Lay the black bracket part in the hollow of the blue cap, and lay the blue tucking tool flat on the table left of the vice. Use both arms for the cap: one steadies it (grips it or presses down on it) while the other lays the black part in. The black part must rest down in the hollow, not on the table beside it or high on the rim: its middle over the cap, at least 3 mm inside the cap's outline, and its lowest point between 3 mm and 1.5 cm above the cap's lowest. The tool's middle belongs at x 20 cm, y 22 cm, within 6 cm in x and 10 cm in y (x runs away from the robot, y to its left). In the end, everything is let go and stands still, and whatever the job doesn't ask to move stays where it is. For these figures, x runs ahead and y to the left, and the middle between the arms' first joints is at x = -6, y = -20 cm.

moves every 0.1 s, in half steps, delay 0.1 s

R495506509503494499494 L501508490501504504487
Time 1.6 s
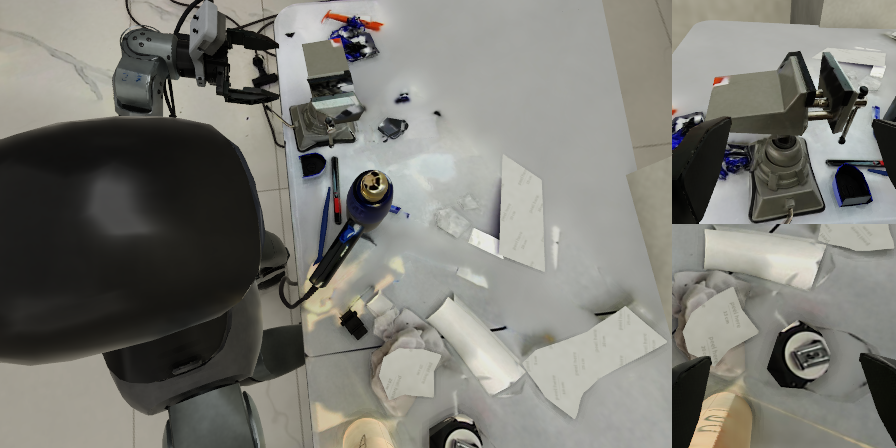C579 R545620194531584544578504438082e487587173 L477621333597524502503497400082e424629293

R491510516503488497494 L504514480501510509487
R489514522504484495500 L505520472503512511493
R490512524504484495500 L505522472504514514500e468480487
R490512524504484495500 L506522470504514514500e462476488
R492508516501488496500 L505512478502510507500
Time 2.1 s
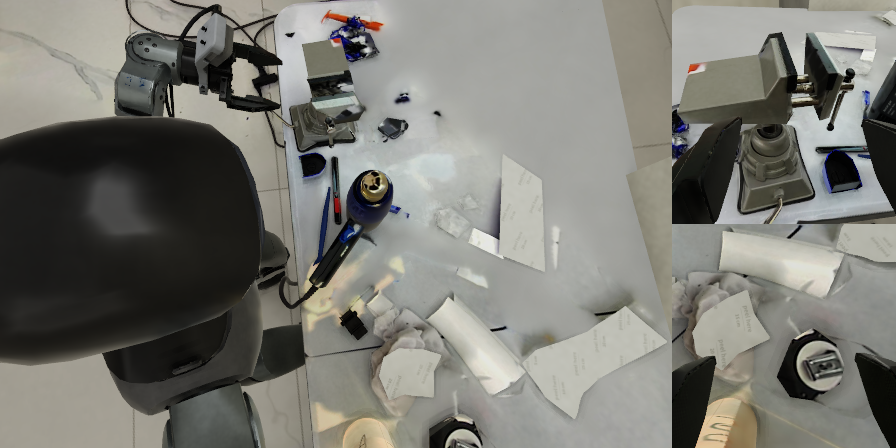C579 R542623197529582549583505444076e486589172 L477625329595531496497497400070e421628291

R491510516501488496493e492496498 L509508480503510503487
R490512518503486497493e490496497 L506512477504512508487
R489512528508482496500 L505520472503514511492e474478496
R489510532508482494500 L503522472504512514500e470474496
R486514529506482496500 L506520468503514511500
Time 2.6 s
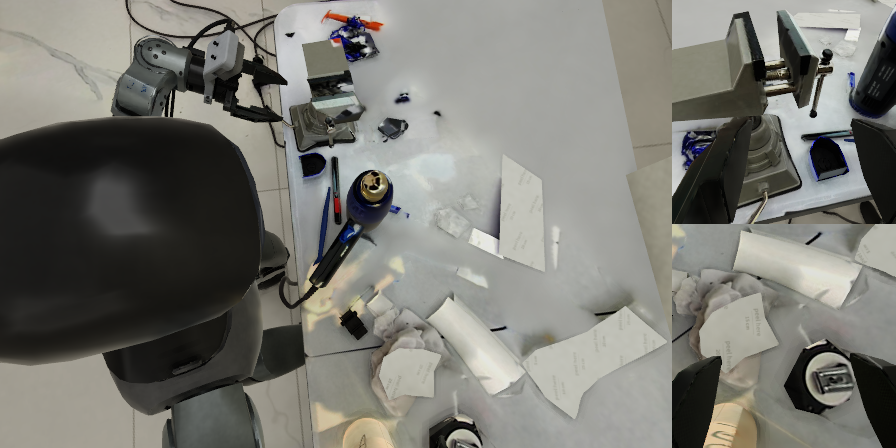C579 R540625201526580553588504452070e484590172 L478628324592538489489497401057e417625290

R491508522505488497500 L507510479503510505500
R489510520505488497493 L504512480502510507487
R487512521506486496493 L502516480503510511487
R486514525506482496500 L502520473504514514493e482478505
R486514525504482495500 L503522472504514514500e481478506
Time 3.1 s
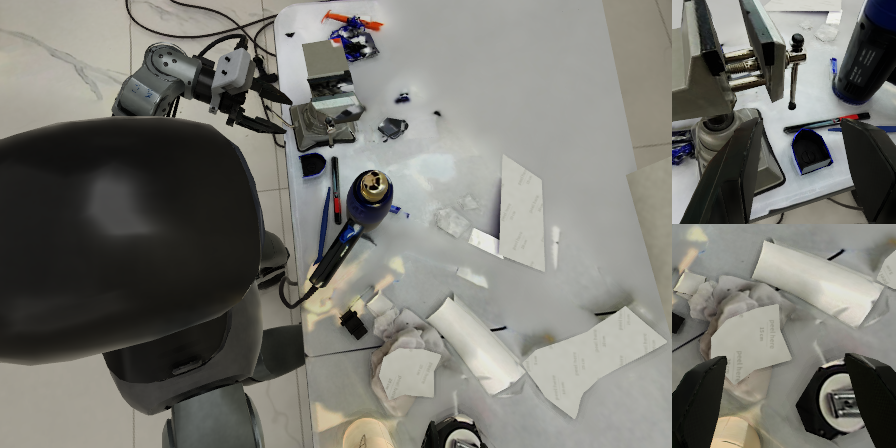C579 R538628205522577559592503461064e483593172 L479631318588543481481497402045e414622290

R486516525504482495500 L506522470503514511500
R490510518503488497500 L507512479503510505500
R488510517501488496500e496494499 L504514482504508508487
R487510519501486496500e498494499 L502518480504510512487
R481512525503482497500 L502520473504512514492
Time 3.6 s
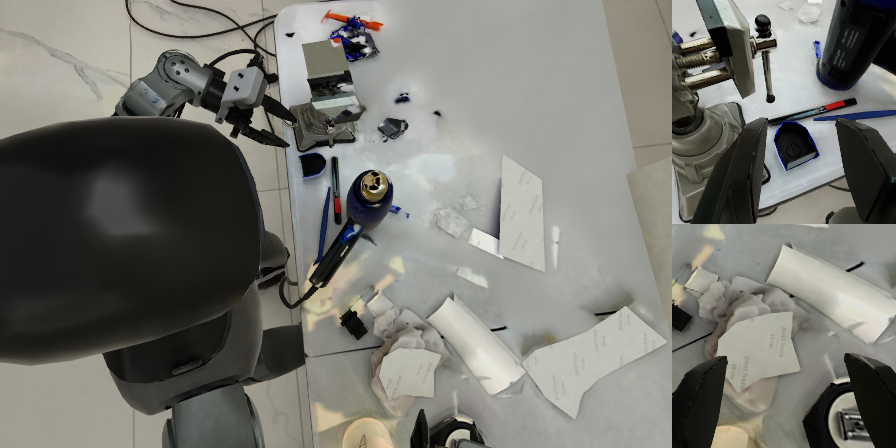C579 R535631208519576562595501470064e482594172 L481635313583549475473497404036e412620291

R482510528503482497500 L502522473504512514500
R483512526503482499500 L502524473502512513500e491482516
R488508517501488498500 L502516482501508509500e489482513
R486510518499486497500 L502514480502512507500
R480514521494482498500 L506512477503516503500
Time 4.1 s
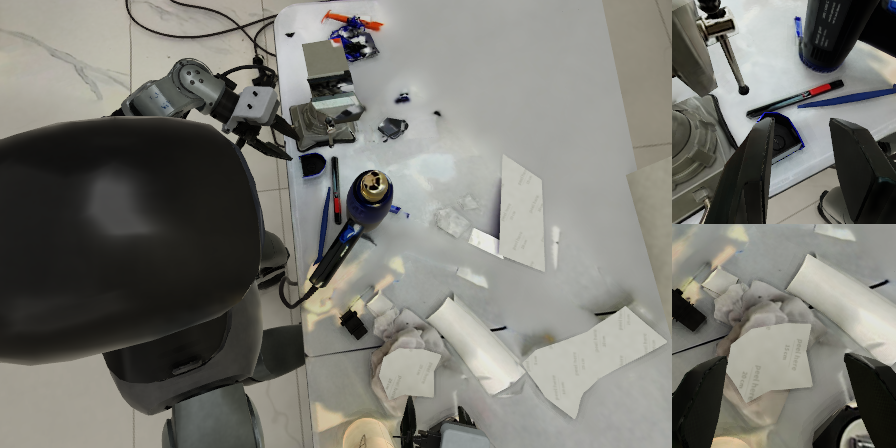C579 R532633213513575565598500481064e482595172 L481640308576557469465496406031e411617294

R477518524492480498500 L506518475505520504500
R477516524492478498500 L506520477507520504500
R477516524492478498500 L507520477505520504500
R477516524492478498500 L507518477506522502500
R475516524492478499500 L507518477506522502500
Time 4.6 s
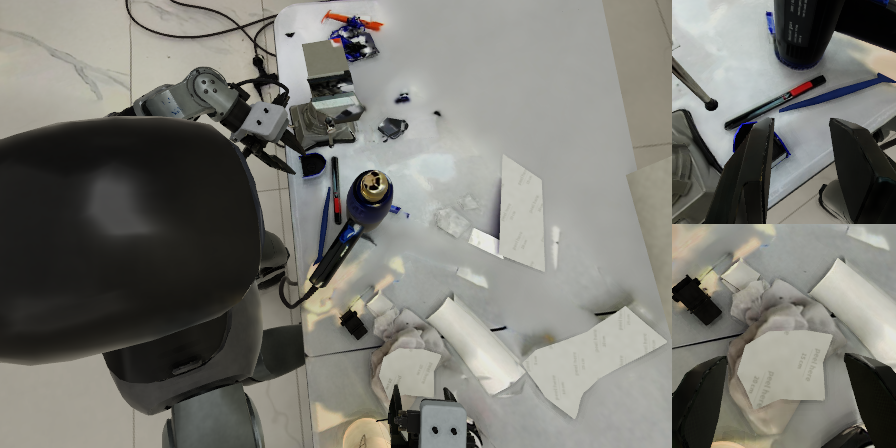C579 R528636217505578563600498494064e483595172 L483643303570559460452498412031e412617297

R475516524492478499500 L505518478506522502500
R482512517494484498500 L503512484504514501500
R480512517494484498500 L503512484504514501500e501492517
R479512518494482498500 L506514483506516500500e506492521
R474514521492480498500 L509516480506520500500
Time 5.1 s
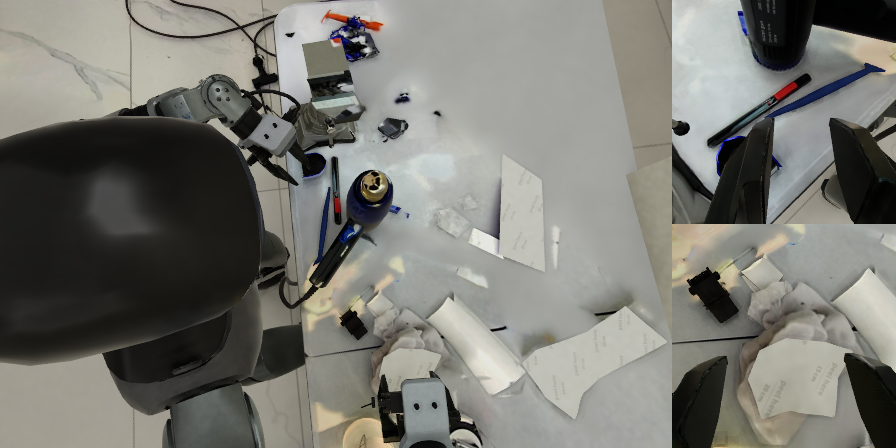C579 R524639221498581559600497507064e484594173 L484646299563562453440500420031e413617300

R474516523492480498500 L509518478504520501500
R480512517494486500500 L504512487504514501500
R482512515494486500500 L502512486504514501500
R478514516494484500500 L505514485506516500500
R475518519492480499500 L509516480506522500500
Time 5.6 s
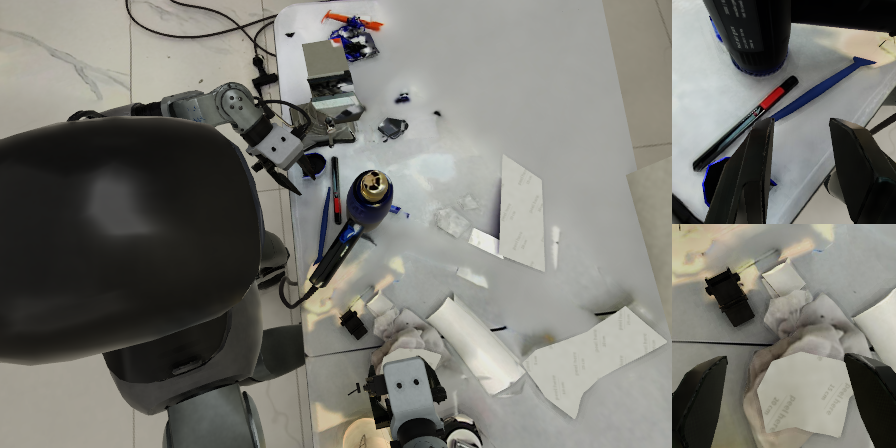C579 R520642225493583555598496519064e486594173 L486649295557563447431501428031e415617304

R472518520492478499500 L507518477506522502500
R479514512494486500500 L505512485504514501500
R477514511494486500500 L503512484504514501500
R476516515492484499500 L505514485504518501500
R474516521492480499500 L506516481506522502500
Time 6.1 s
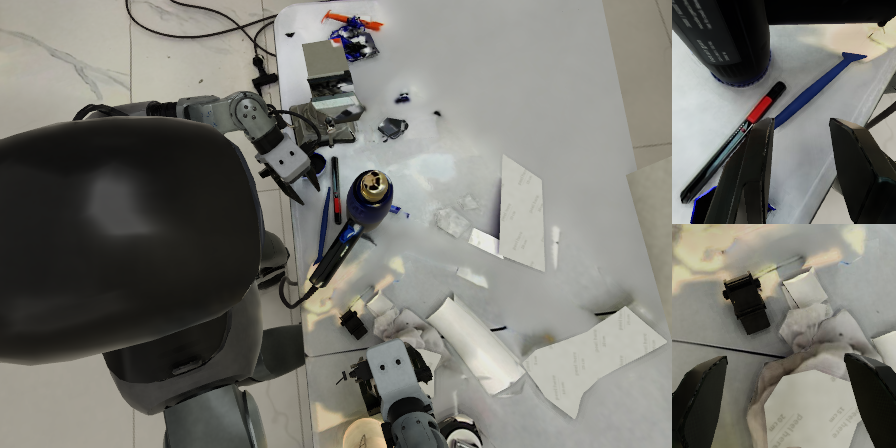C579 R516644228487586550595496532064e489595174 L487652291549565442422503437031e419618307

R471520518491480501500 L505518478506522502500
R475516511493486502500 L503512484504514501500
R477514511493486502500 L504512487504514501500
R477512513493486502500 L504512487504514501500
R476514515494484500500 L505512485504516499500
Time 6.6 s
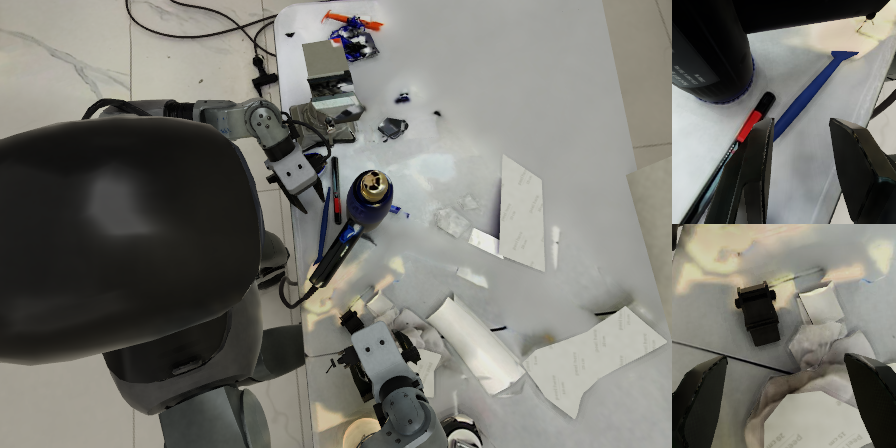C579 R512647232484588544590496542064e492596176 L489655287541567438415504448031e423620310

R475514511493486502500 L502512486504514499500
R480512510496486501500 L504510489504514499500
R480510510496488501500 L504508489504512501500
R482510509497490501500 L502506492504510501500
R484508510497490501500 L502506492504510501500
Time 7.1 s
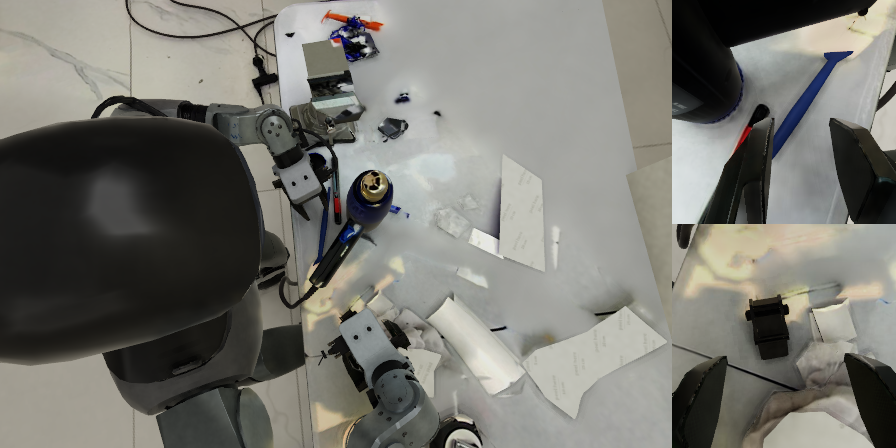C579 R509649235481590539586497550064e495599178 L490657284535568436410505456031e427621312

R485508508496490501500 L504508495504508501500
R485506508496490501500 L504506495503508499500
R485506508497492501500 L502506494503508499500
R485506508497492501500 L504504495503508499500
R487506508497492501500 L504504493503508499500
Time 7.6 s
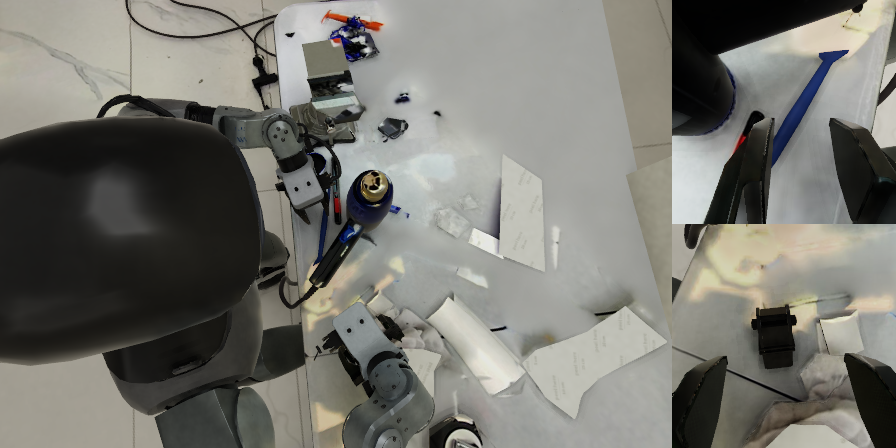C579 R507650236479591536584498555064e497600180 L490659282531569435408505461031e429622313

R487506508497490501500 L504504493504508499500
R485506508497490501500 L504504493504508499500
R485506508496490499500 L504504495504508499500
R485506508496490499500 L504506495502508501500
R485506508497492501500 L504506495502508501500
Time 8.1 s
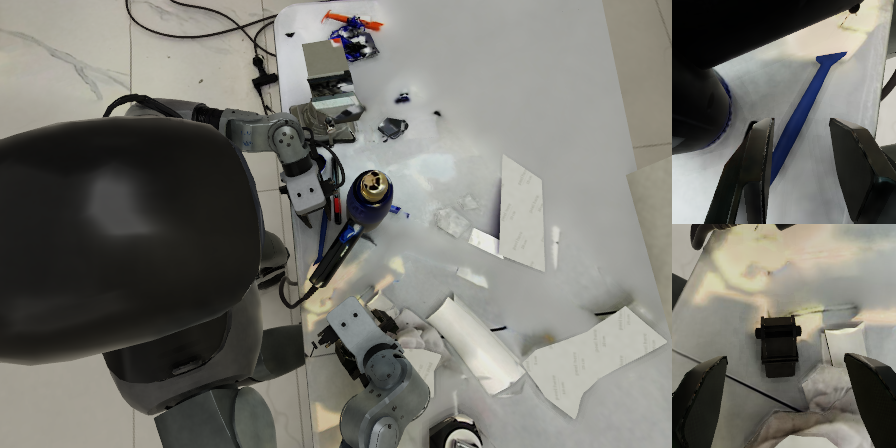C579 R505651237477592533581499559064e498602181 L491660281527570434406505467031e431623313

R485506508497492501500 L504504495503508499500
R489504507497494501500 L503502497503506499500
R492502504
R493500502
R493500502
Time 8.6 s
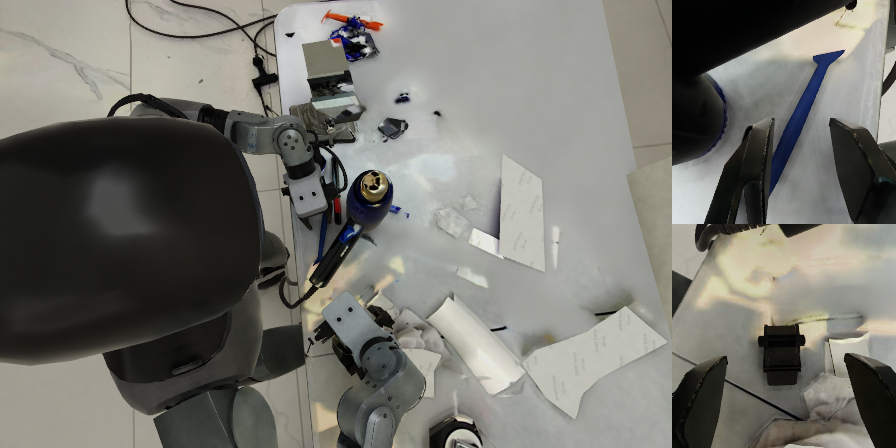C579 R504652238476592531579500562064e499603183 L491661280524571434405504470031e433623314

R495500503 L504498501
R495500503
R495500503
R495500503
R495500503
R495500503
R495500503
R495498503
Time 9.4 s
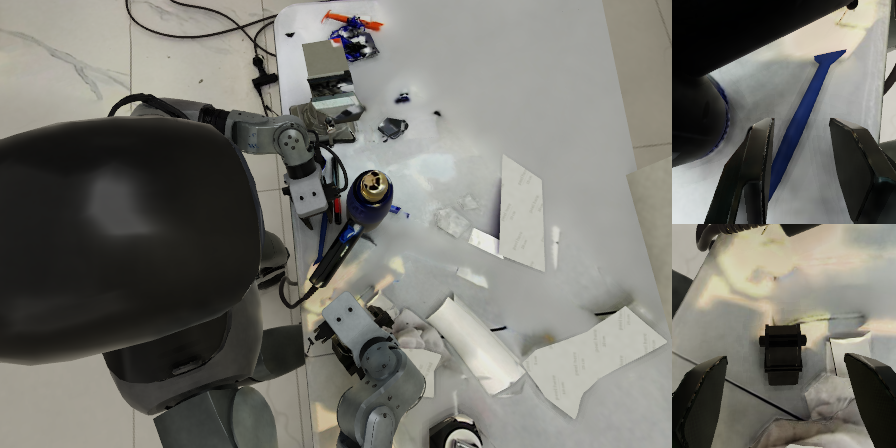C579 R504652238476592530579500562064e499603183 L491661280524571434404505471031e433623314

R495498503
hold
hold
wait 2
R500512500502498501492 L501508498
R500524500502498501492 L499516496
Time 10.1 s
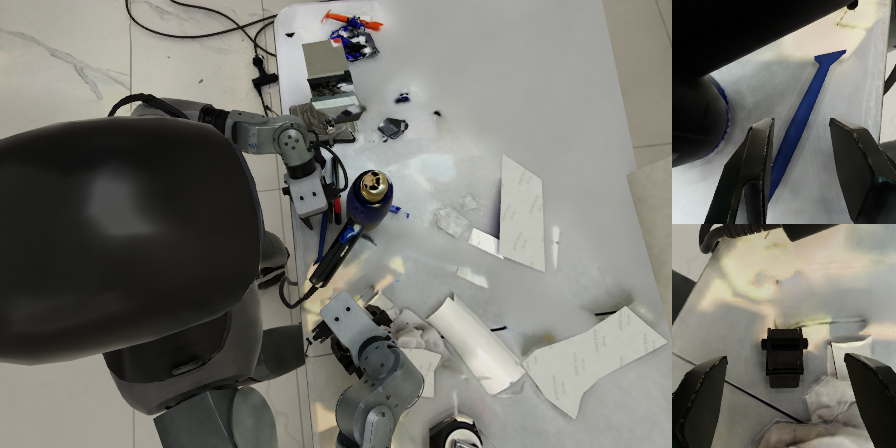C579 R503652238475592530578500563062e499604183 L491661280524571434404505471031e433623314

R498534499502498501495 L500524494500498500500
R498532499 L500524494
R498532499 L497522495
R498534499500498500500 L497520497
R497532497 L497516497
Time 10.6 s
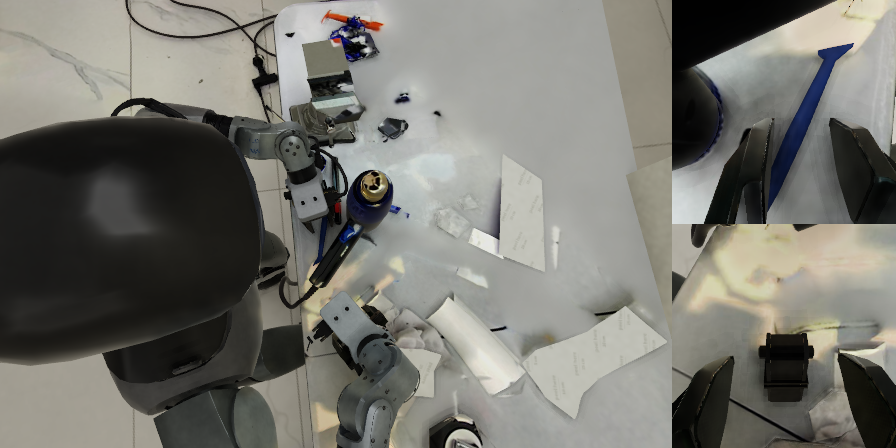C579 R503658239475592531577500564057e498606183 L492665279525571434405506470031e433624312

R497530497 L496516499
R499528497 L496516499
R499520497 L499512497
R497512497 L499508497
R496506499 L498506499
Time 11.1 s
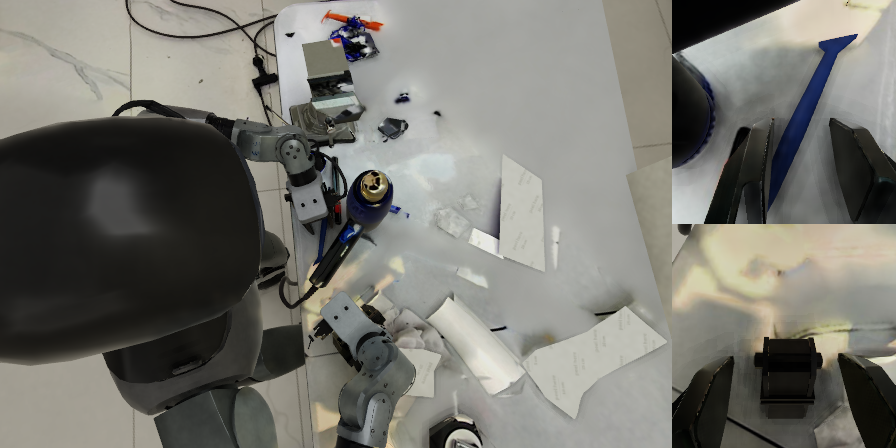C579 R503664239475592530577500564057e498608184 L492667279525571434405506471031e433625312

R498504499500500500467 L496506501499498502469
R498502499500500500467 L496506501499498502469
R498502499500500500480 L497504501499498502483
R498502499500500500491 L496506501501498504489
R498500499500500500491 L496506501501498504489
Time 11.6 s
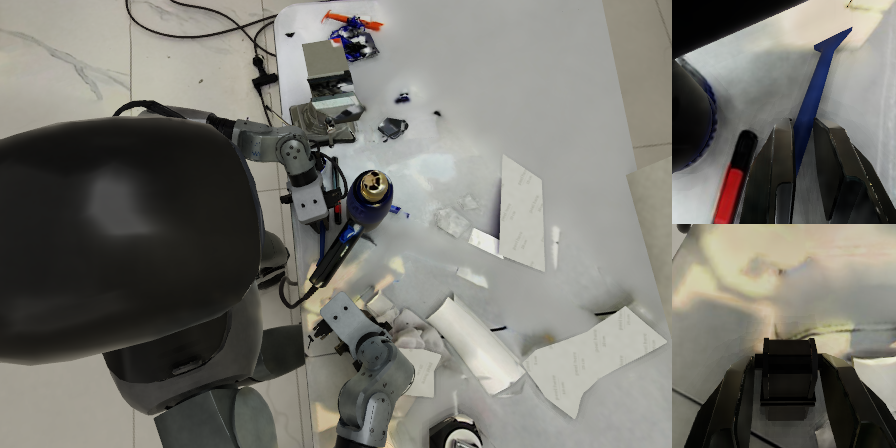C579 R503664239475592530577500564033e497608184 L492667279525570434405507471012e434625312

R498500499500500500491 L494506500501498504489
L494506500
L496506501
R498494499 L491502501
R500486500 L487500500
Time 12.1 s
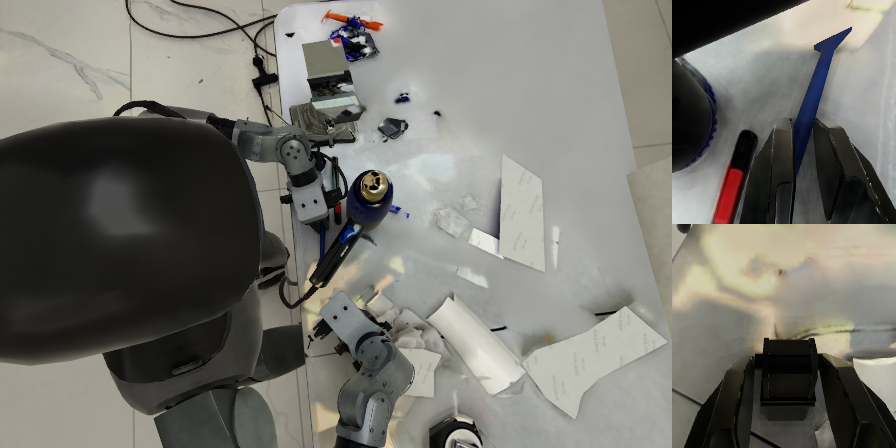C579 R503664239475592530576499565033e498608184 L492667279525571434405507471012e434625312

R501482503 L485498499
R503480503 L487498500
R501480504 L487498500499498502492
R501482503 L487498500499498502492
R501486503 L490498499499500502493
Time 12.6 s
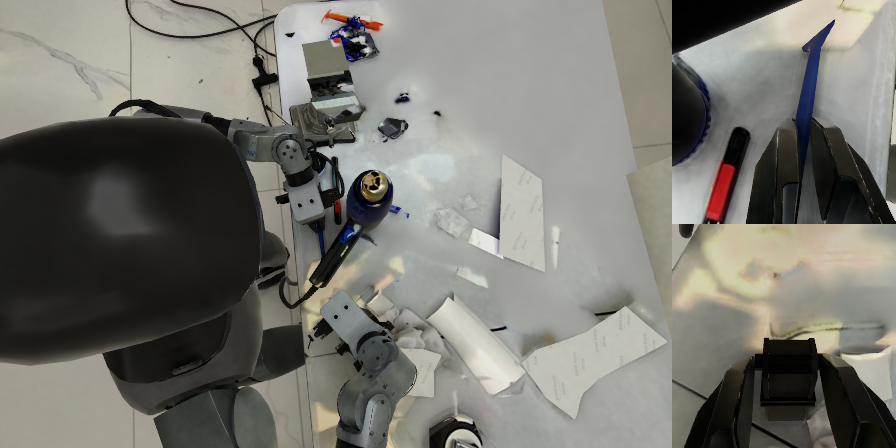C579 R504661239476592530576499565033e498607184 L490667279526571434405507470008e432624312

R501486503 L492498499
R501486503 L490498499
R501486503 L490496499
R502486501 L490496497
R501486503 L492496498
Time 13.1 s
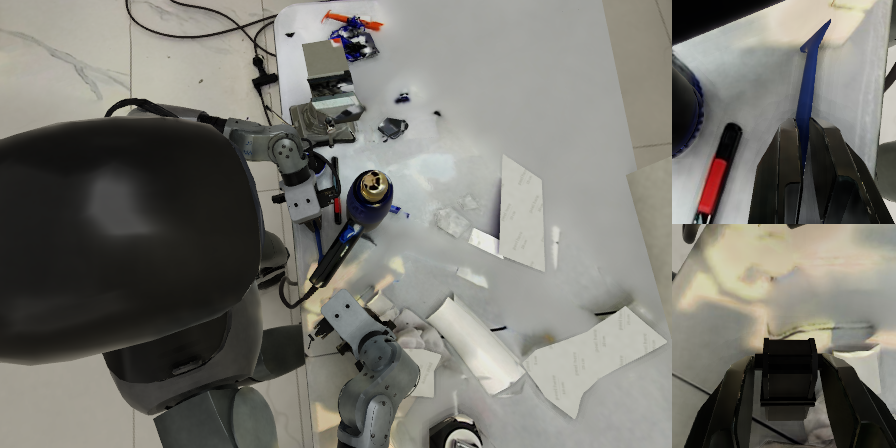C579 R504658240476592530576499564033e499607184 L489666279525571435405506470007e431624312

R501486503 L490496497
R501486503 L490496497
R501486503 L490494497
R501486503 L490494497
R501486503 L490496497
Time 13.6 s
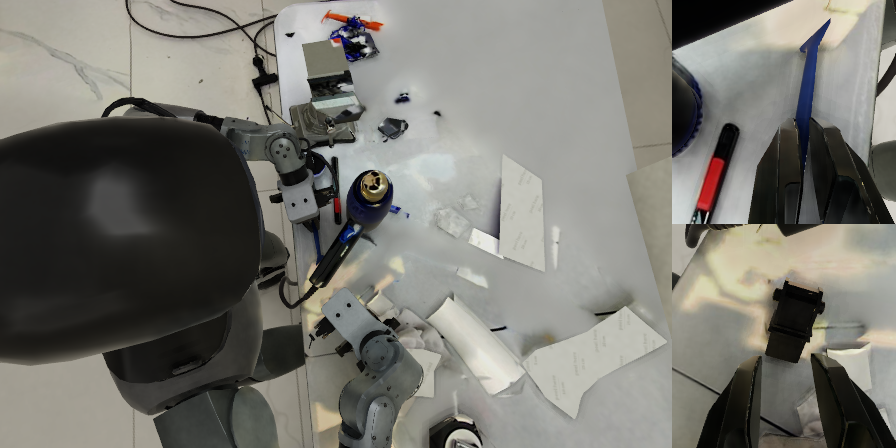C579 R504656240476592530576499565025e499606184 L488665279526571435405507470007e430623312

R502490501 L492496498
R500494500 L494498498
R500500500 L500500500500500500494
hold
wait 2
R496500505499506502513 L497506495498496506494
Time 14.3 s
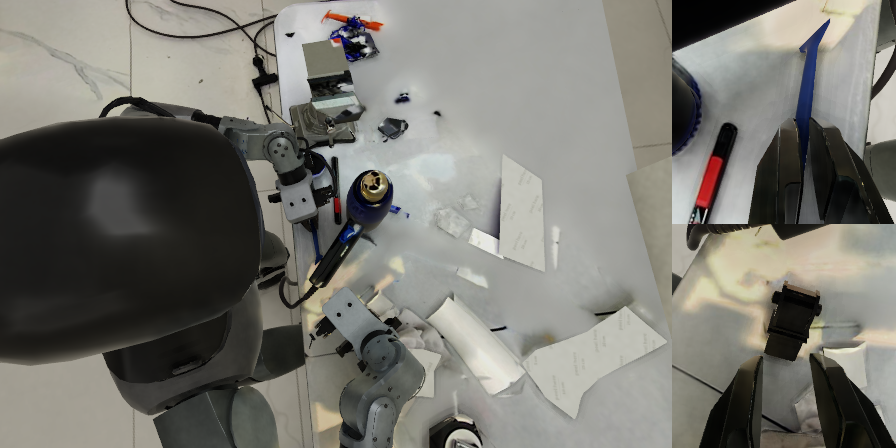C579 R505655240476592530577499564024e500606184 L488665279526571435405507470007e429623312

R494498511501512503513 L497510491497494510494
R493500515501516503520 L499514489496490513494
R493500515501516503513 L499514489496490513494
R493504515501516503516 L498510493497492510520
R493504515502516501510 L497506497498496506520
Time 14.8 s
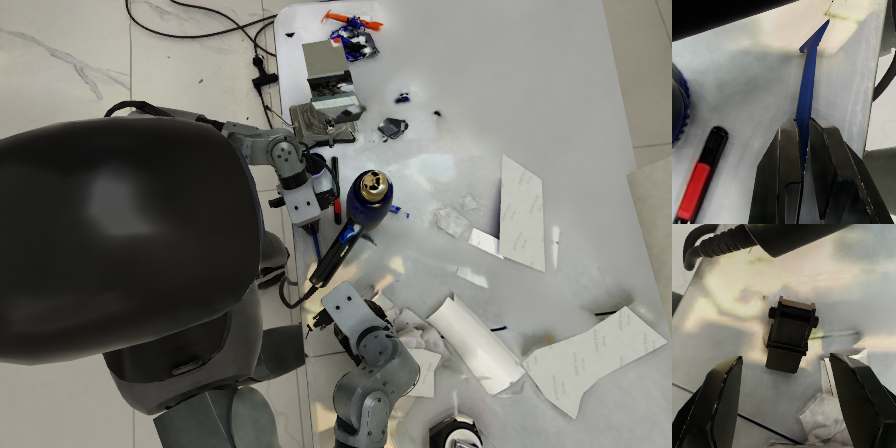C579 R503655243476591533582501558049e500608186 L488666277524571434406500465009e430624311

R495508515500514500506 L496506499499498504515
R496512511500514500500
R498510508501508498500
R501508504501506498500 L497498503506504502500
R499506504 L498494508510506503500
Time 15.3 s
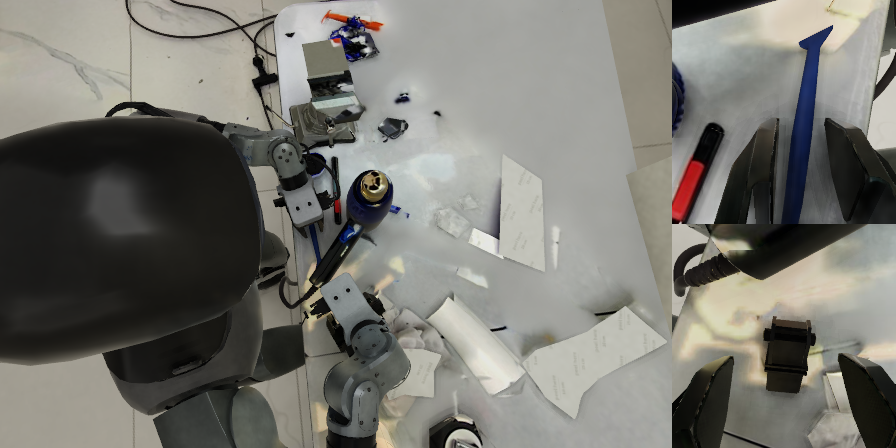C579 R502656245478591536587501550057e499611188 L487667277524572434407498464026e430624311

R499506504500504500500 L496492511513508504500
R499506502 L496492511511506504500
R499506502501506498500 L495494509511506504500
R499506502 L497494510511506504500
R499504504 L498496508510504503500
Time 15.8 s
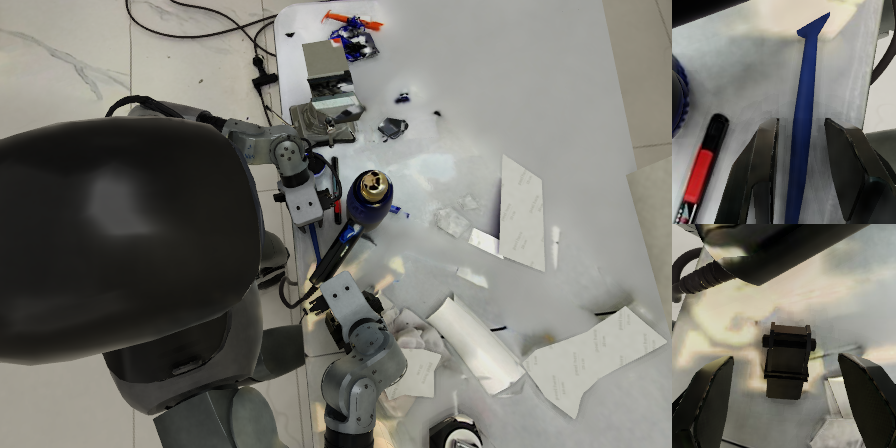C579 R501657246479591536588501548057e499612188 L487666279519577439405499468026e432623313

R499504504 L498496508508504502500
R499504504500502500500 L498496508510504503500
R501504504 L497494510511506504500
R501504504500504500500 L497494510511506504500
R501504504 L496494511511506504500
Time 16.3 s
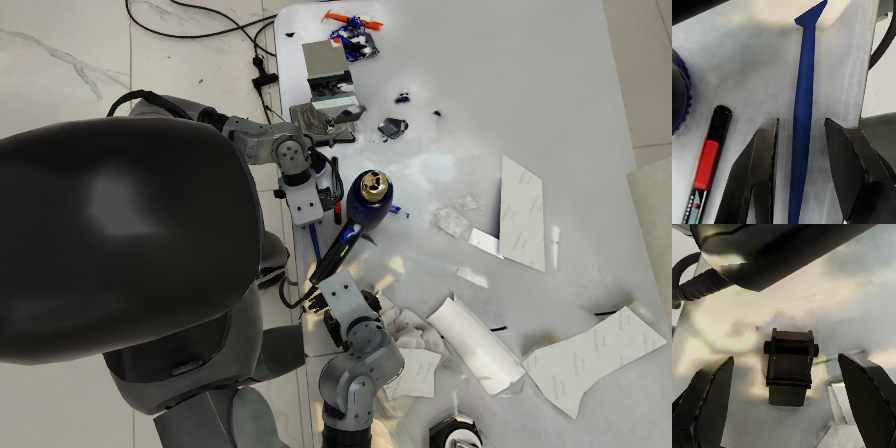C579 R501658247479591537589502546057e499613189 L486665281515582444404498472026e434622315

R501504504501504498500 L496494511511506504500
R501506504 L496494511511506504500
R501504503501504498500 L498496508508504502500
L498496506
hold
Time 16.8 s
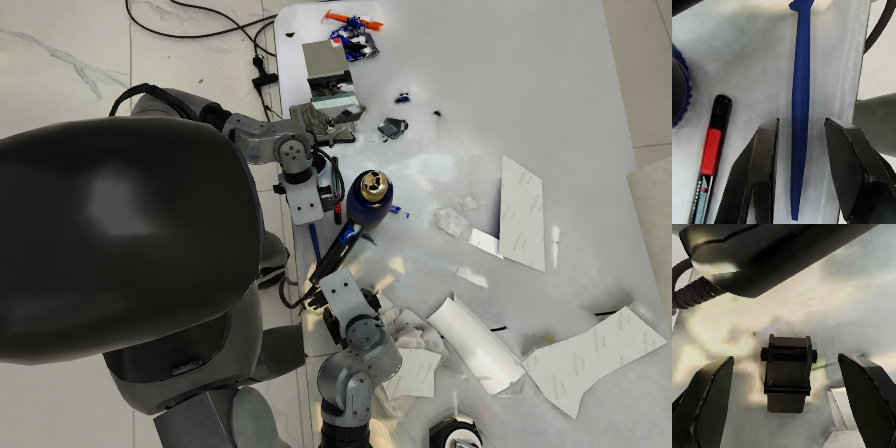C579 R501659248480590538590501544057e498614189 L486664283511585449403498475026e436621317

hold
hold
hold
hold
hold
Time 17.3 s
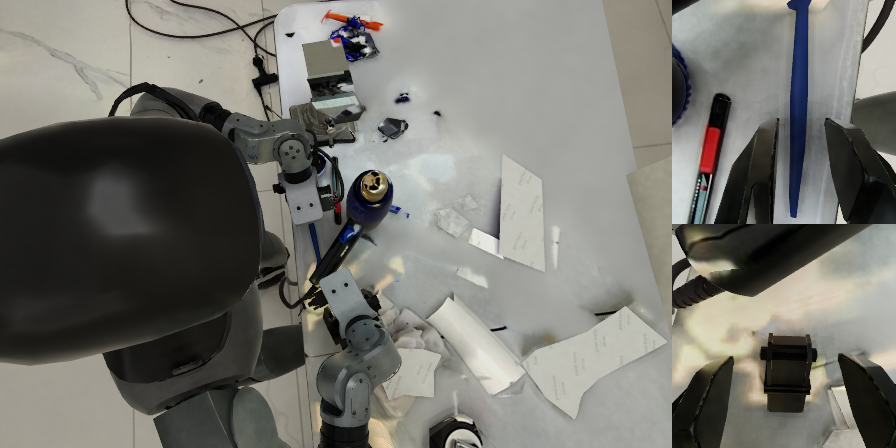C579 R501659248481591538590501544057e498614189 L485664283511586450403498476026e436621317

hold
R499508502500502500495 L503510505503500499500
R499518502498502499495 L502520507503502497500
R500524500498502499494 L500524506
R501524498 L497522501
R500520500 L498518499
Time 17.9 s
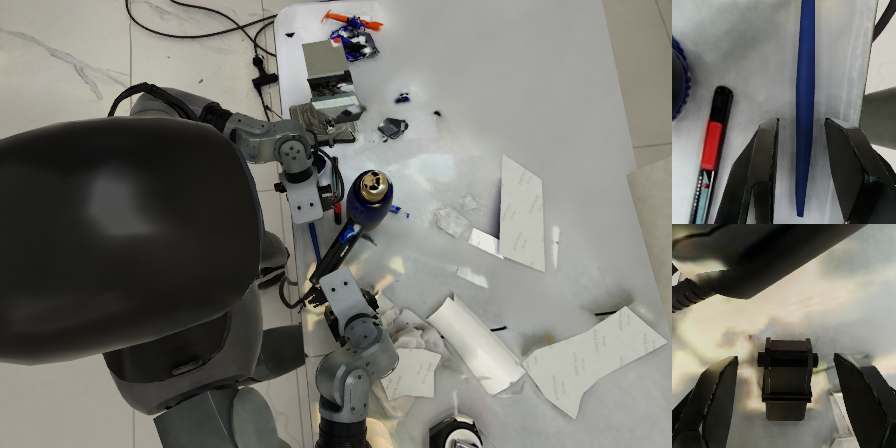C579 R501662248482591538591501542051e498615190 L486666285512586451403500476026e436621317

R500520500 L497518497
R500514500 L497512497
R498508499 L497508497
R498502499500500500470 L496508499499498504474
R500500500500500500470 L496508499499498504474
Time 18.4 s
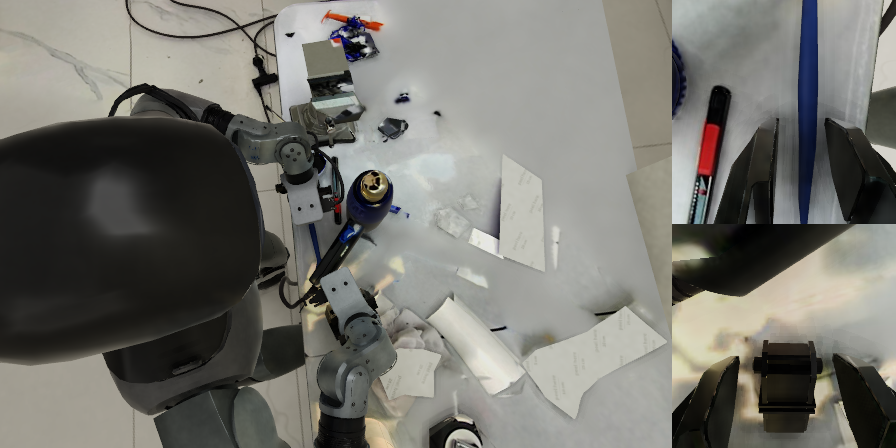C579 R501664248482591538591500542045e497616190 L486668284511586451402500478020e436622316

R500500500500500500482 L500508500500496500487
R500500500500500500488 L500506500500496500490
R500500500500500500488 L501508503500496500490
R500500500500500500488 L499508502500496500490
L499508502
L499508502
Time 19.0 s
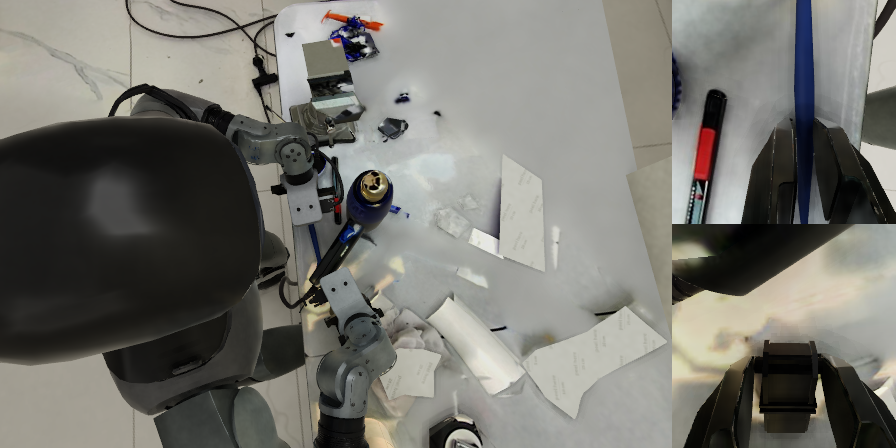C579 R501664248482591538591500542033e497616190 L486668284511586450402500479011e436622316

R499492502504500501490 L499504502
R499486502506500502490 L499502502
R499480504509500505490 L499498502
R497480503508500507490 L497496501
R497482503509500505490 L498494499
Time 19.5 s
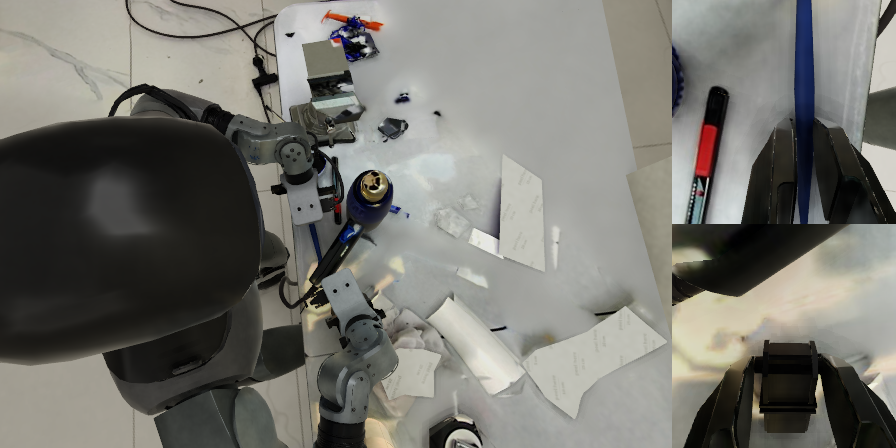C579 R502663248483590541591499541033e496615189 L486668285512586451403500477011e435622316

R495482503507500504490 L497496497
R495486503505500504490 L499496497
R497486501505500504490 L498496499
R496488499504500506490 L498496499
R496488501504498506490 L498496499
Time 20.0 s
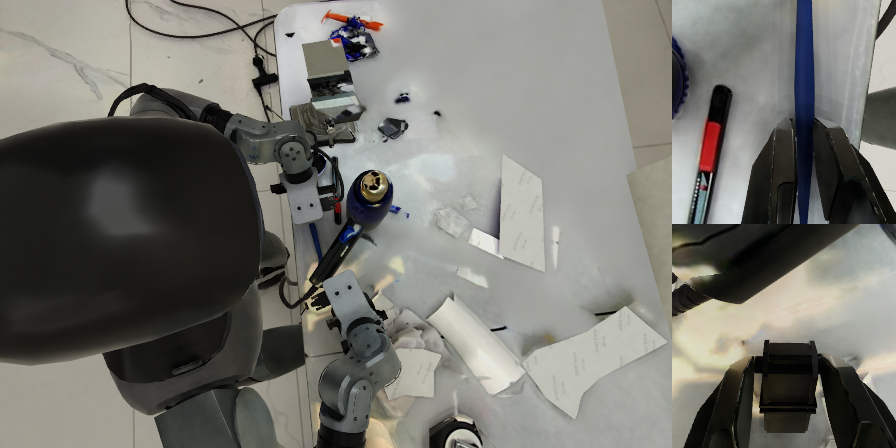C579 R502660249482587545592498540033e495615187 L486667285512586451403500476011e435621317

R495486503504498506490 L499496497
R496486501505498504490 L499494497
R497486501507500504490 L497494497
R496486501507500504490 L499494497
R497486503507500504490 L499494497
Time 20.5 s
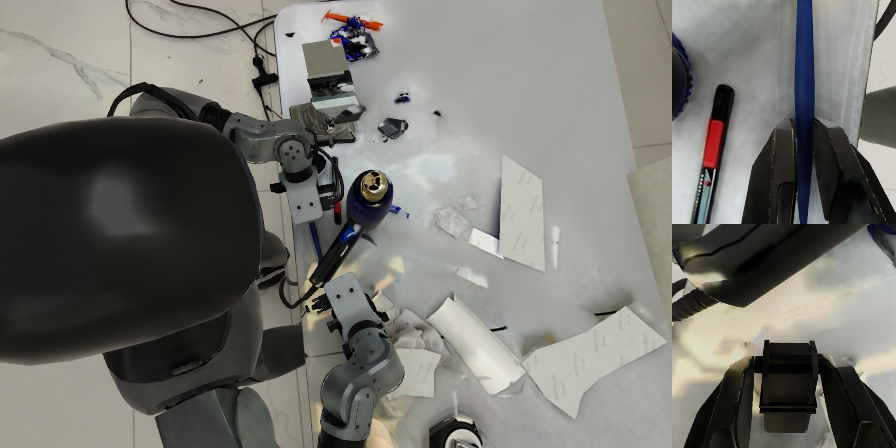C579 R502657249480585548592499540033e494614186 L486666285512587452403500476011e435621317

R497486501505498504490 L499496497
R497488501504498506490 L499496497e505492510
R496492501 L499496497e506492508
R496496501 L497498495
R496498499 L499500491
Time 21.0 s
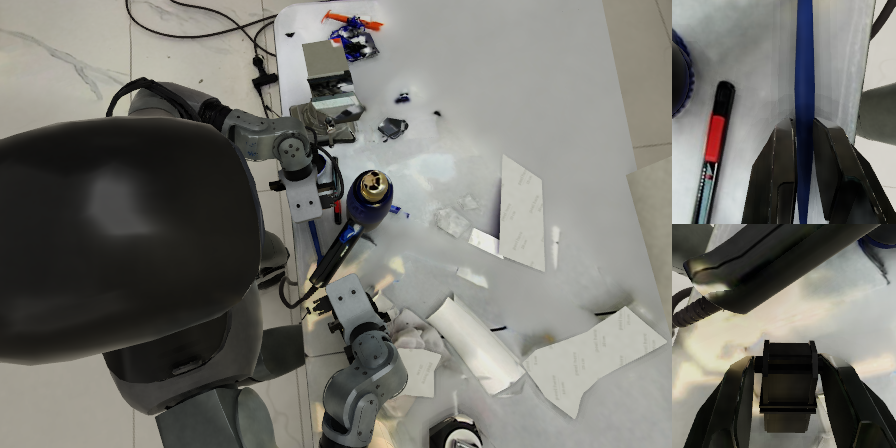C579 R502655249479583551592499540033e494614186 L486665285512587452403500476011e436620318

R496500499 L500500494
L499500496
L499500496
R496500499 L499500496
R496500499 L499500496
L499500496
L499500496
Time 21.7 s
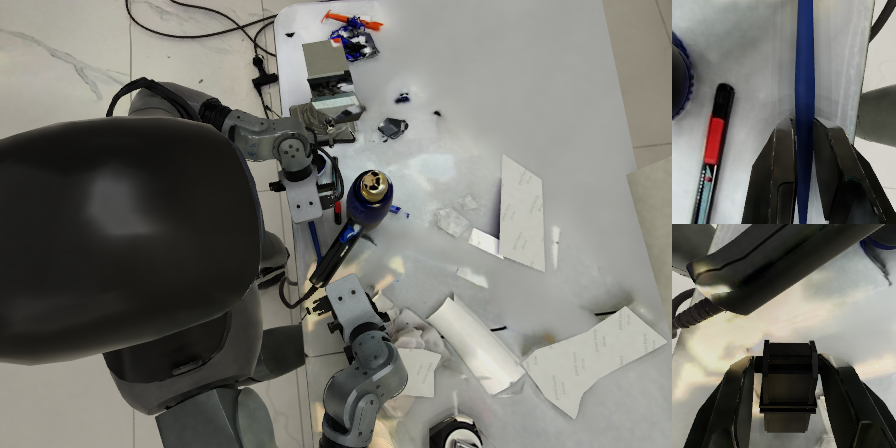C579 R502655249478583551592499540033e494614186 L486665285511587452403500476011e436620318

hold
hold
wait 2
L487500500499498502490
L475500500501494503490
L468498500502492501490
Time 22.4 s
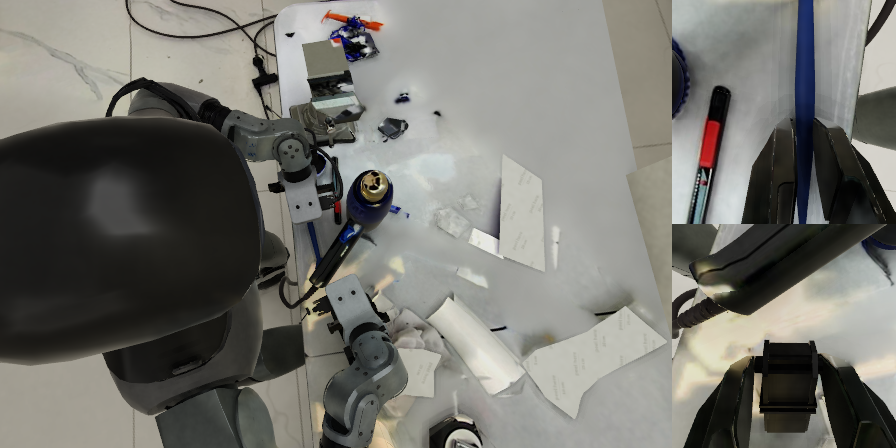C579 R501655249478583551591500540033e494614186 L484665284511586451403498476011e435620318

L470496503503492499490
L472498503503492499490
L474494508503492499490
L473492510503492499490
L473490512503490499490
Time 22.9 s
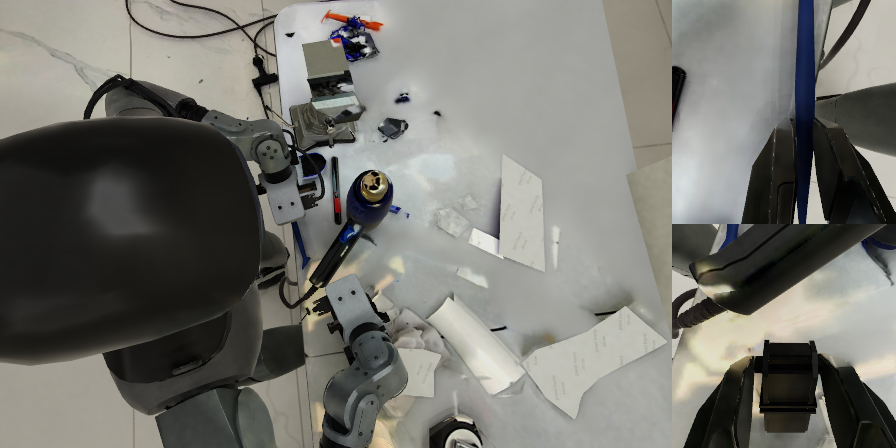C579 R501655249478583551591500540033e494614186 L477665285513587452405497469011e427616316

L476490509501492498490
L489466539501490484490
L499442567502488469490
L504412583498482468490
L514396591493476470490
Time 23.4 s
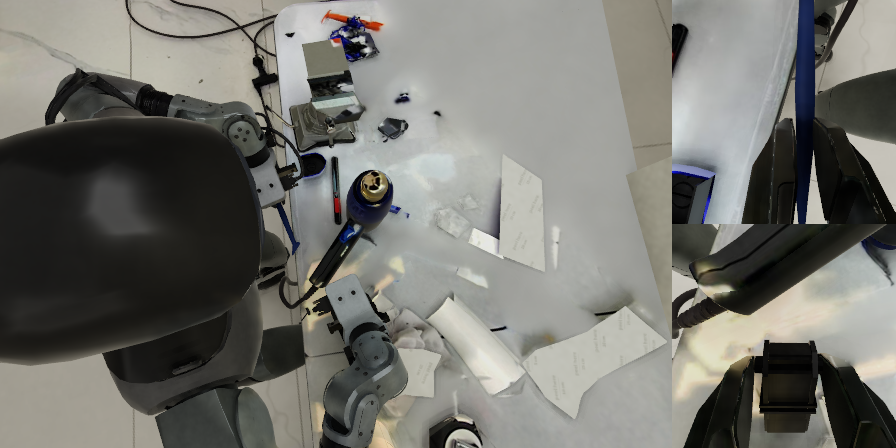C579 R501655249478583551591500540033e494614186 L472659292524585453408504460011e416607313

L504384585487472483490
L492380582480470491490
L483388577478468495490
L481400578476466496490
L483432560481460494490e482460490
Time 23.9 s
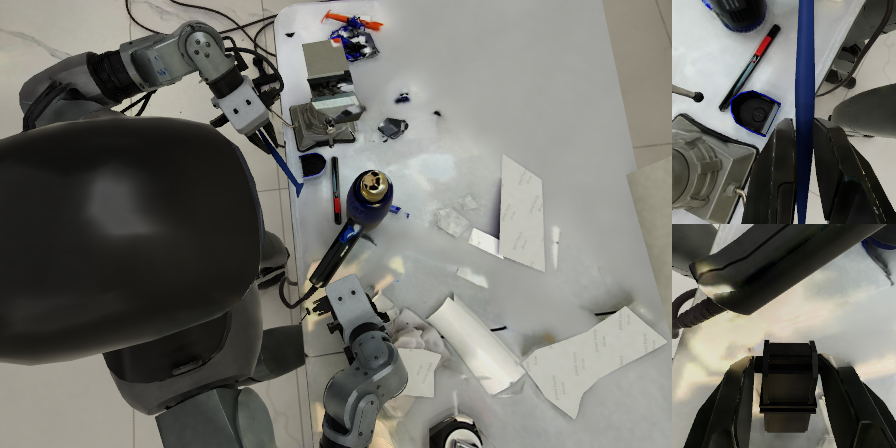C579 R501655249478583551591500540033e494614186 L472636309543575450419507441011e410601309

L488458544486458491490e476462477
L492474531490456486490
L498476531493456483490
L494482532492454487490
L493484529491458489490e483488467
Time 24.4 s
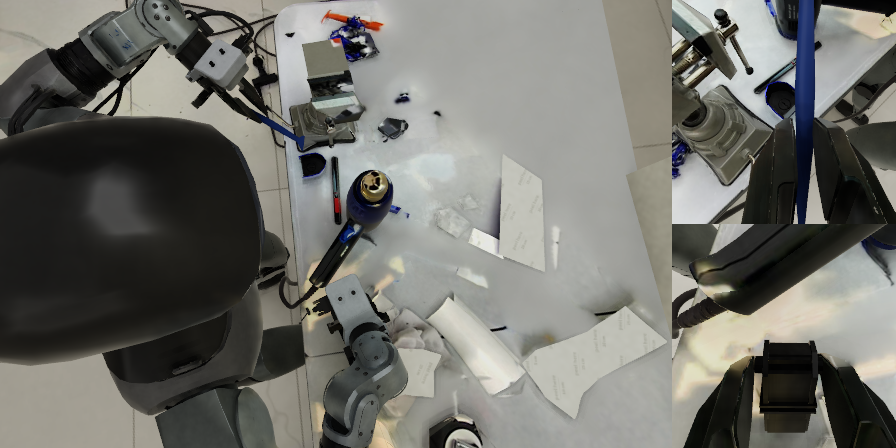C579 R501655249478583551591500540033e494614186 L470628317564565459442506419011e406598304

L491486529490458491490e485488468
L490486530489456488490
L491488533491456489490
L490490530490456491490
L490494530490458491490
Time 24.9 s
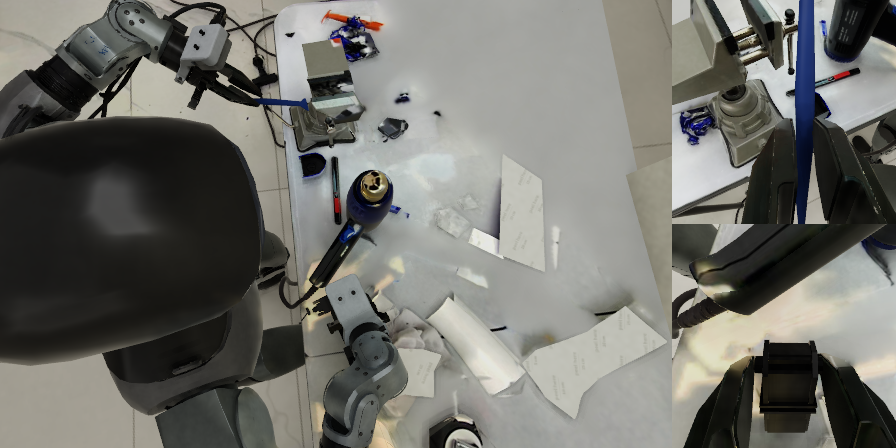C579 R501655249478583551591500540033e494614186 L469625323580556478472503404011e403598296

L490496530489456490490
L490498530490456491490
L492498531491458489490
L493500534490458491490
L493502534489458490490
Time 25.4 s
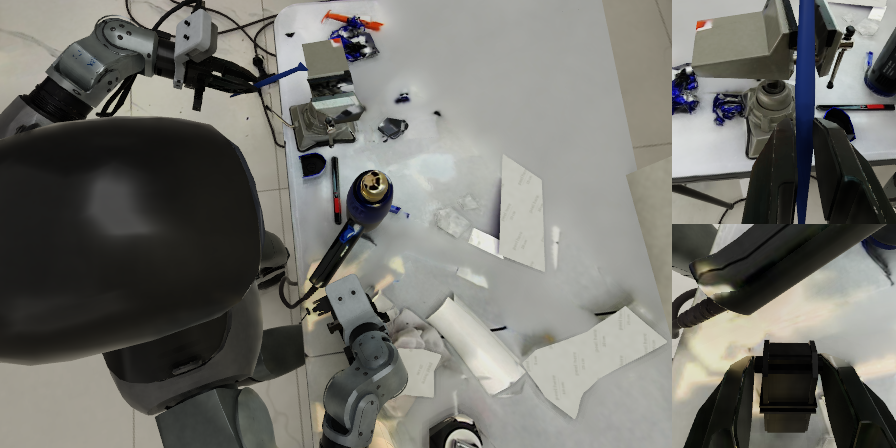C579 R501655249478583551591500540033e494614186 L468624330589546502504497400011e402601290

L492508531490466499490
L492512531492474506490
L493516534492480512490
L493514535490482511490
L490512530492484510490
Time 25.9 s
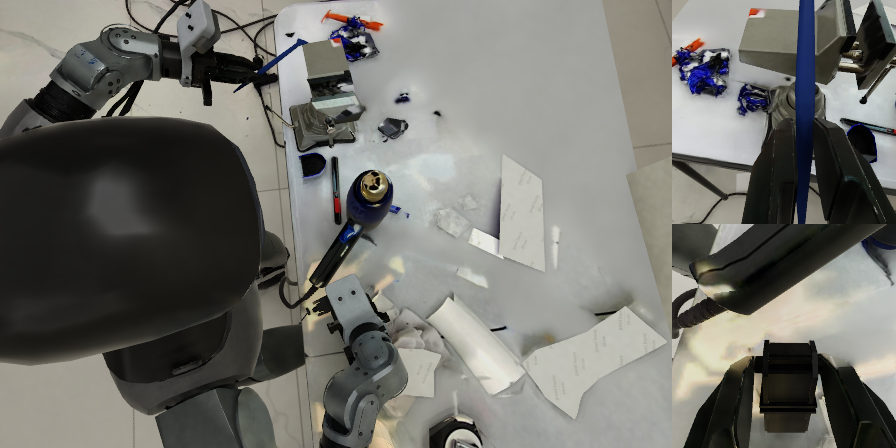C579 R501655249478583551591500540033e494614186 L468626336587547517524490404011e403603290

L491514529493484508490
L492516531495484509490
L493520534492484510490
L492522531492482512490
L492522531492482512490
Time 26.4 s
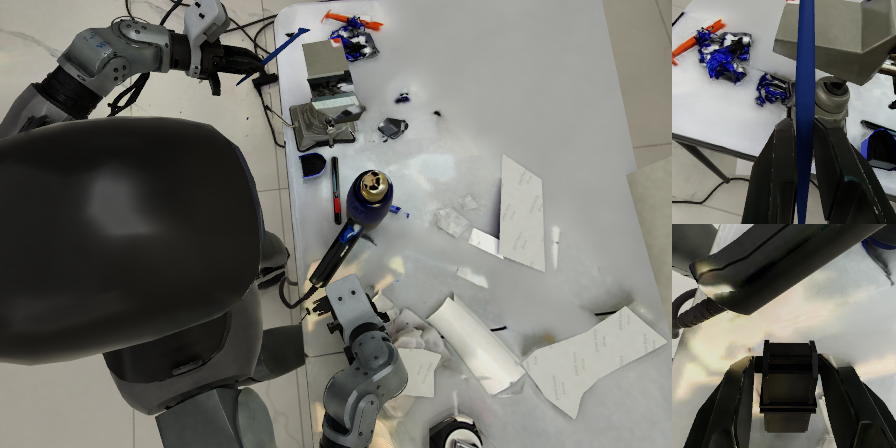C579 R501655249478583551591500540033e494614186 L468630342582553523535487407011e404602295

L493516523495486509490
L492516525496488507490
L491518527493486508490
L492522531492484510490
L492522531492484510490
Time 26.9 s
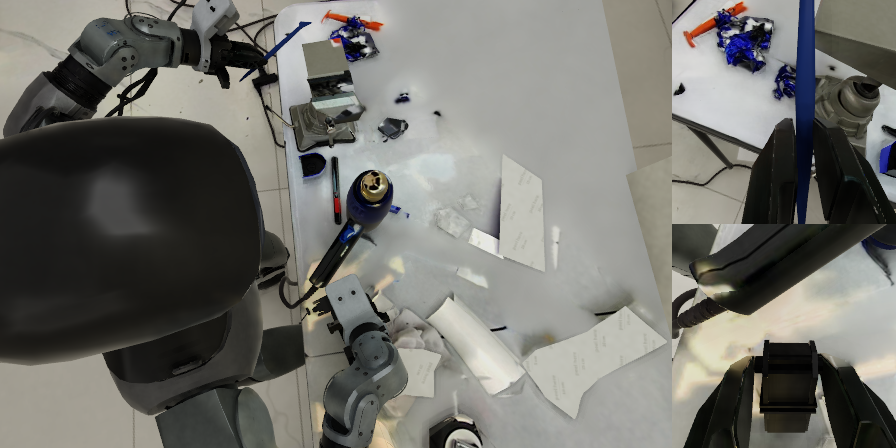C579 R501655249478583551591500540033e494614186 L468633348576558528544485411011e406603300

L492522531492484510490
L492518525495486509490e511510516
L492518525495486509490e512510514
L491520527495486509490
L490522530494484513490
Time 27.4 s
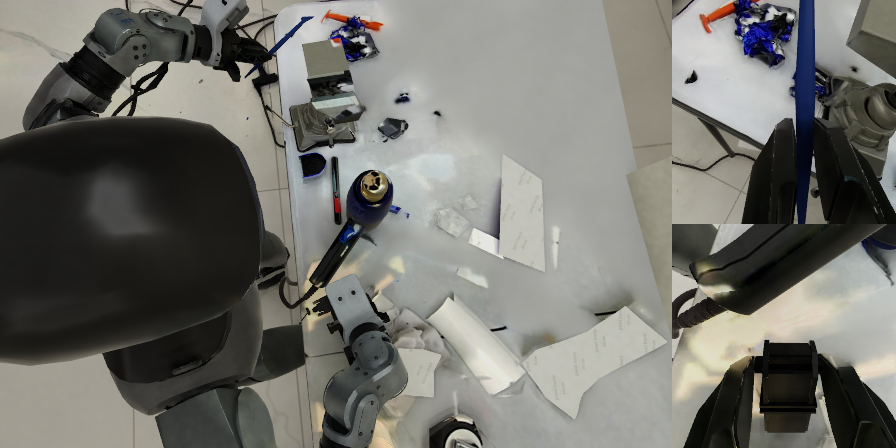C579 R501655249478583551591500540033e494614186 L469637353571563533553484417011e409605305

L492522531492484510490
L492522531492484510490
L490516524493486508490
L491516522493486508490
L494518525493486508490
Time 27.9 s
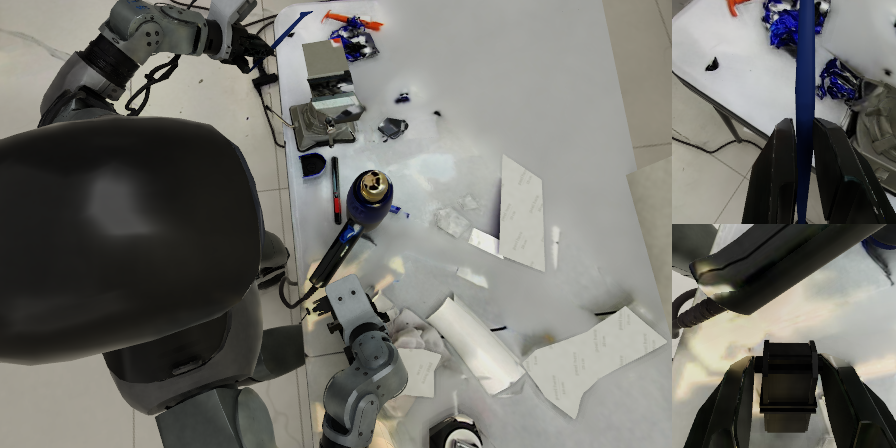C579 R501655249478583551591500540033e494614186 L468642358563569536562483423011e412607309

L495520528494484511490
L493522529494484511490
L493522527492484510490
L495524528492484510490
L496526526492482512490
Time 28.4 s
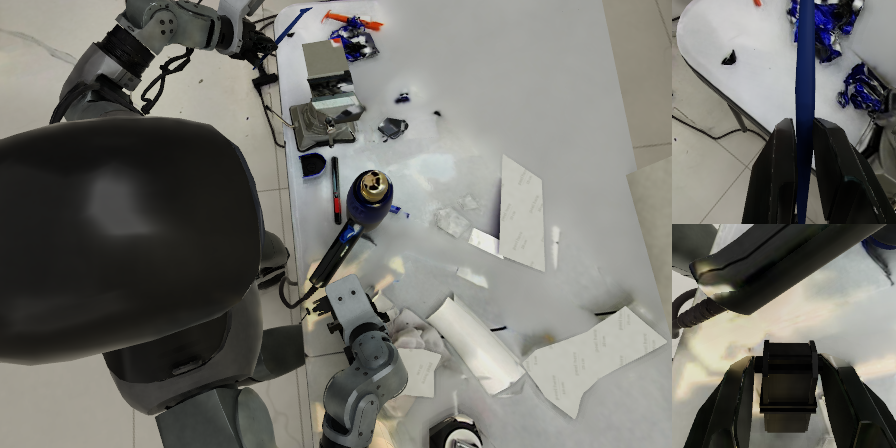C579 R501655249478583551591500540033e494614186 L469646364555574539570484431011e417608314

L496526526494482513490
L496526524494482513490
L495522522494486511490
L499524516494488513490
L501526515496488513490
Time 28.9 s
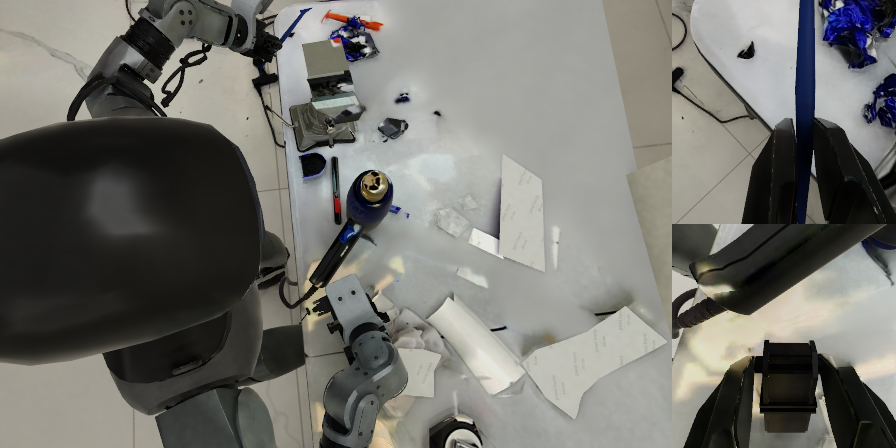C579 R501655249478583551591500540033e494614186 L470652368545579541579486440011e423610318

L504528514498488514490
L502528513499488515490
L504526514499490515490
L504524514499490515490
L496516511501492511490
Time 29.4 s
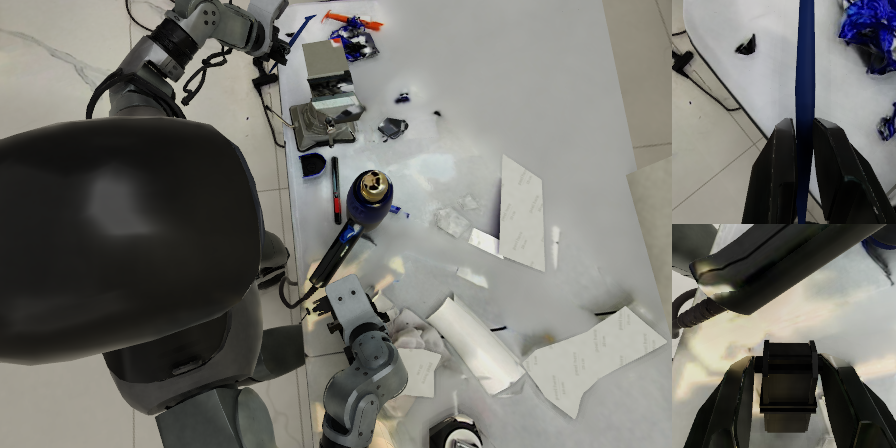C579 R501655249478583551591500540033e494614186 L473658370536584541584491447011e429612320

L494512511501494509490
L499512510501494509490
L502516507501494509490
L502514507501494509490
L500514506502494507490
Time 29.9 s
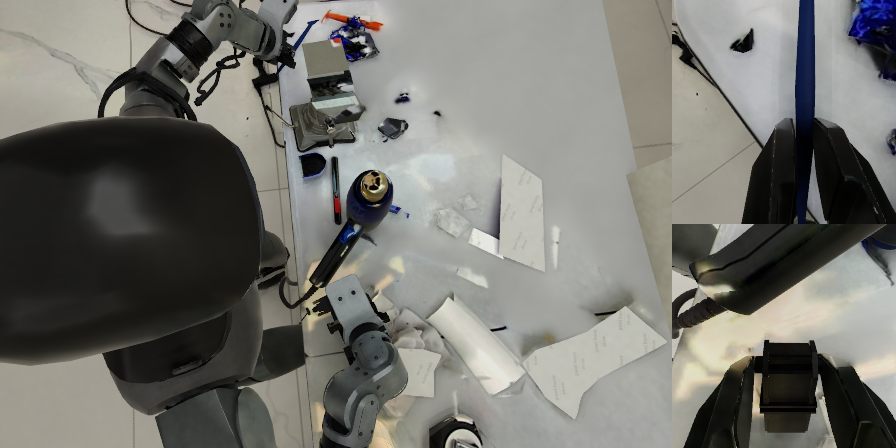C579 R501655249478583551591500540033e494614186 L474662371529586542587495450011e433614322

L501510509502494507490
L499510508502494507490
L499508508502496507490
L498508508503496505490
L496504507
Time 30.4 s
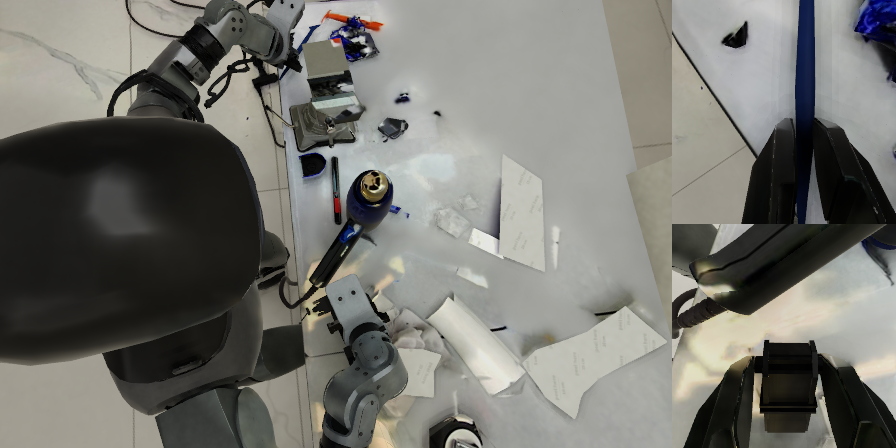C579 R501655249478583551591500540033e494614186 L476665371525587542588498453011e436615322

L498502506
L501502504
L503504503
L503504505
L503504505
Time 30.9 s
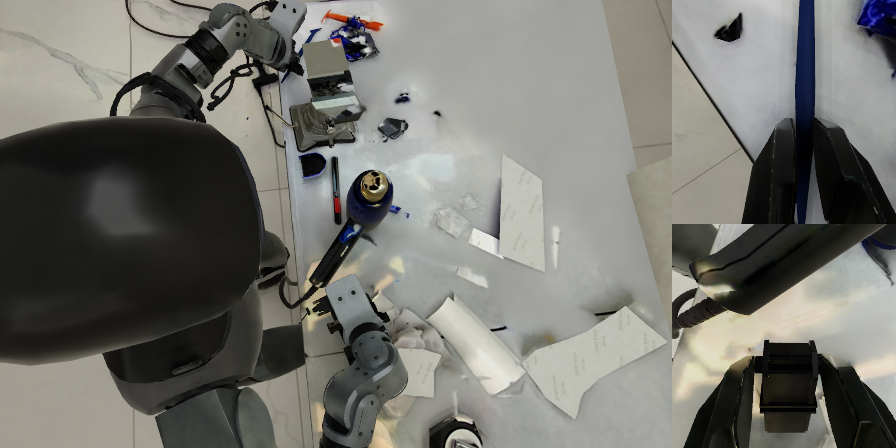C579 R501655249478583551591500540033e494614186 L476667370524587542589498454011e437616321

L503504505
L503504505
L503506503
L499504502
L497504501
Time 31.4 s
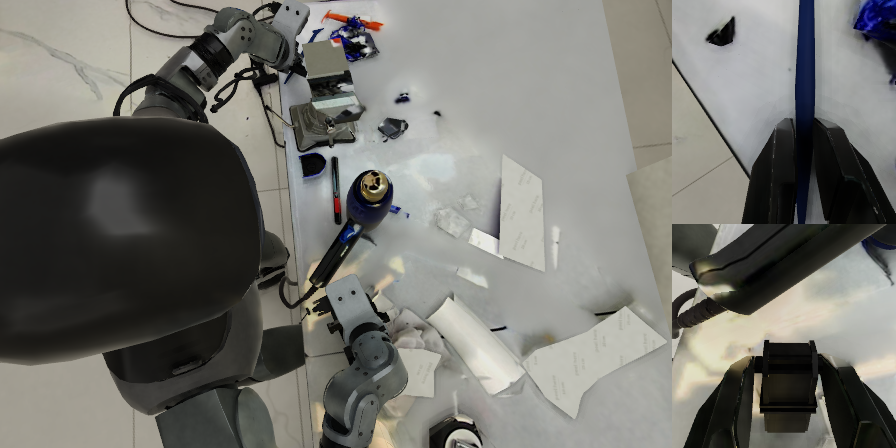C579 R501655249478583551591500540033e494614186 L478668371524587544589499454011e438617321

L496504501
L496504501
L496504499
L494504498
L494504498
L496502499
L494504498
L494504498
L496502499
L494502498
L494504498
L496504499
L496504499
L494504498
L494504498
L494502498497500501520
L494502498497500501520
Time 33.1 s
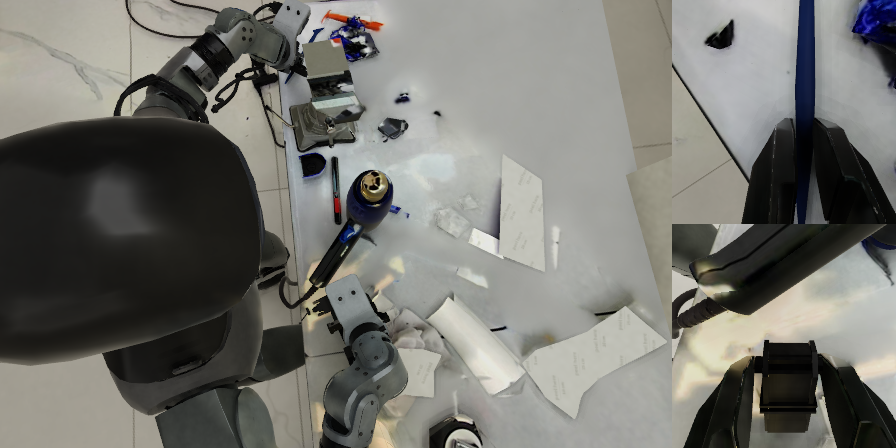C579 R501655249478583551591500540033e494614186 L478668371524586544589499454012e439617321

L494504498499500502516
L496504499
L496502499
L496502499
L497504497
R496482501512500508490 L487484481500506500500
R489462501526500517490 L478464465503512499500
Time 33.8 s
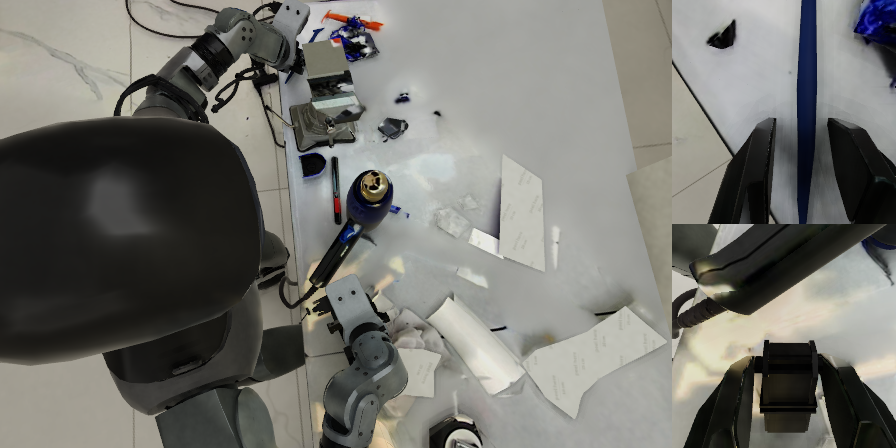C579 R501655249477583551592500540033e493613185 L477668371524586544589499454029e438617321

R489456503529500520490 L482462458504516493500
R496458507529498516490 L501462471510518489500
R496464505525498514490 L502474475510518489500
R497470503521498513490 L501478479509516490500
R494470506521500513490 L498482480511516491506
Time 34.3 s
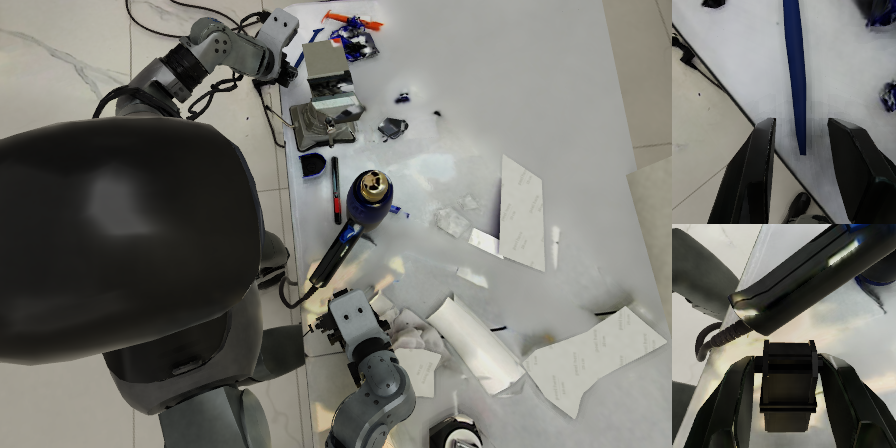C579 R499647249467569565591505541033e489613182 L474664362531585543583497444030e428617316

R493470508521500513490 L496482480511516491506
R491468510522500516490 L495484477513518492500
R493470508521498513490 L495484482511516491500
R490470511517500514490 L494484481511516491500
R489470515514502515490 L494484481511516493500
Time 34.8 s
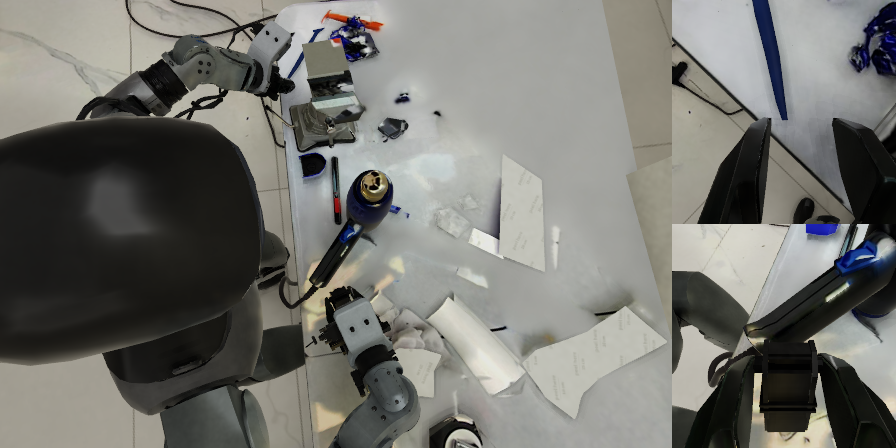C579 R498642250462556573590507542033e486613181 L473663355542580542575495434035e420616311

R485468520513502517490 L494484481513516494500
R485468520513502517490 L494486479513516494500
R489476515511502512490 L494490487510512495500
R490480518505502510490 L497490491509510497505
R489480522501504509490e514498502 L494492492507508498505
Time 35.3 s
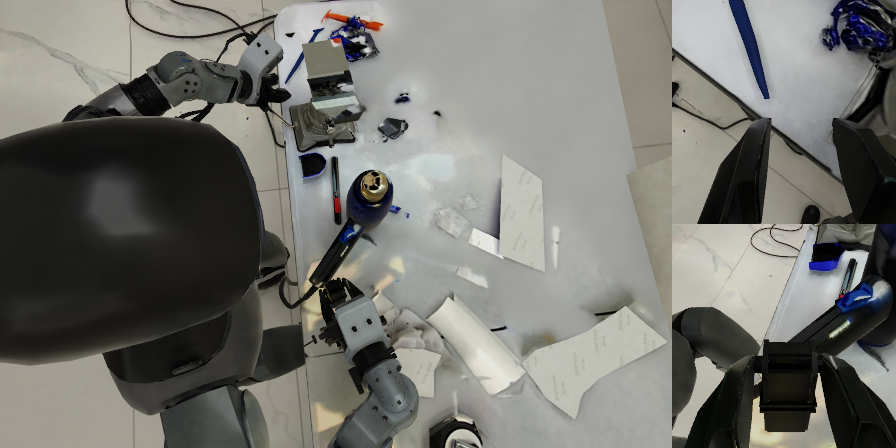C579 R496636253458546578590513541033e486615182 L472661350551576542568495427036e414615306

R485478527501504511490e517498506 L491494489507510498500
R481478527500504513490 L491496489507510498500
R481478527500504513490 L491496489507510498500
R481480527499504515490 L491494489507510498500
R481480525498504514490 L492494487507510498500
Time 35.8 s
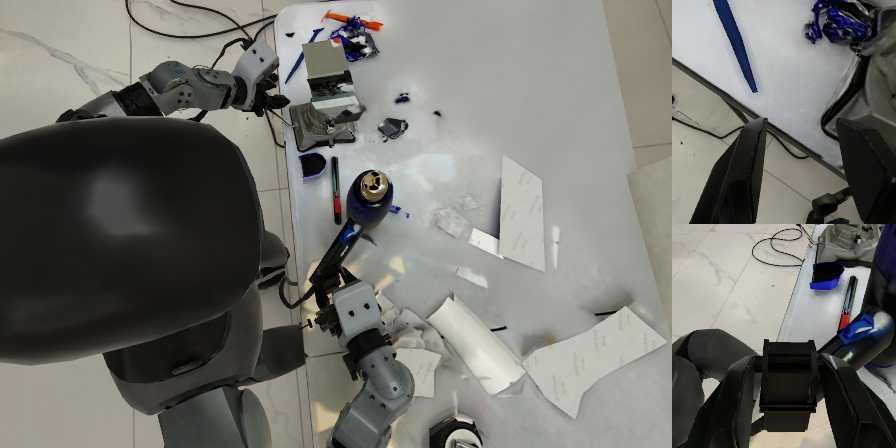C579 R494632259458543579591518538033e489615184 L471660347556573540563495422039e412613303

R484484522498504512490 L492494491506508500500
R482488522499504510490 L492496491506508500500
R484488524499504510490 L491496489506508500500
R482486528498504512490 L490498486505508497500
R481488527498502512490 L492496487507510498500
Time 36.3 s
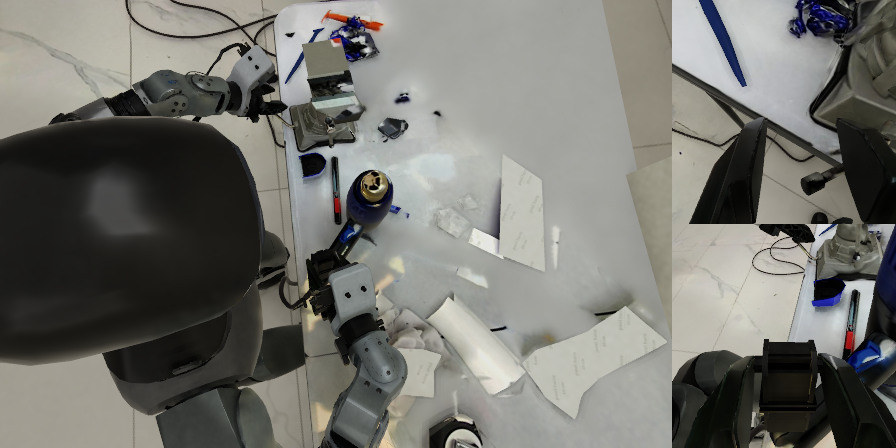C579 R492629264459541581591524534033e493618188 L470660344560570539558496419039e410612300

R479490527498502514490e521508526 L492496487507510498500
R479490527496502511490e521506526 L492496487506510500500
R478488529496502513490 L492498487506510500500
R479490525498502512490 L492498487506508500500
R480496523498502506490 L492498487504508499505
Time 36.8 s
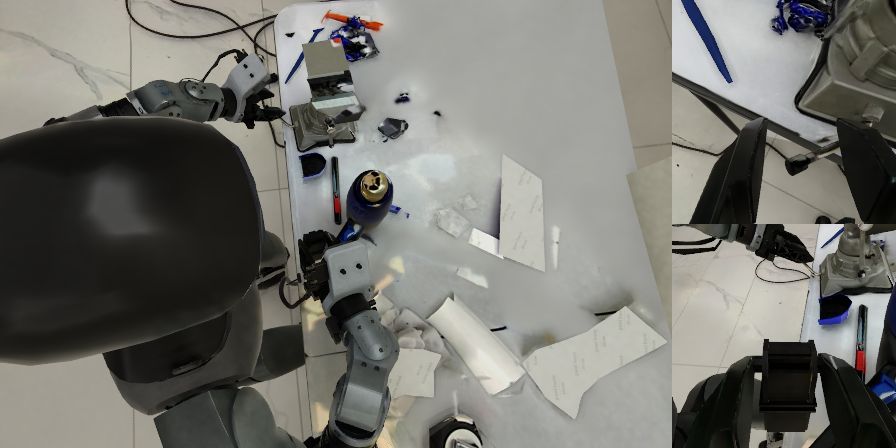C579 R489626271458539582590531531033e497620195 L470659341564567537552497415039e408611297

R481502525498502499490 L494498485504508499505
R478502529499500496490 L494498485505510497500
R478504529499500496490 L493500483507510498500
R479504527500500494490e513502525 L492500485507510498500
R478504529500500494490e515500524 L490500484506510500500
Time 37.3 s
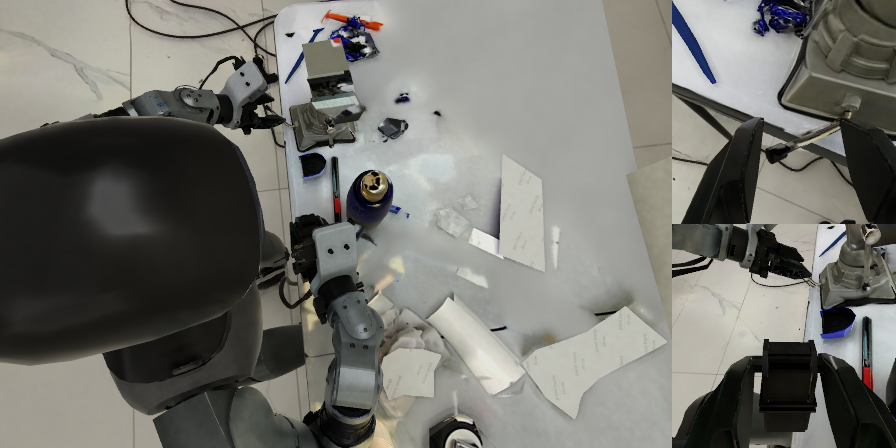C579 R486626277462540583592529528033e498623202 L470659337569563535547497412044e406610294

R475502530499500496490 L490500484504510499500
R479500525 L490502486504508501500
R480508521499500496490 L492502487504506501500
R482514522499500491490e510498516 L492504485504506499500
R482514528500500487490e510498520 L493504483503508499500
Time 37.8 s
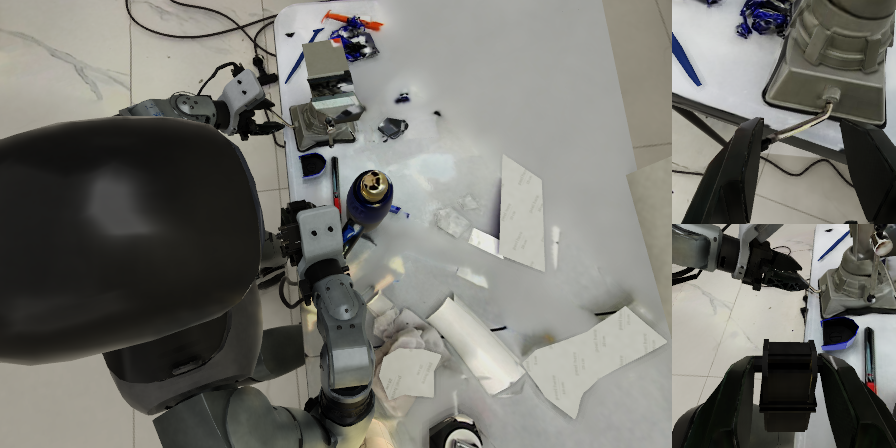C579 R482626282464541584593525527033e499624207 L471658334573561532542498409044e406610292

R484510530501500490490 L493504483503510499500
R477512530501500492490 L493504483503508499500
R484514530502502488490 L493504483503508499500
R486514531502502488490 L493504483504508499500
R484512530502500488490 L491504482504508499500
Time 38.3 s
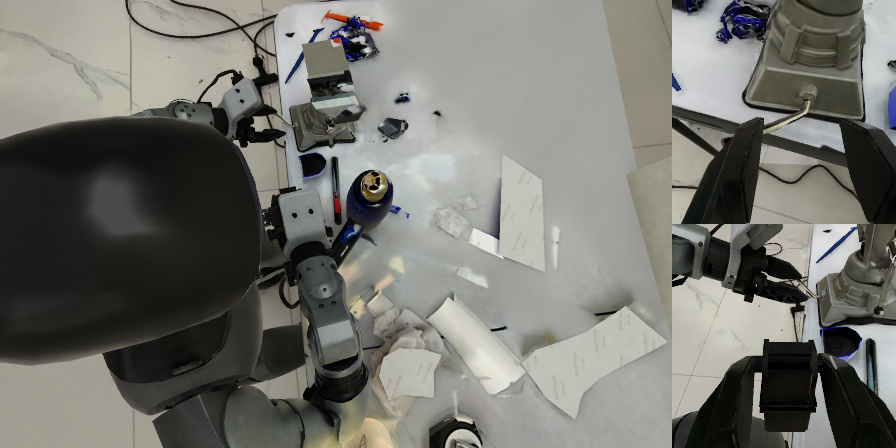C579 R479629288469544584595517526033e499625213 L471658331577557529536498407044e405610289

R487512532502502488490 L492506480503508499507
R492516531502502488490 L494506479503508499507
R494516532502502488490e506496521 L497508478503508497500
R493514534504502489490 L497508476501510496500
R491514533503502490490 L497508476501510496500
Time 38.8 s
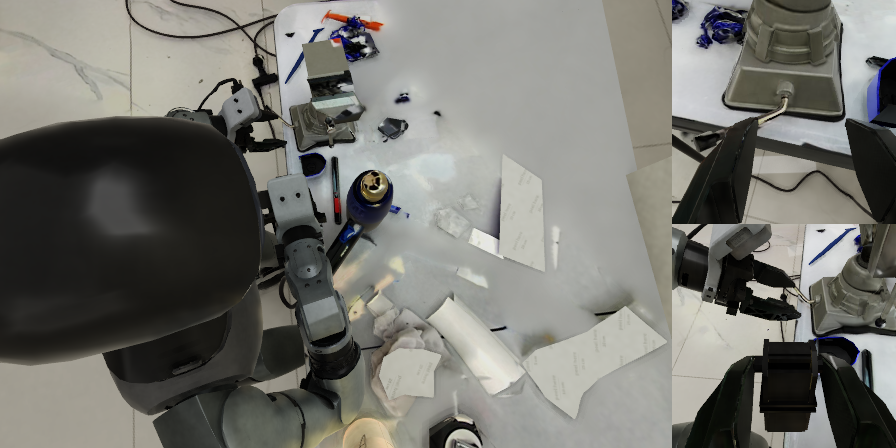C579 R477633294474546585596510524033e499626217 L472659327581553525531498405050e405610287

R491514533503502490490 L499506477501510496500
R493512534504502489490 L501506477503508497500
R494508523502500492490 L499504485503506499500
R499510523504502495490 L499504483501508498500
R504510527 L500506481501508496500
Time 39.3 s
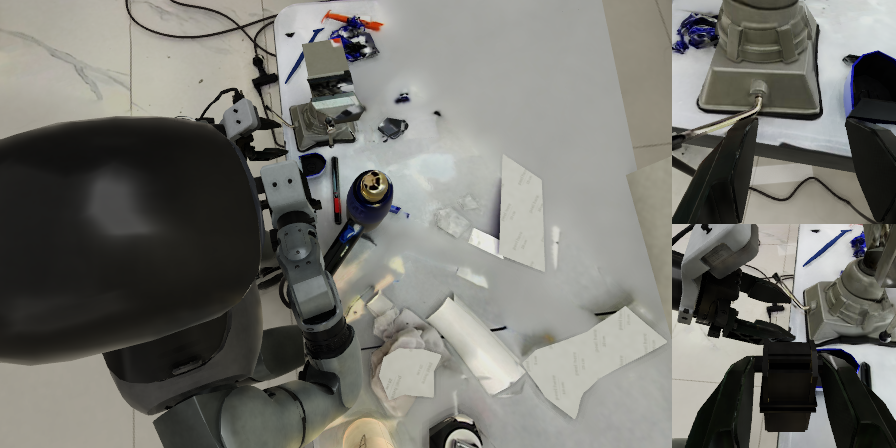C579 R476636300478546586597504523033e498626222 L473659323585548521526498403050e406612285

R505512531505502497490 L502508475501508496500e506510483
R506512532505502497490 L502508475501510496500
R505512531505504497490 L504508476503510497500
R505512531505504497490 L502508475503510497500
R503510530505502497490 L502508475501510496500
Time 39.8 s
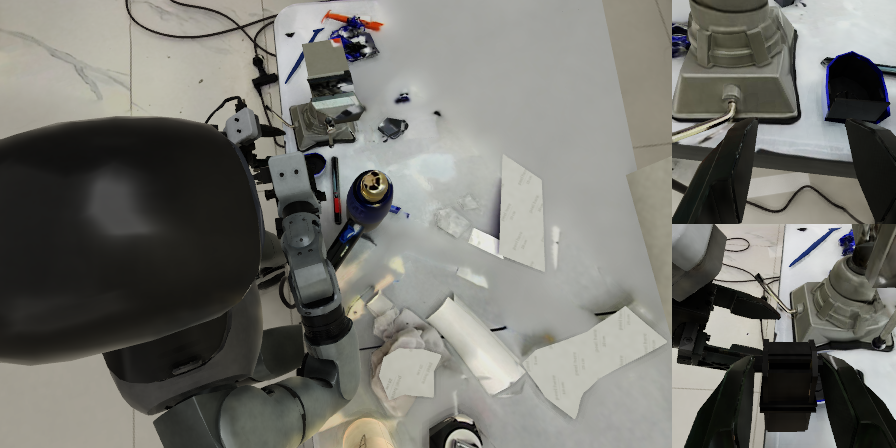C579 R478640305482545587598503518033e498626223 L475660319588544517520498402050e407614283

R501506521 L499506483501508498500
R502502520 L499506485501506498508
R502502520505500497490 L499506483501504498508
R503502522 L499506483501506498500
R501502521 L499506483501506498500
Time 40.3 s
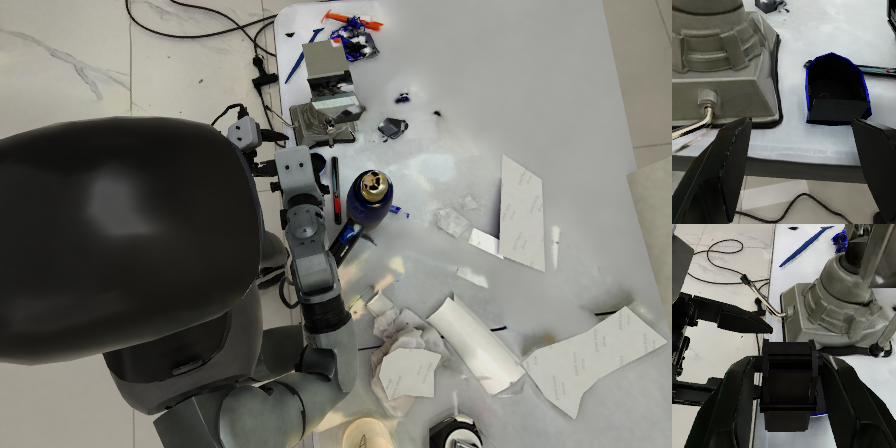C579 R480644309484545588599502516033e497626226 L477661316591540514516498401058e408615282

R502502520503500497490 L499506485500506500500
R501500517 L499506485500506500500
R499498516 L499506485
R499498516505500497490 L496506486500504500500
R497496516 L496506488
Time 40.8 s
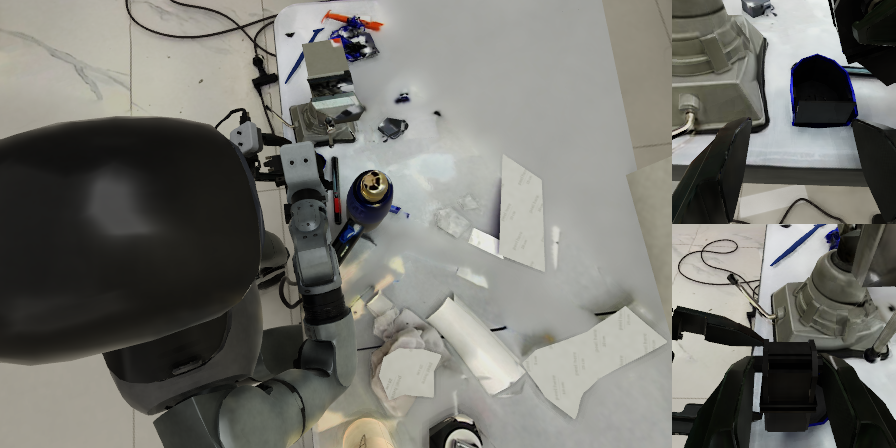C579 R482646312486545588599502515033e497626227 L478661314592538511512499401058e409616281

R499496515 L497504489500504500500
R498498514 L498504487
R497496516 L498504487500504500500
R497494516505500497490 L497506489500504500500
R498496514 L497506489500504500500
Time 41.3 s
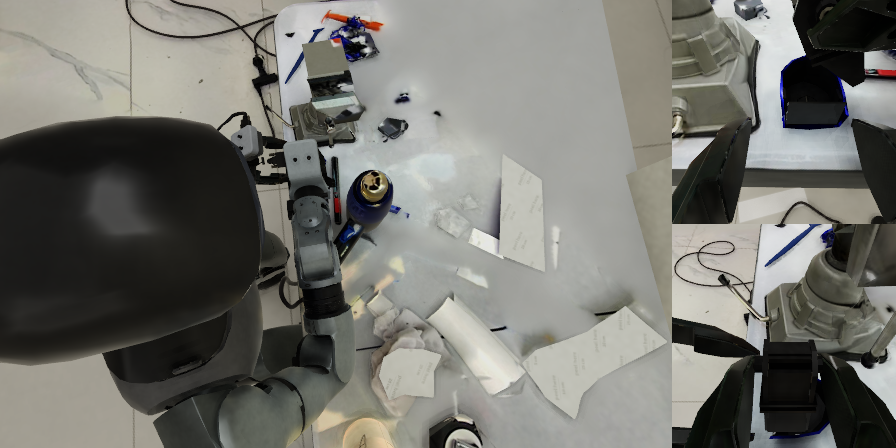C579 R483647314487544589599502513033e496626228 L478661312593536510511499401058e409617281

R498496514 L496506488500504500500
R498498514 L496504486
R497496516 L498504487500504500500
R495494515 L497504489
R494492511 L497504491
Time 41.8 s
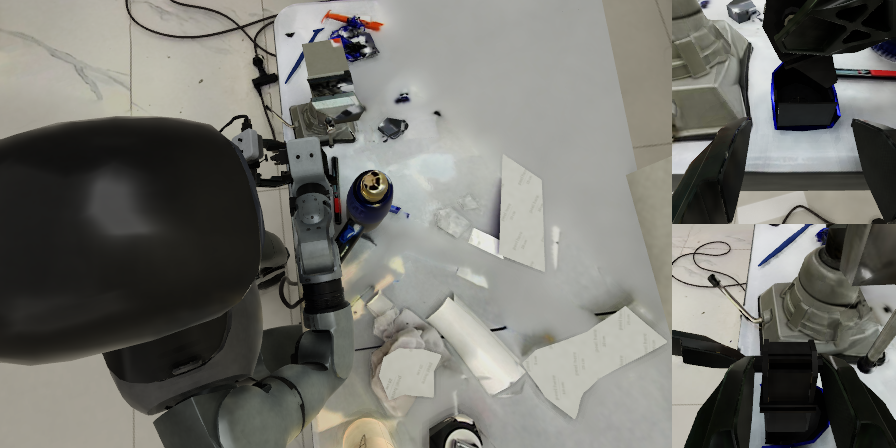C579 R484649315489544589599501512033e496626229 L479661311594534508509499400058e409617281

R493490508 L494506492
R491488508 L494504494
R492490506 L496504494
R494490506 L496504494
R491488508 L496504494
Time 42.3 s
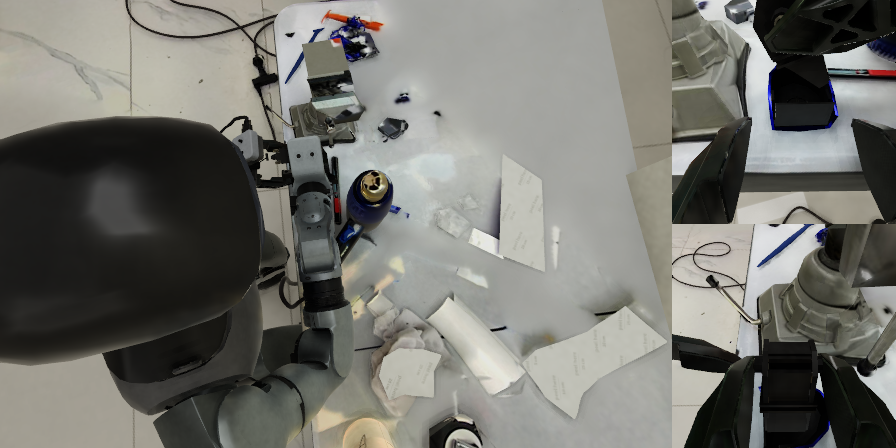C579 R484649316488544589599501512033e496626230 L479662310594534508508499400058e410617281

R494490506 L494504494
R494490506 L494504494
R494490506 L494504494
R494490506 L494504494
R494490506 L494504494
R494492506 L495504496
R494492504 L497502497
R494492504
R494492504
R494492504
R494492504
R494492504
R494492504
R494492504
R495494503
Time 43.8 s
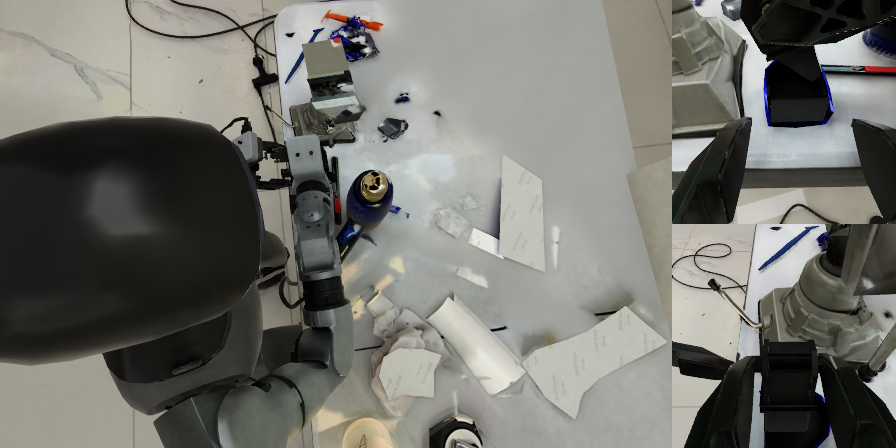C579 R484648316488543589599501513033e496625230 L479662310593535507508499400058e409617280

R495496503
R497498501
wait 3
L504502501
L508504501501502498500
L513506500
L512508502
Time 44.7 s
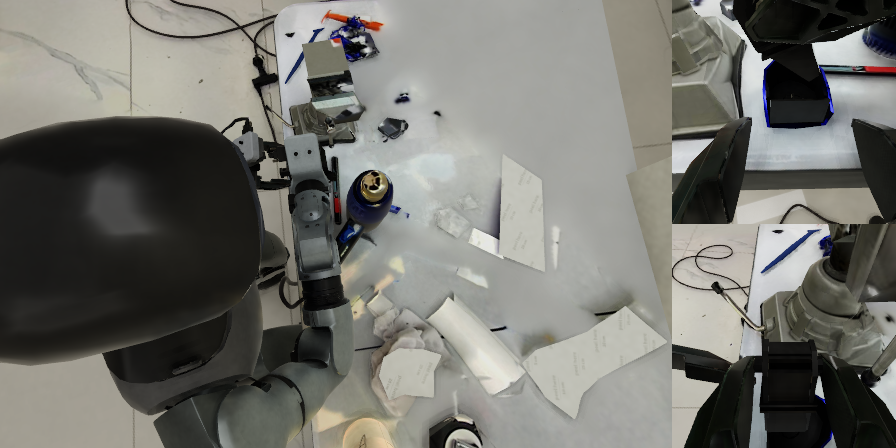C579 R483648317488543590599500513033e496625230 L479662310594535507508499400058e410618281

L512506502
L510506501
L508506501
L508506501
L510506501
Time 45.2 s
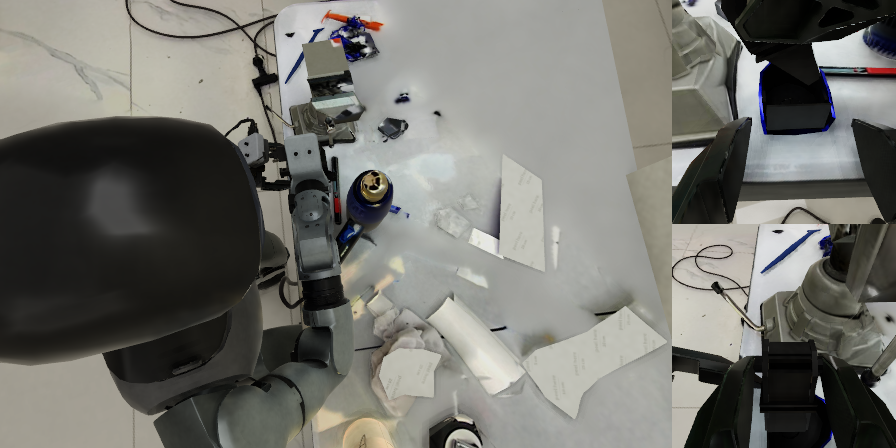C579 R483648317488543590599500514033e496625230 L481663309594534506507499400058e411619281

L512506502499500497500
L512506502
L510506501
L512506502
L512506502
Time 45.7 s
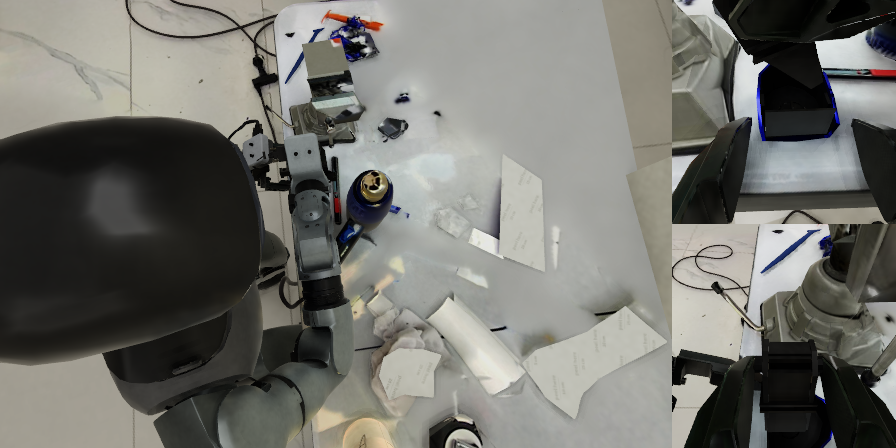C579 R483648317488543590599500514033e496625230 L483665310594534506506499400058e412621282

L508504501500500500495
L504502499500500500495
L504500501500500500490
L504500501501500498490
L504500501501500498490
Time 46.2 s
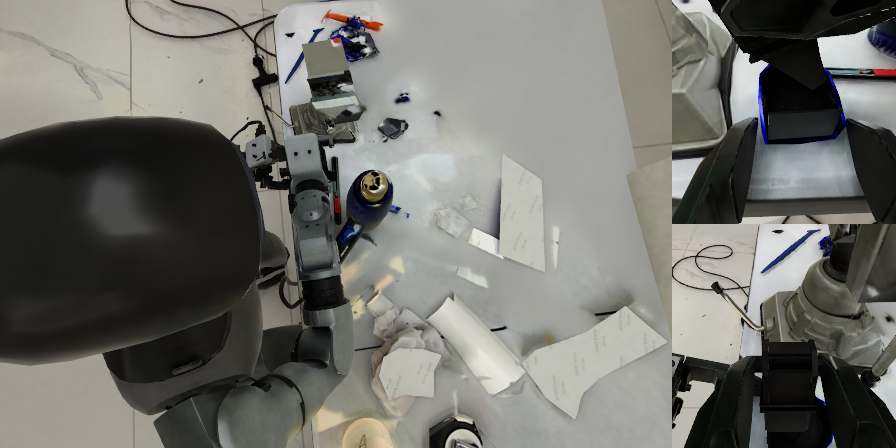C579 R483648317488543590599500514033e496625230 L484665310594534506506498400048e413621282

L504498501501500498490
L504498501501500498495
L504498501501500498495
L504498501501500498495
L504498501501500498505
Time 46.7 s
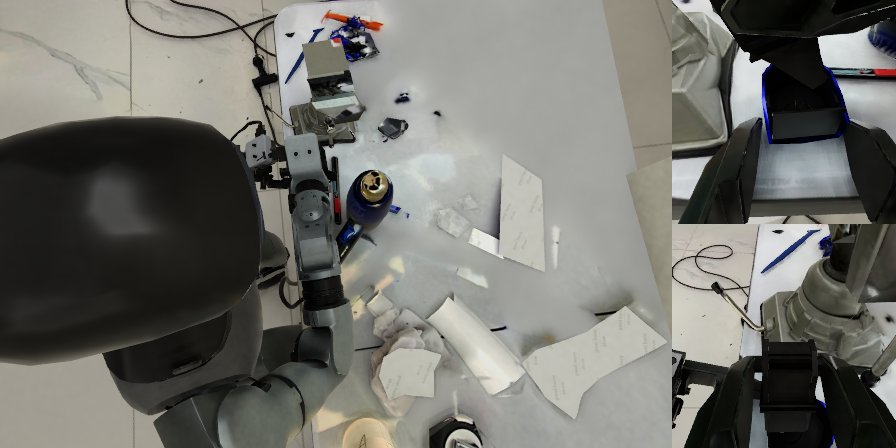C579 R483648317488543590599500514033e496625230 L484665310594534506507499400046e413621282

hold
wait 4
R503504497
R506508496
R506510494502502501490
R509516492
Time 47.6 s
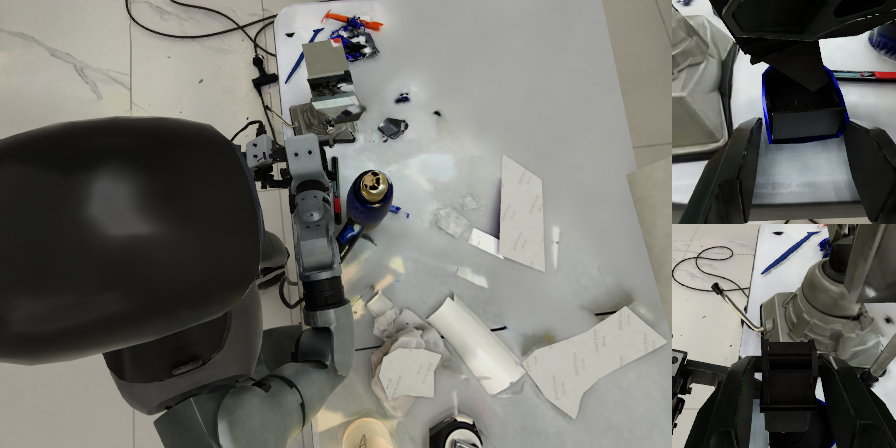C579 R484648316488542590599500514033e496625230 L484665310594533506507499400046e413622282

R509516490
R509516490
R507520492
R504520493
R504518495
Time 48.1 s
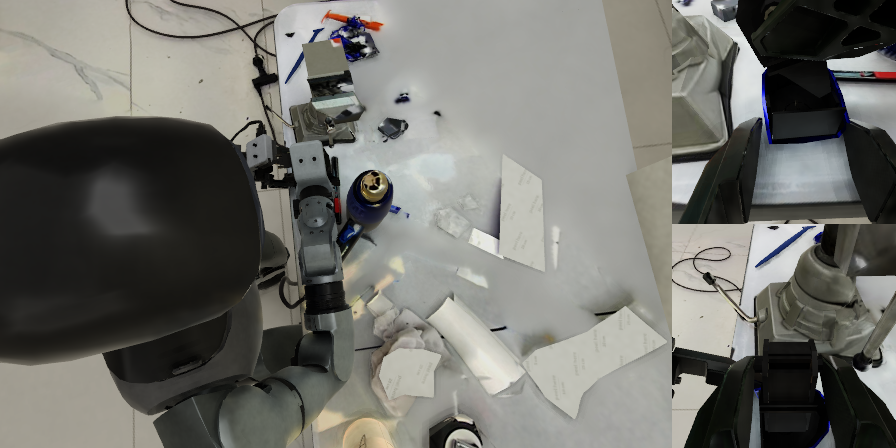C579 R485650315488541590599500513033e496626228 L484665310594533506507499400046e413622282

R504518495
R504520495
R502520494
R501520496
R501520496
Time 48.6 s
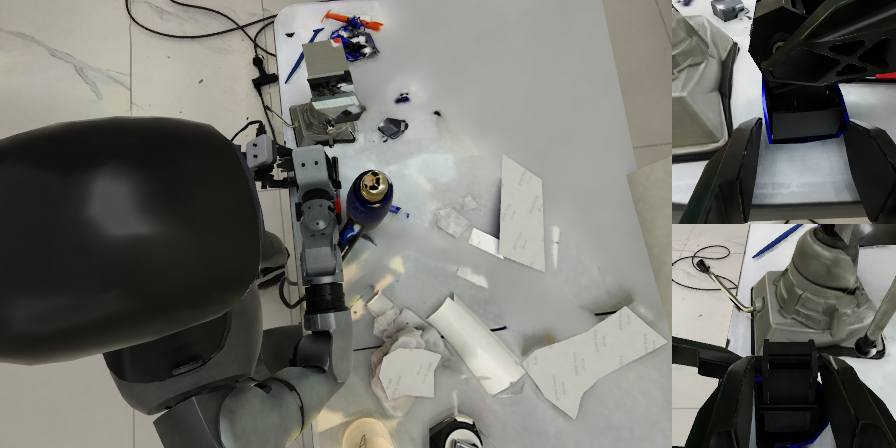C579 R486653315488541590599500513033e495626228 L484665310594533506507499400046e413622282

R499520497
R499520497
R497520497
R499520497
R499512497
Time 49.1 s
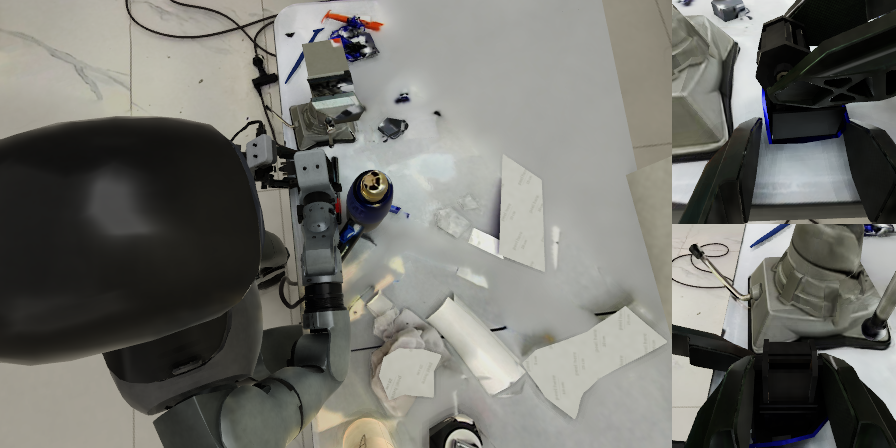C579 R486657315489541590599500513033e494627228 L484665310594533506507499400046e413622282

R499508497
R499506497
R499506496
R499508496
R499506497
R499506496
R499508496
R499506496
R499506496
R499506496
R499506496
R499506497
R499506497
R501506498
R499506497
R501506498
R501506498
R501506498
R500500500500500500490
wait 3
R500500500500500500514
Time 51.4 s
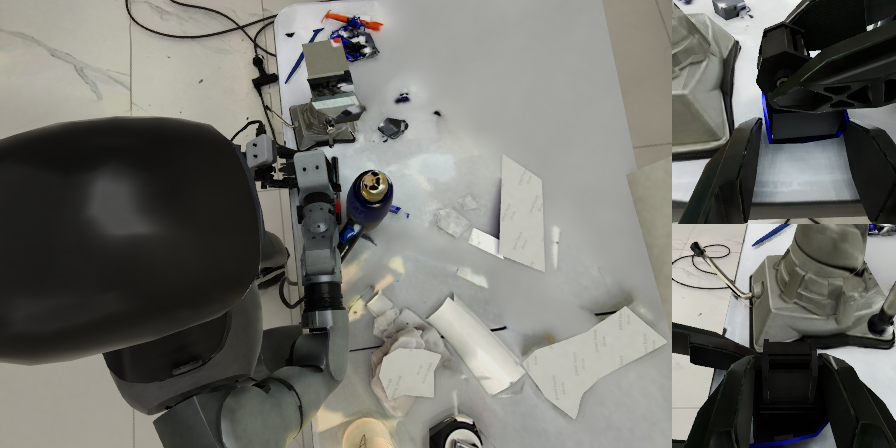C579 R486657315488541590599500513033e494627228 L484665310594533506507499400046e413622282

R500500500500500500514
R500500500500500500511
L497506501
L497506501
L497506501
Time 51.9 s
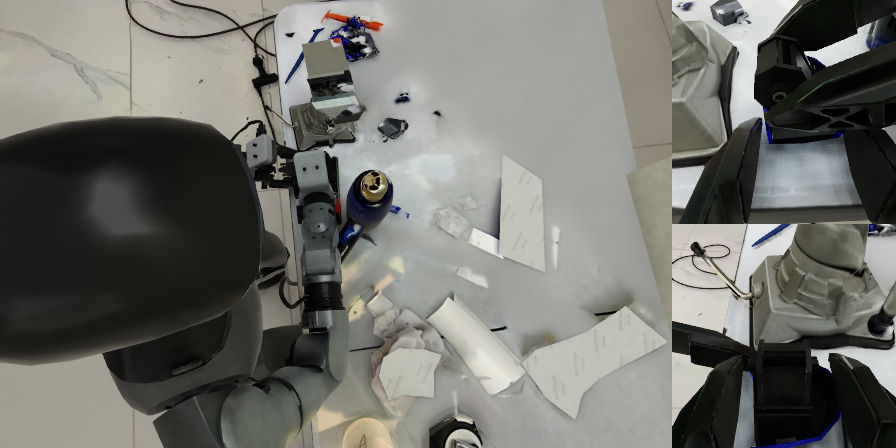C579 R486657315488541590599500513046e494627228 L485665310594532506506499400046e413622282

L497504501
L497504501
L497504501
R500490494 L497504501
R499480489498498499500 L497504501
R497472484 L497504501
R497476489 L497504501
R496474488497496501500 L497504501499500502514
R495476484495494503500 L497502501499500502511
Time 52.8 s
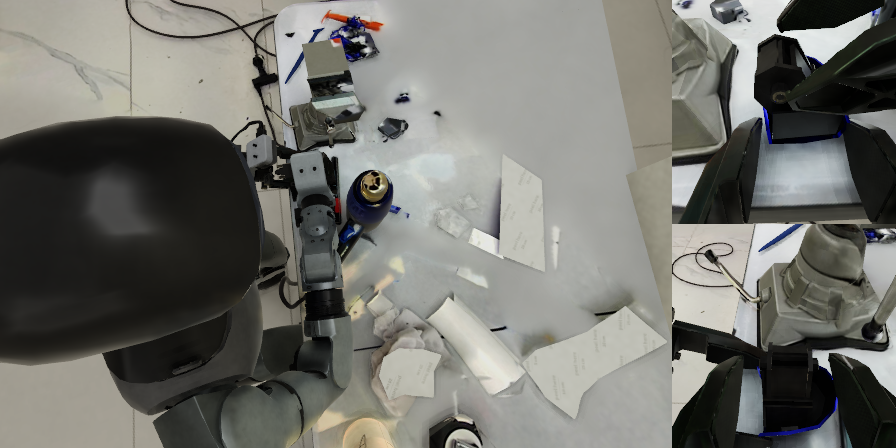C579 R485653312487542590599499515046e496627226 L485665310594533506506499400047e413622282

R495474477495492503500 L499502502499500502506
R490474478495492503500
R490474478496492501500
R490472478496490501500
R490472478496490501500
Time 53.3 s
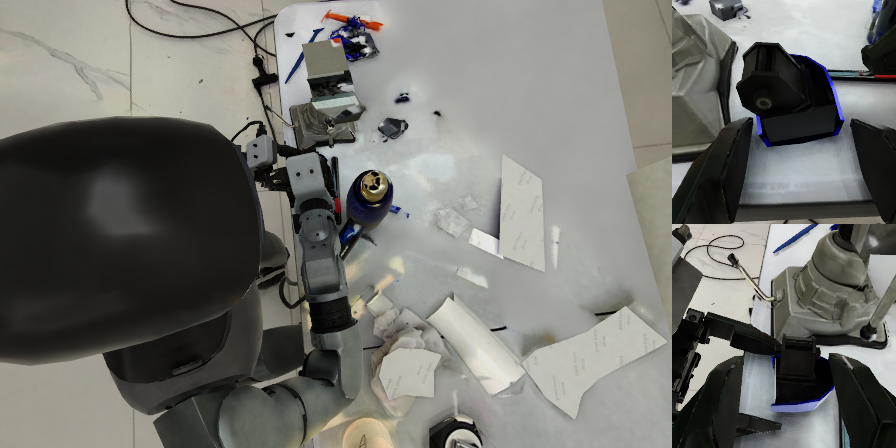C579 R483648308482545588598499520046e499625223 L484665310594533505506499400056e413622282

R494480485496494501500
R496490492 L489494501
L479488501
L472484501
L474480502
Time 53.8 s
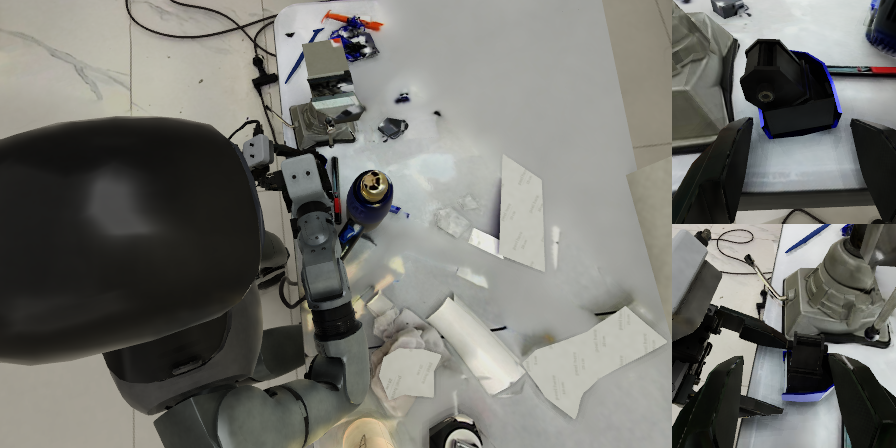C579 R482646305479547586597499524046e500624222 L482665310594534505506499400056e412620282

L482486503
L486484504500502500500
L487484506499504502500
L485482508
L487484508499502504500
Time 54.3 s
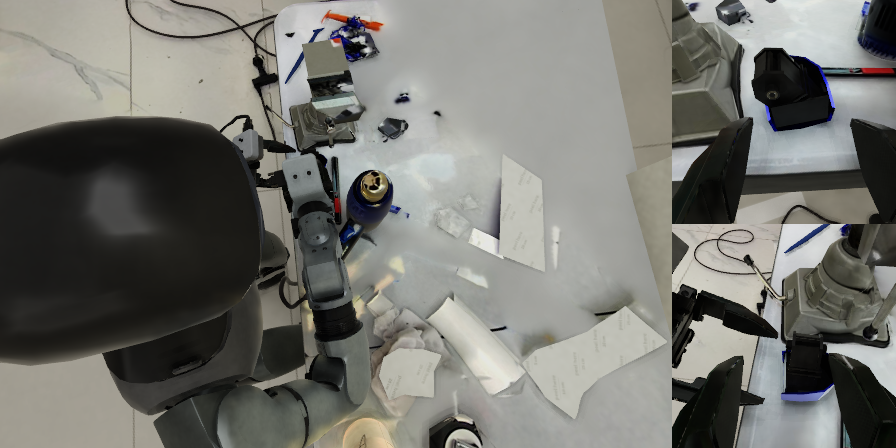C579 R482645305479547586597500524046e501624222 L479661310594535503504499400056e409617282

L487486506
L489488507499502504500
L489488507
L489490507499502504500
L490490505
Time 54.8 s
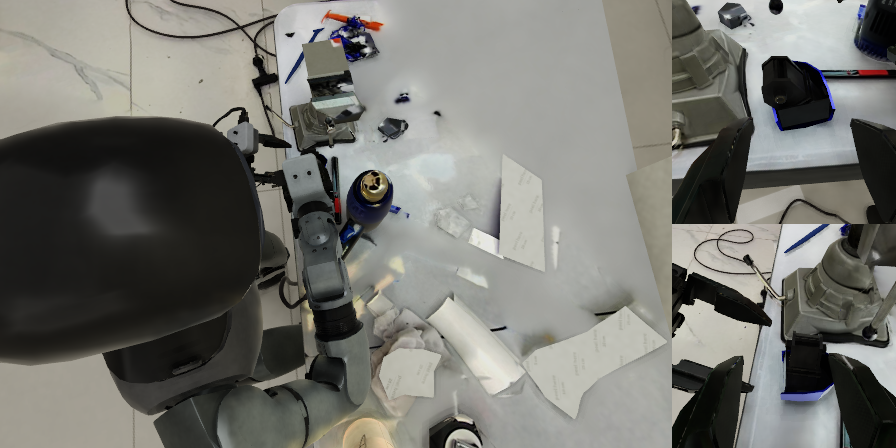C579 R482645305479547586597500524046e501624222 L477658311593537501501499400056e407614283

L490490505499502504500
L490490505
L491490508
L491492508499500504500
L489492507
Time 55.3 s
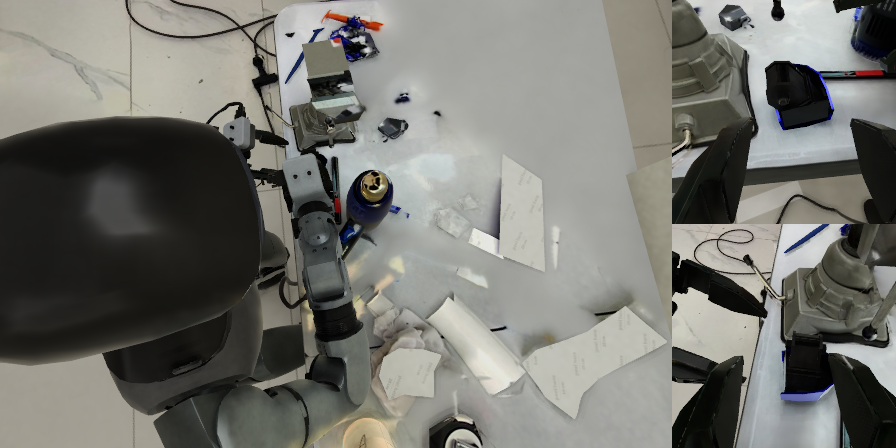C579 R482645305479547586597500524046e501624222 L476656312592538499500499400056e406612284

L489492507499502504500
L489490507
L489490507499502502500
L492494506
L494496504
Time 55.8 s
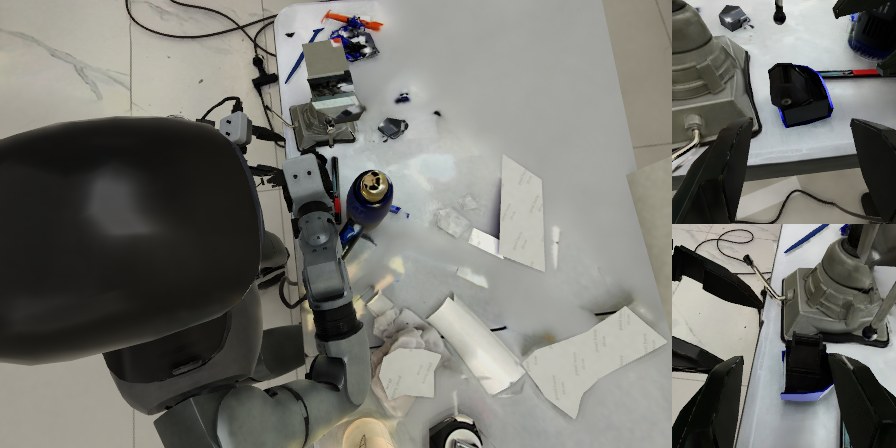C579 R482645305479547586597500524046e501624222 L474655312592540497497499400056e405610286

L494500504
L495500503
L495500503
L494500504
L494500504
L494500504
L494500504
L495500503
L495502503
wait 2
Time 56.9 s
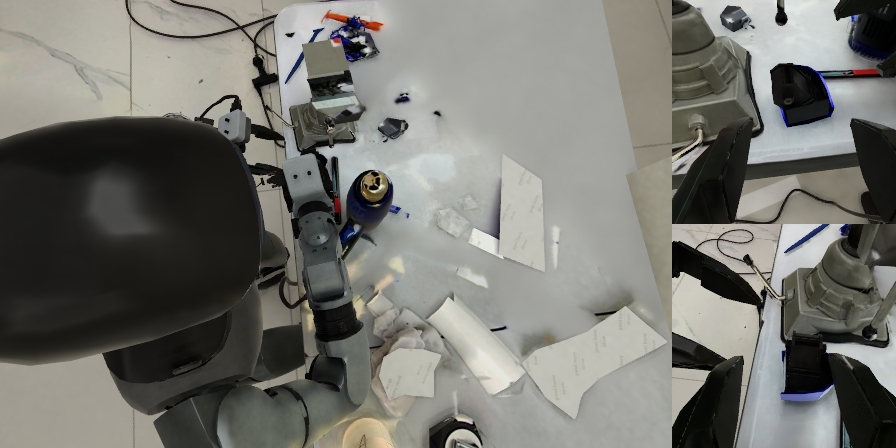C579 R482645305479547586597500524046e501624222 L474654313592540497497498400056e405609286

hold
hold
hold
hold
hold
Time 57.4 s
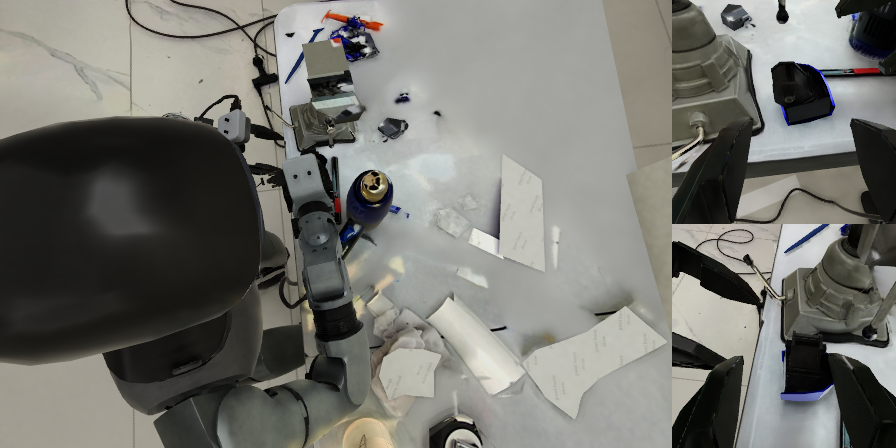C579 R482645305479547586597500524046e501624222 L474654313592540497498498400056e405609286

hold
hold
hold
hold
hold
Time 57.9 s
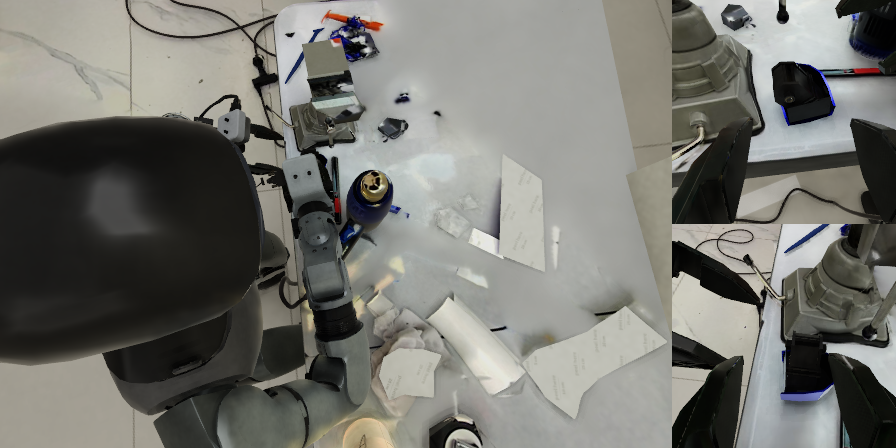C579 R482645305479547586597500524046e501624222 L474654313592540497498498400056e405609286

done
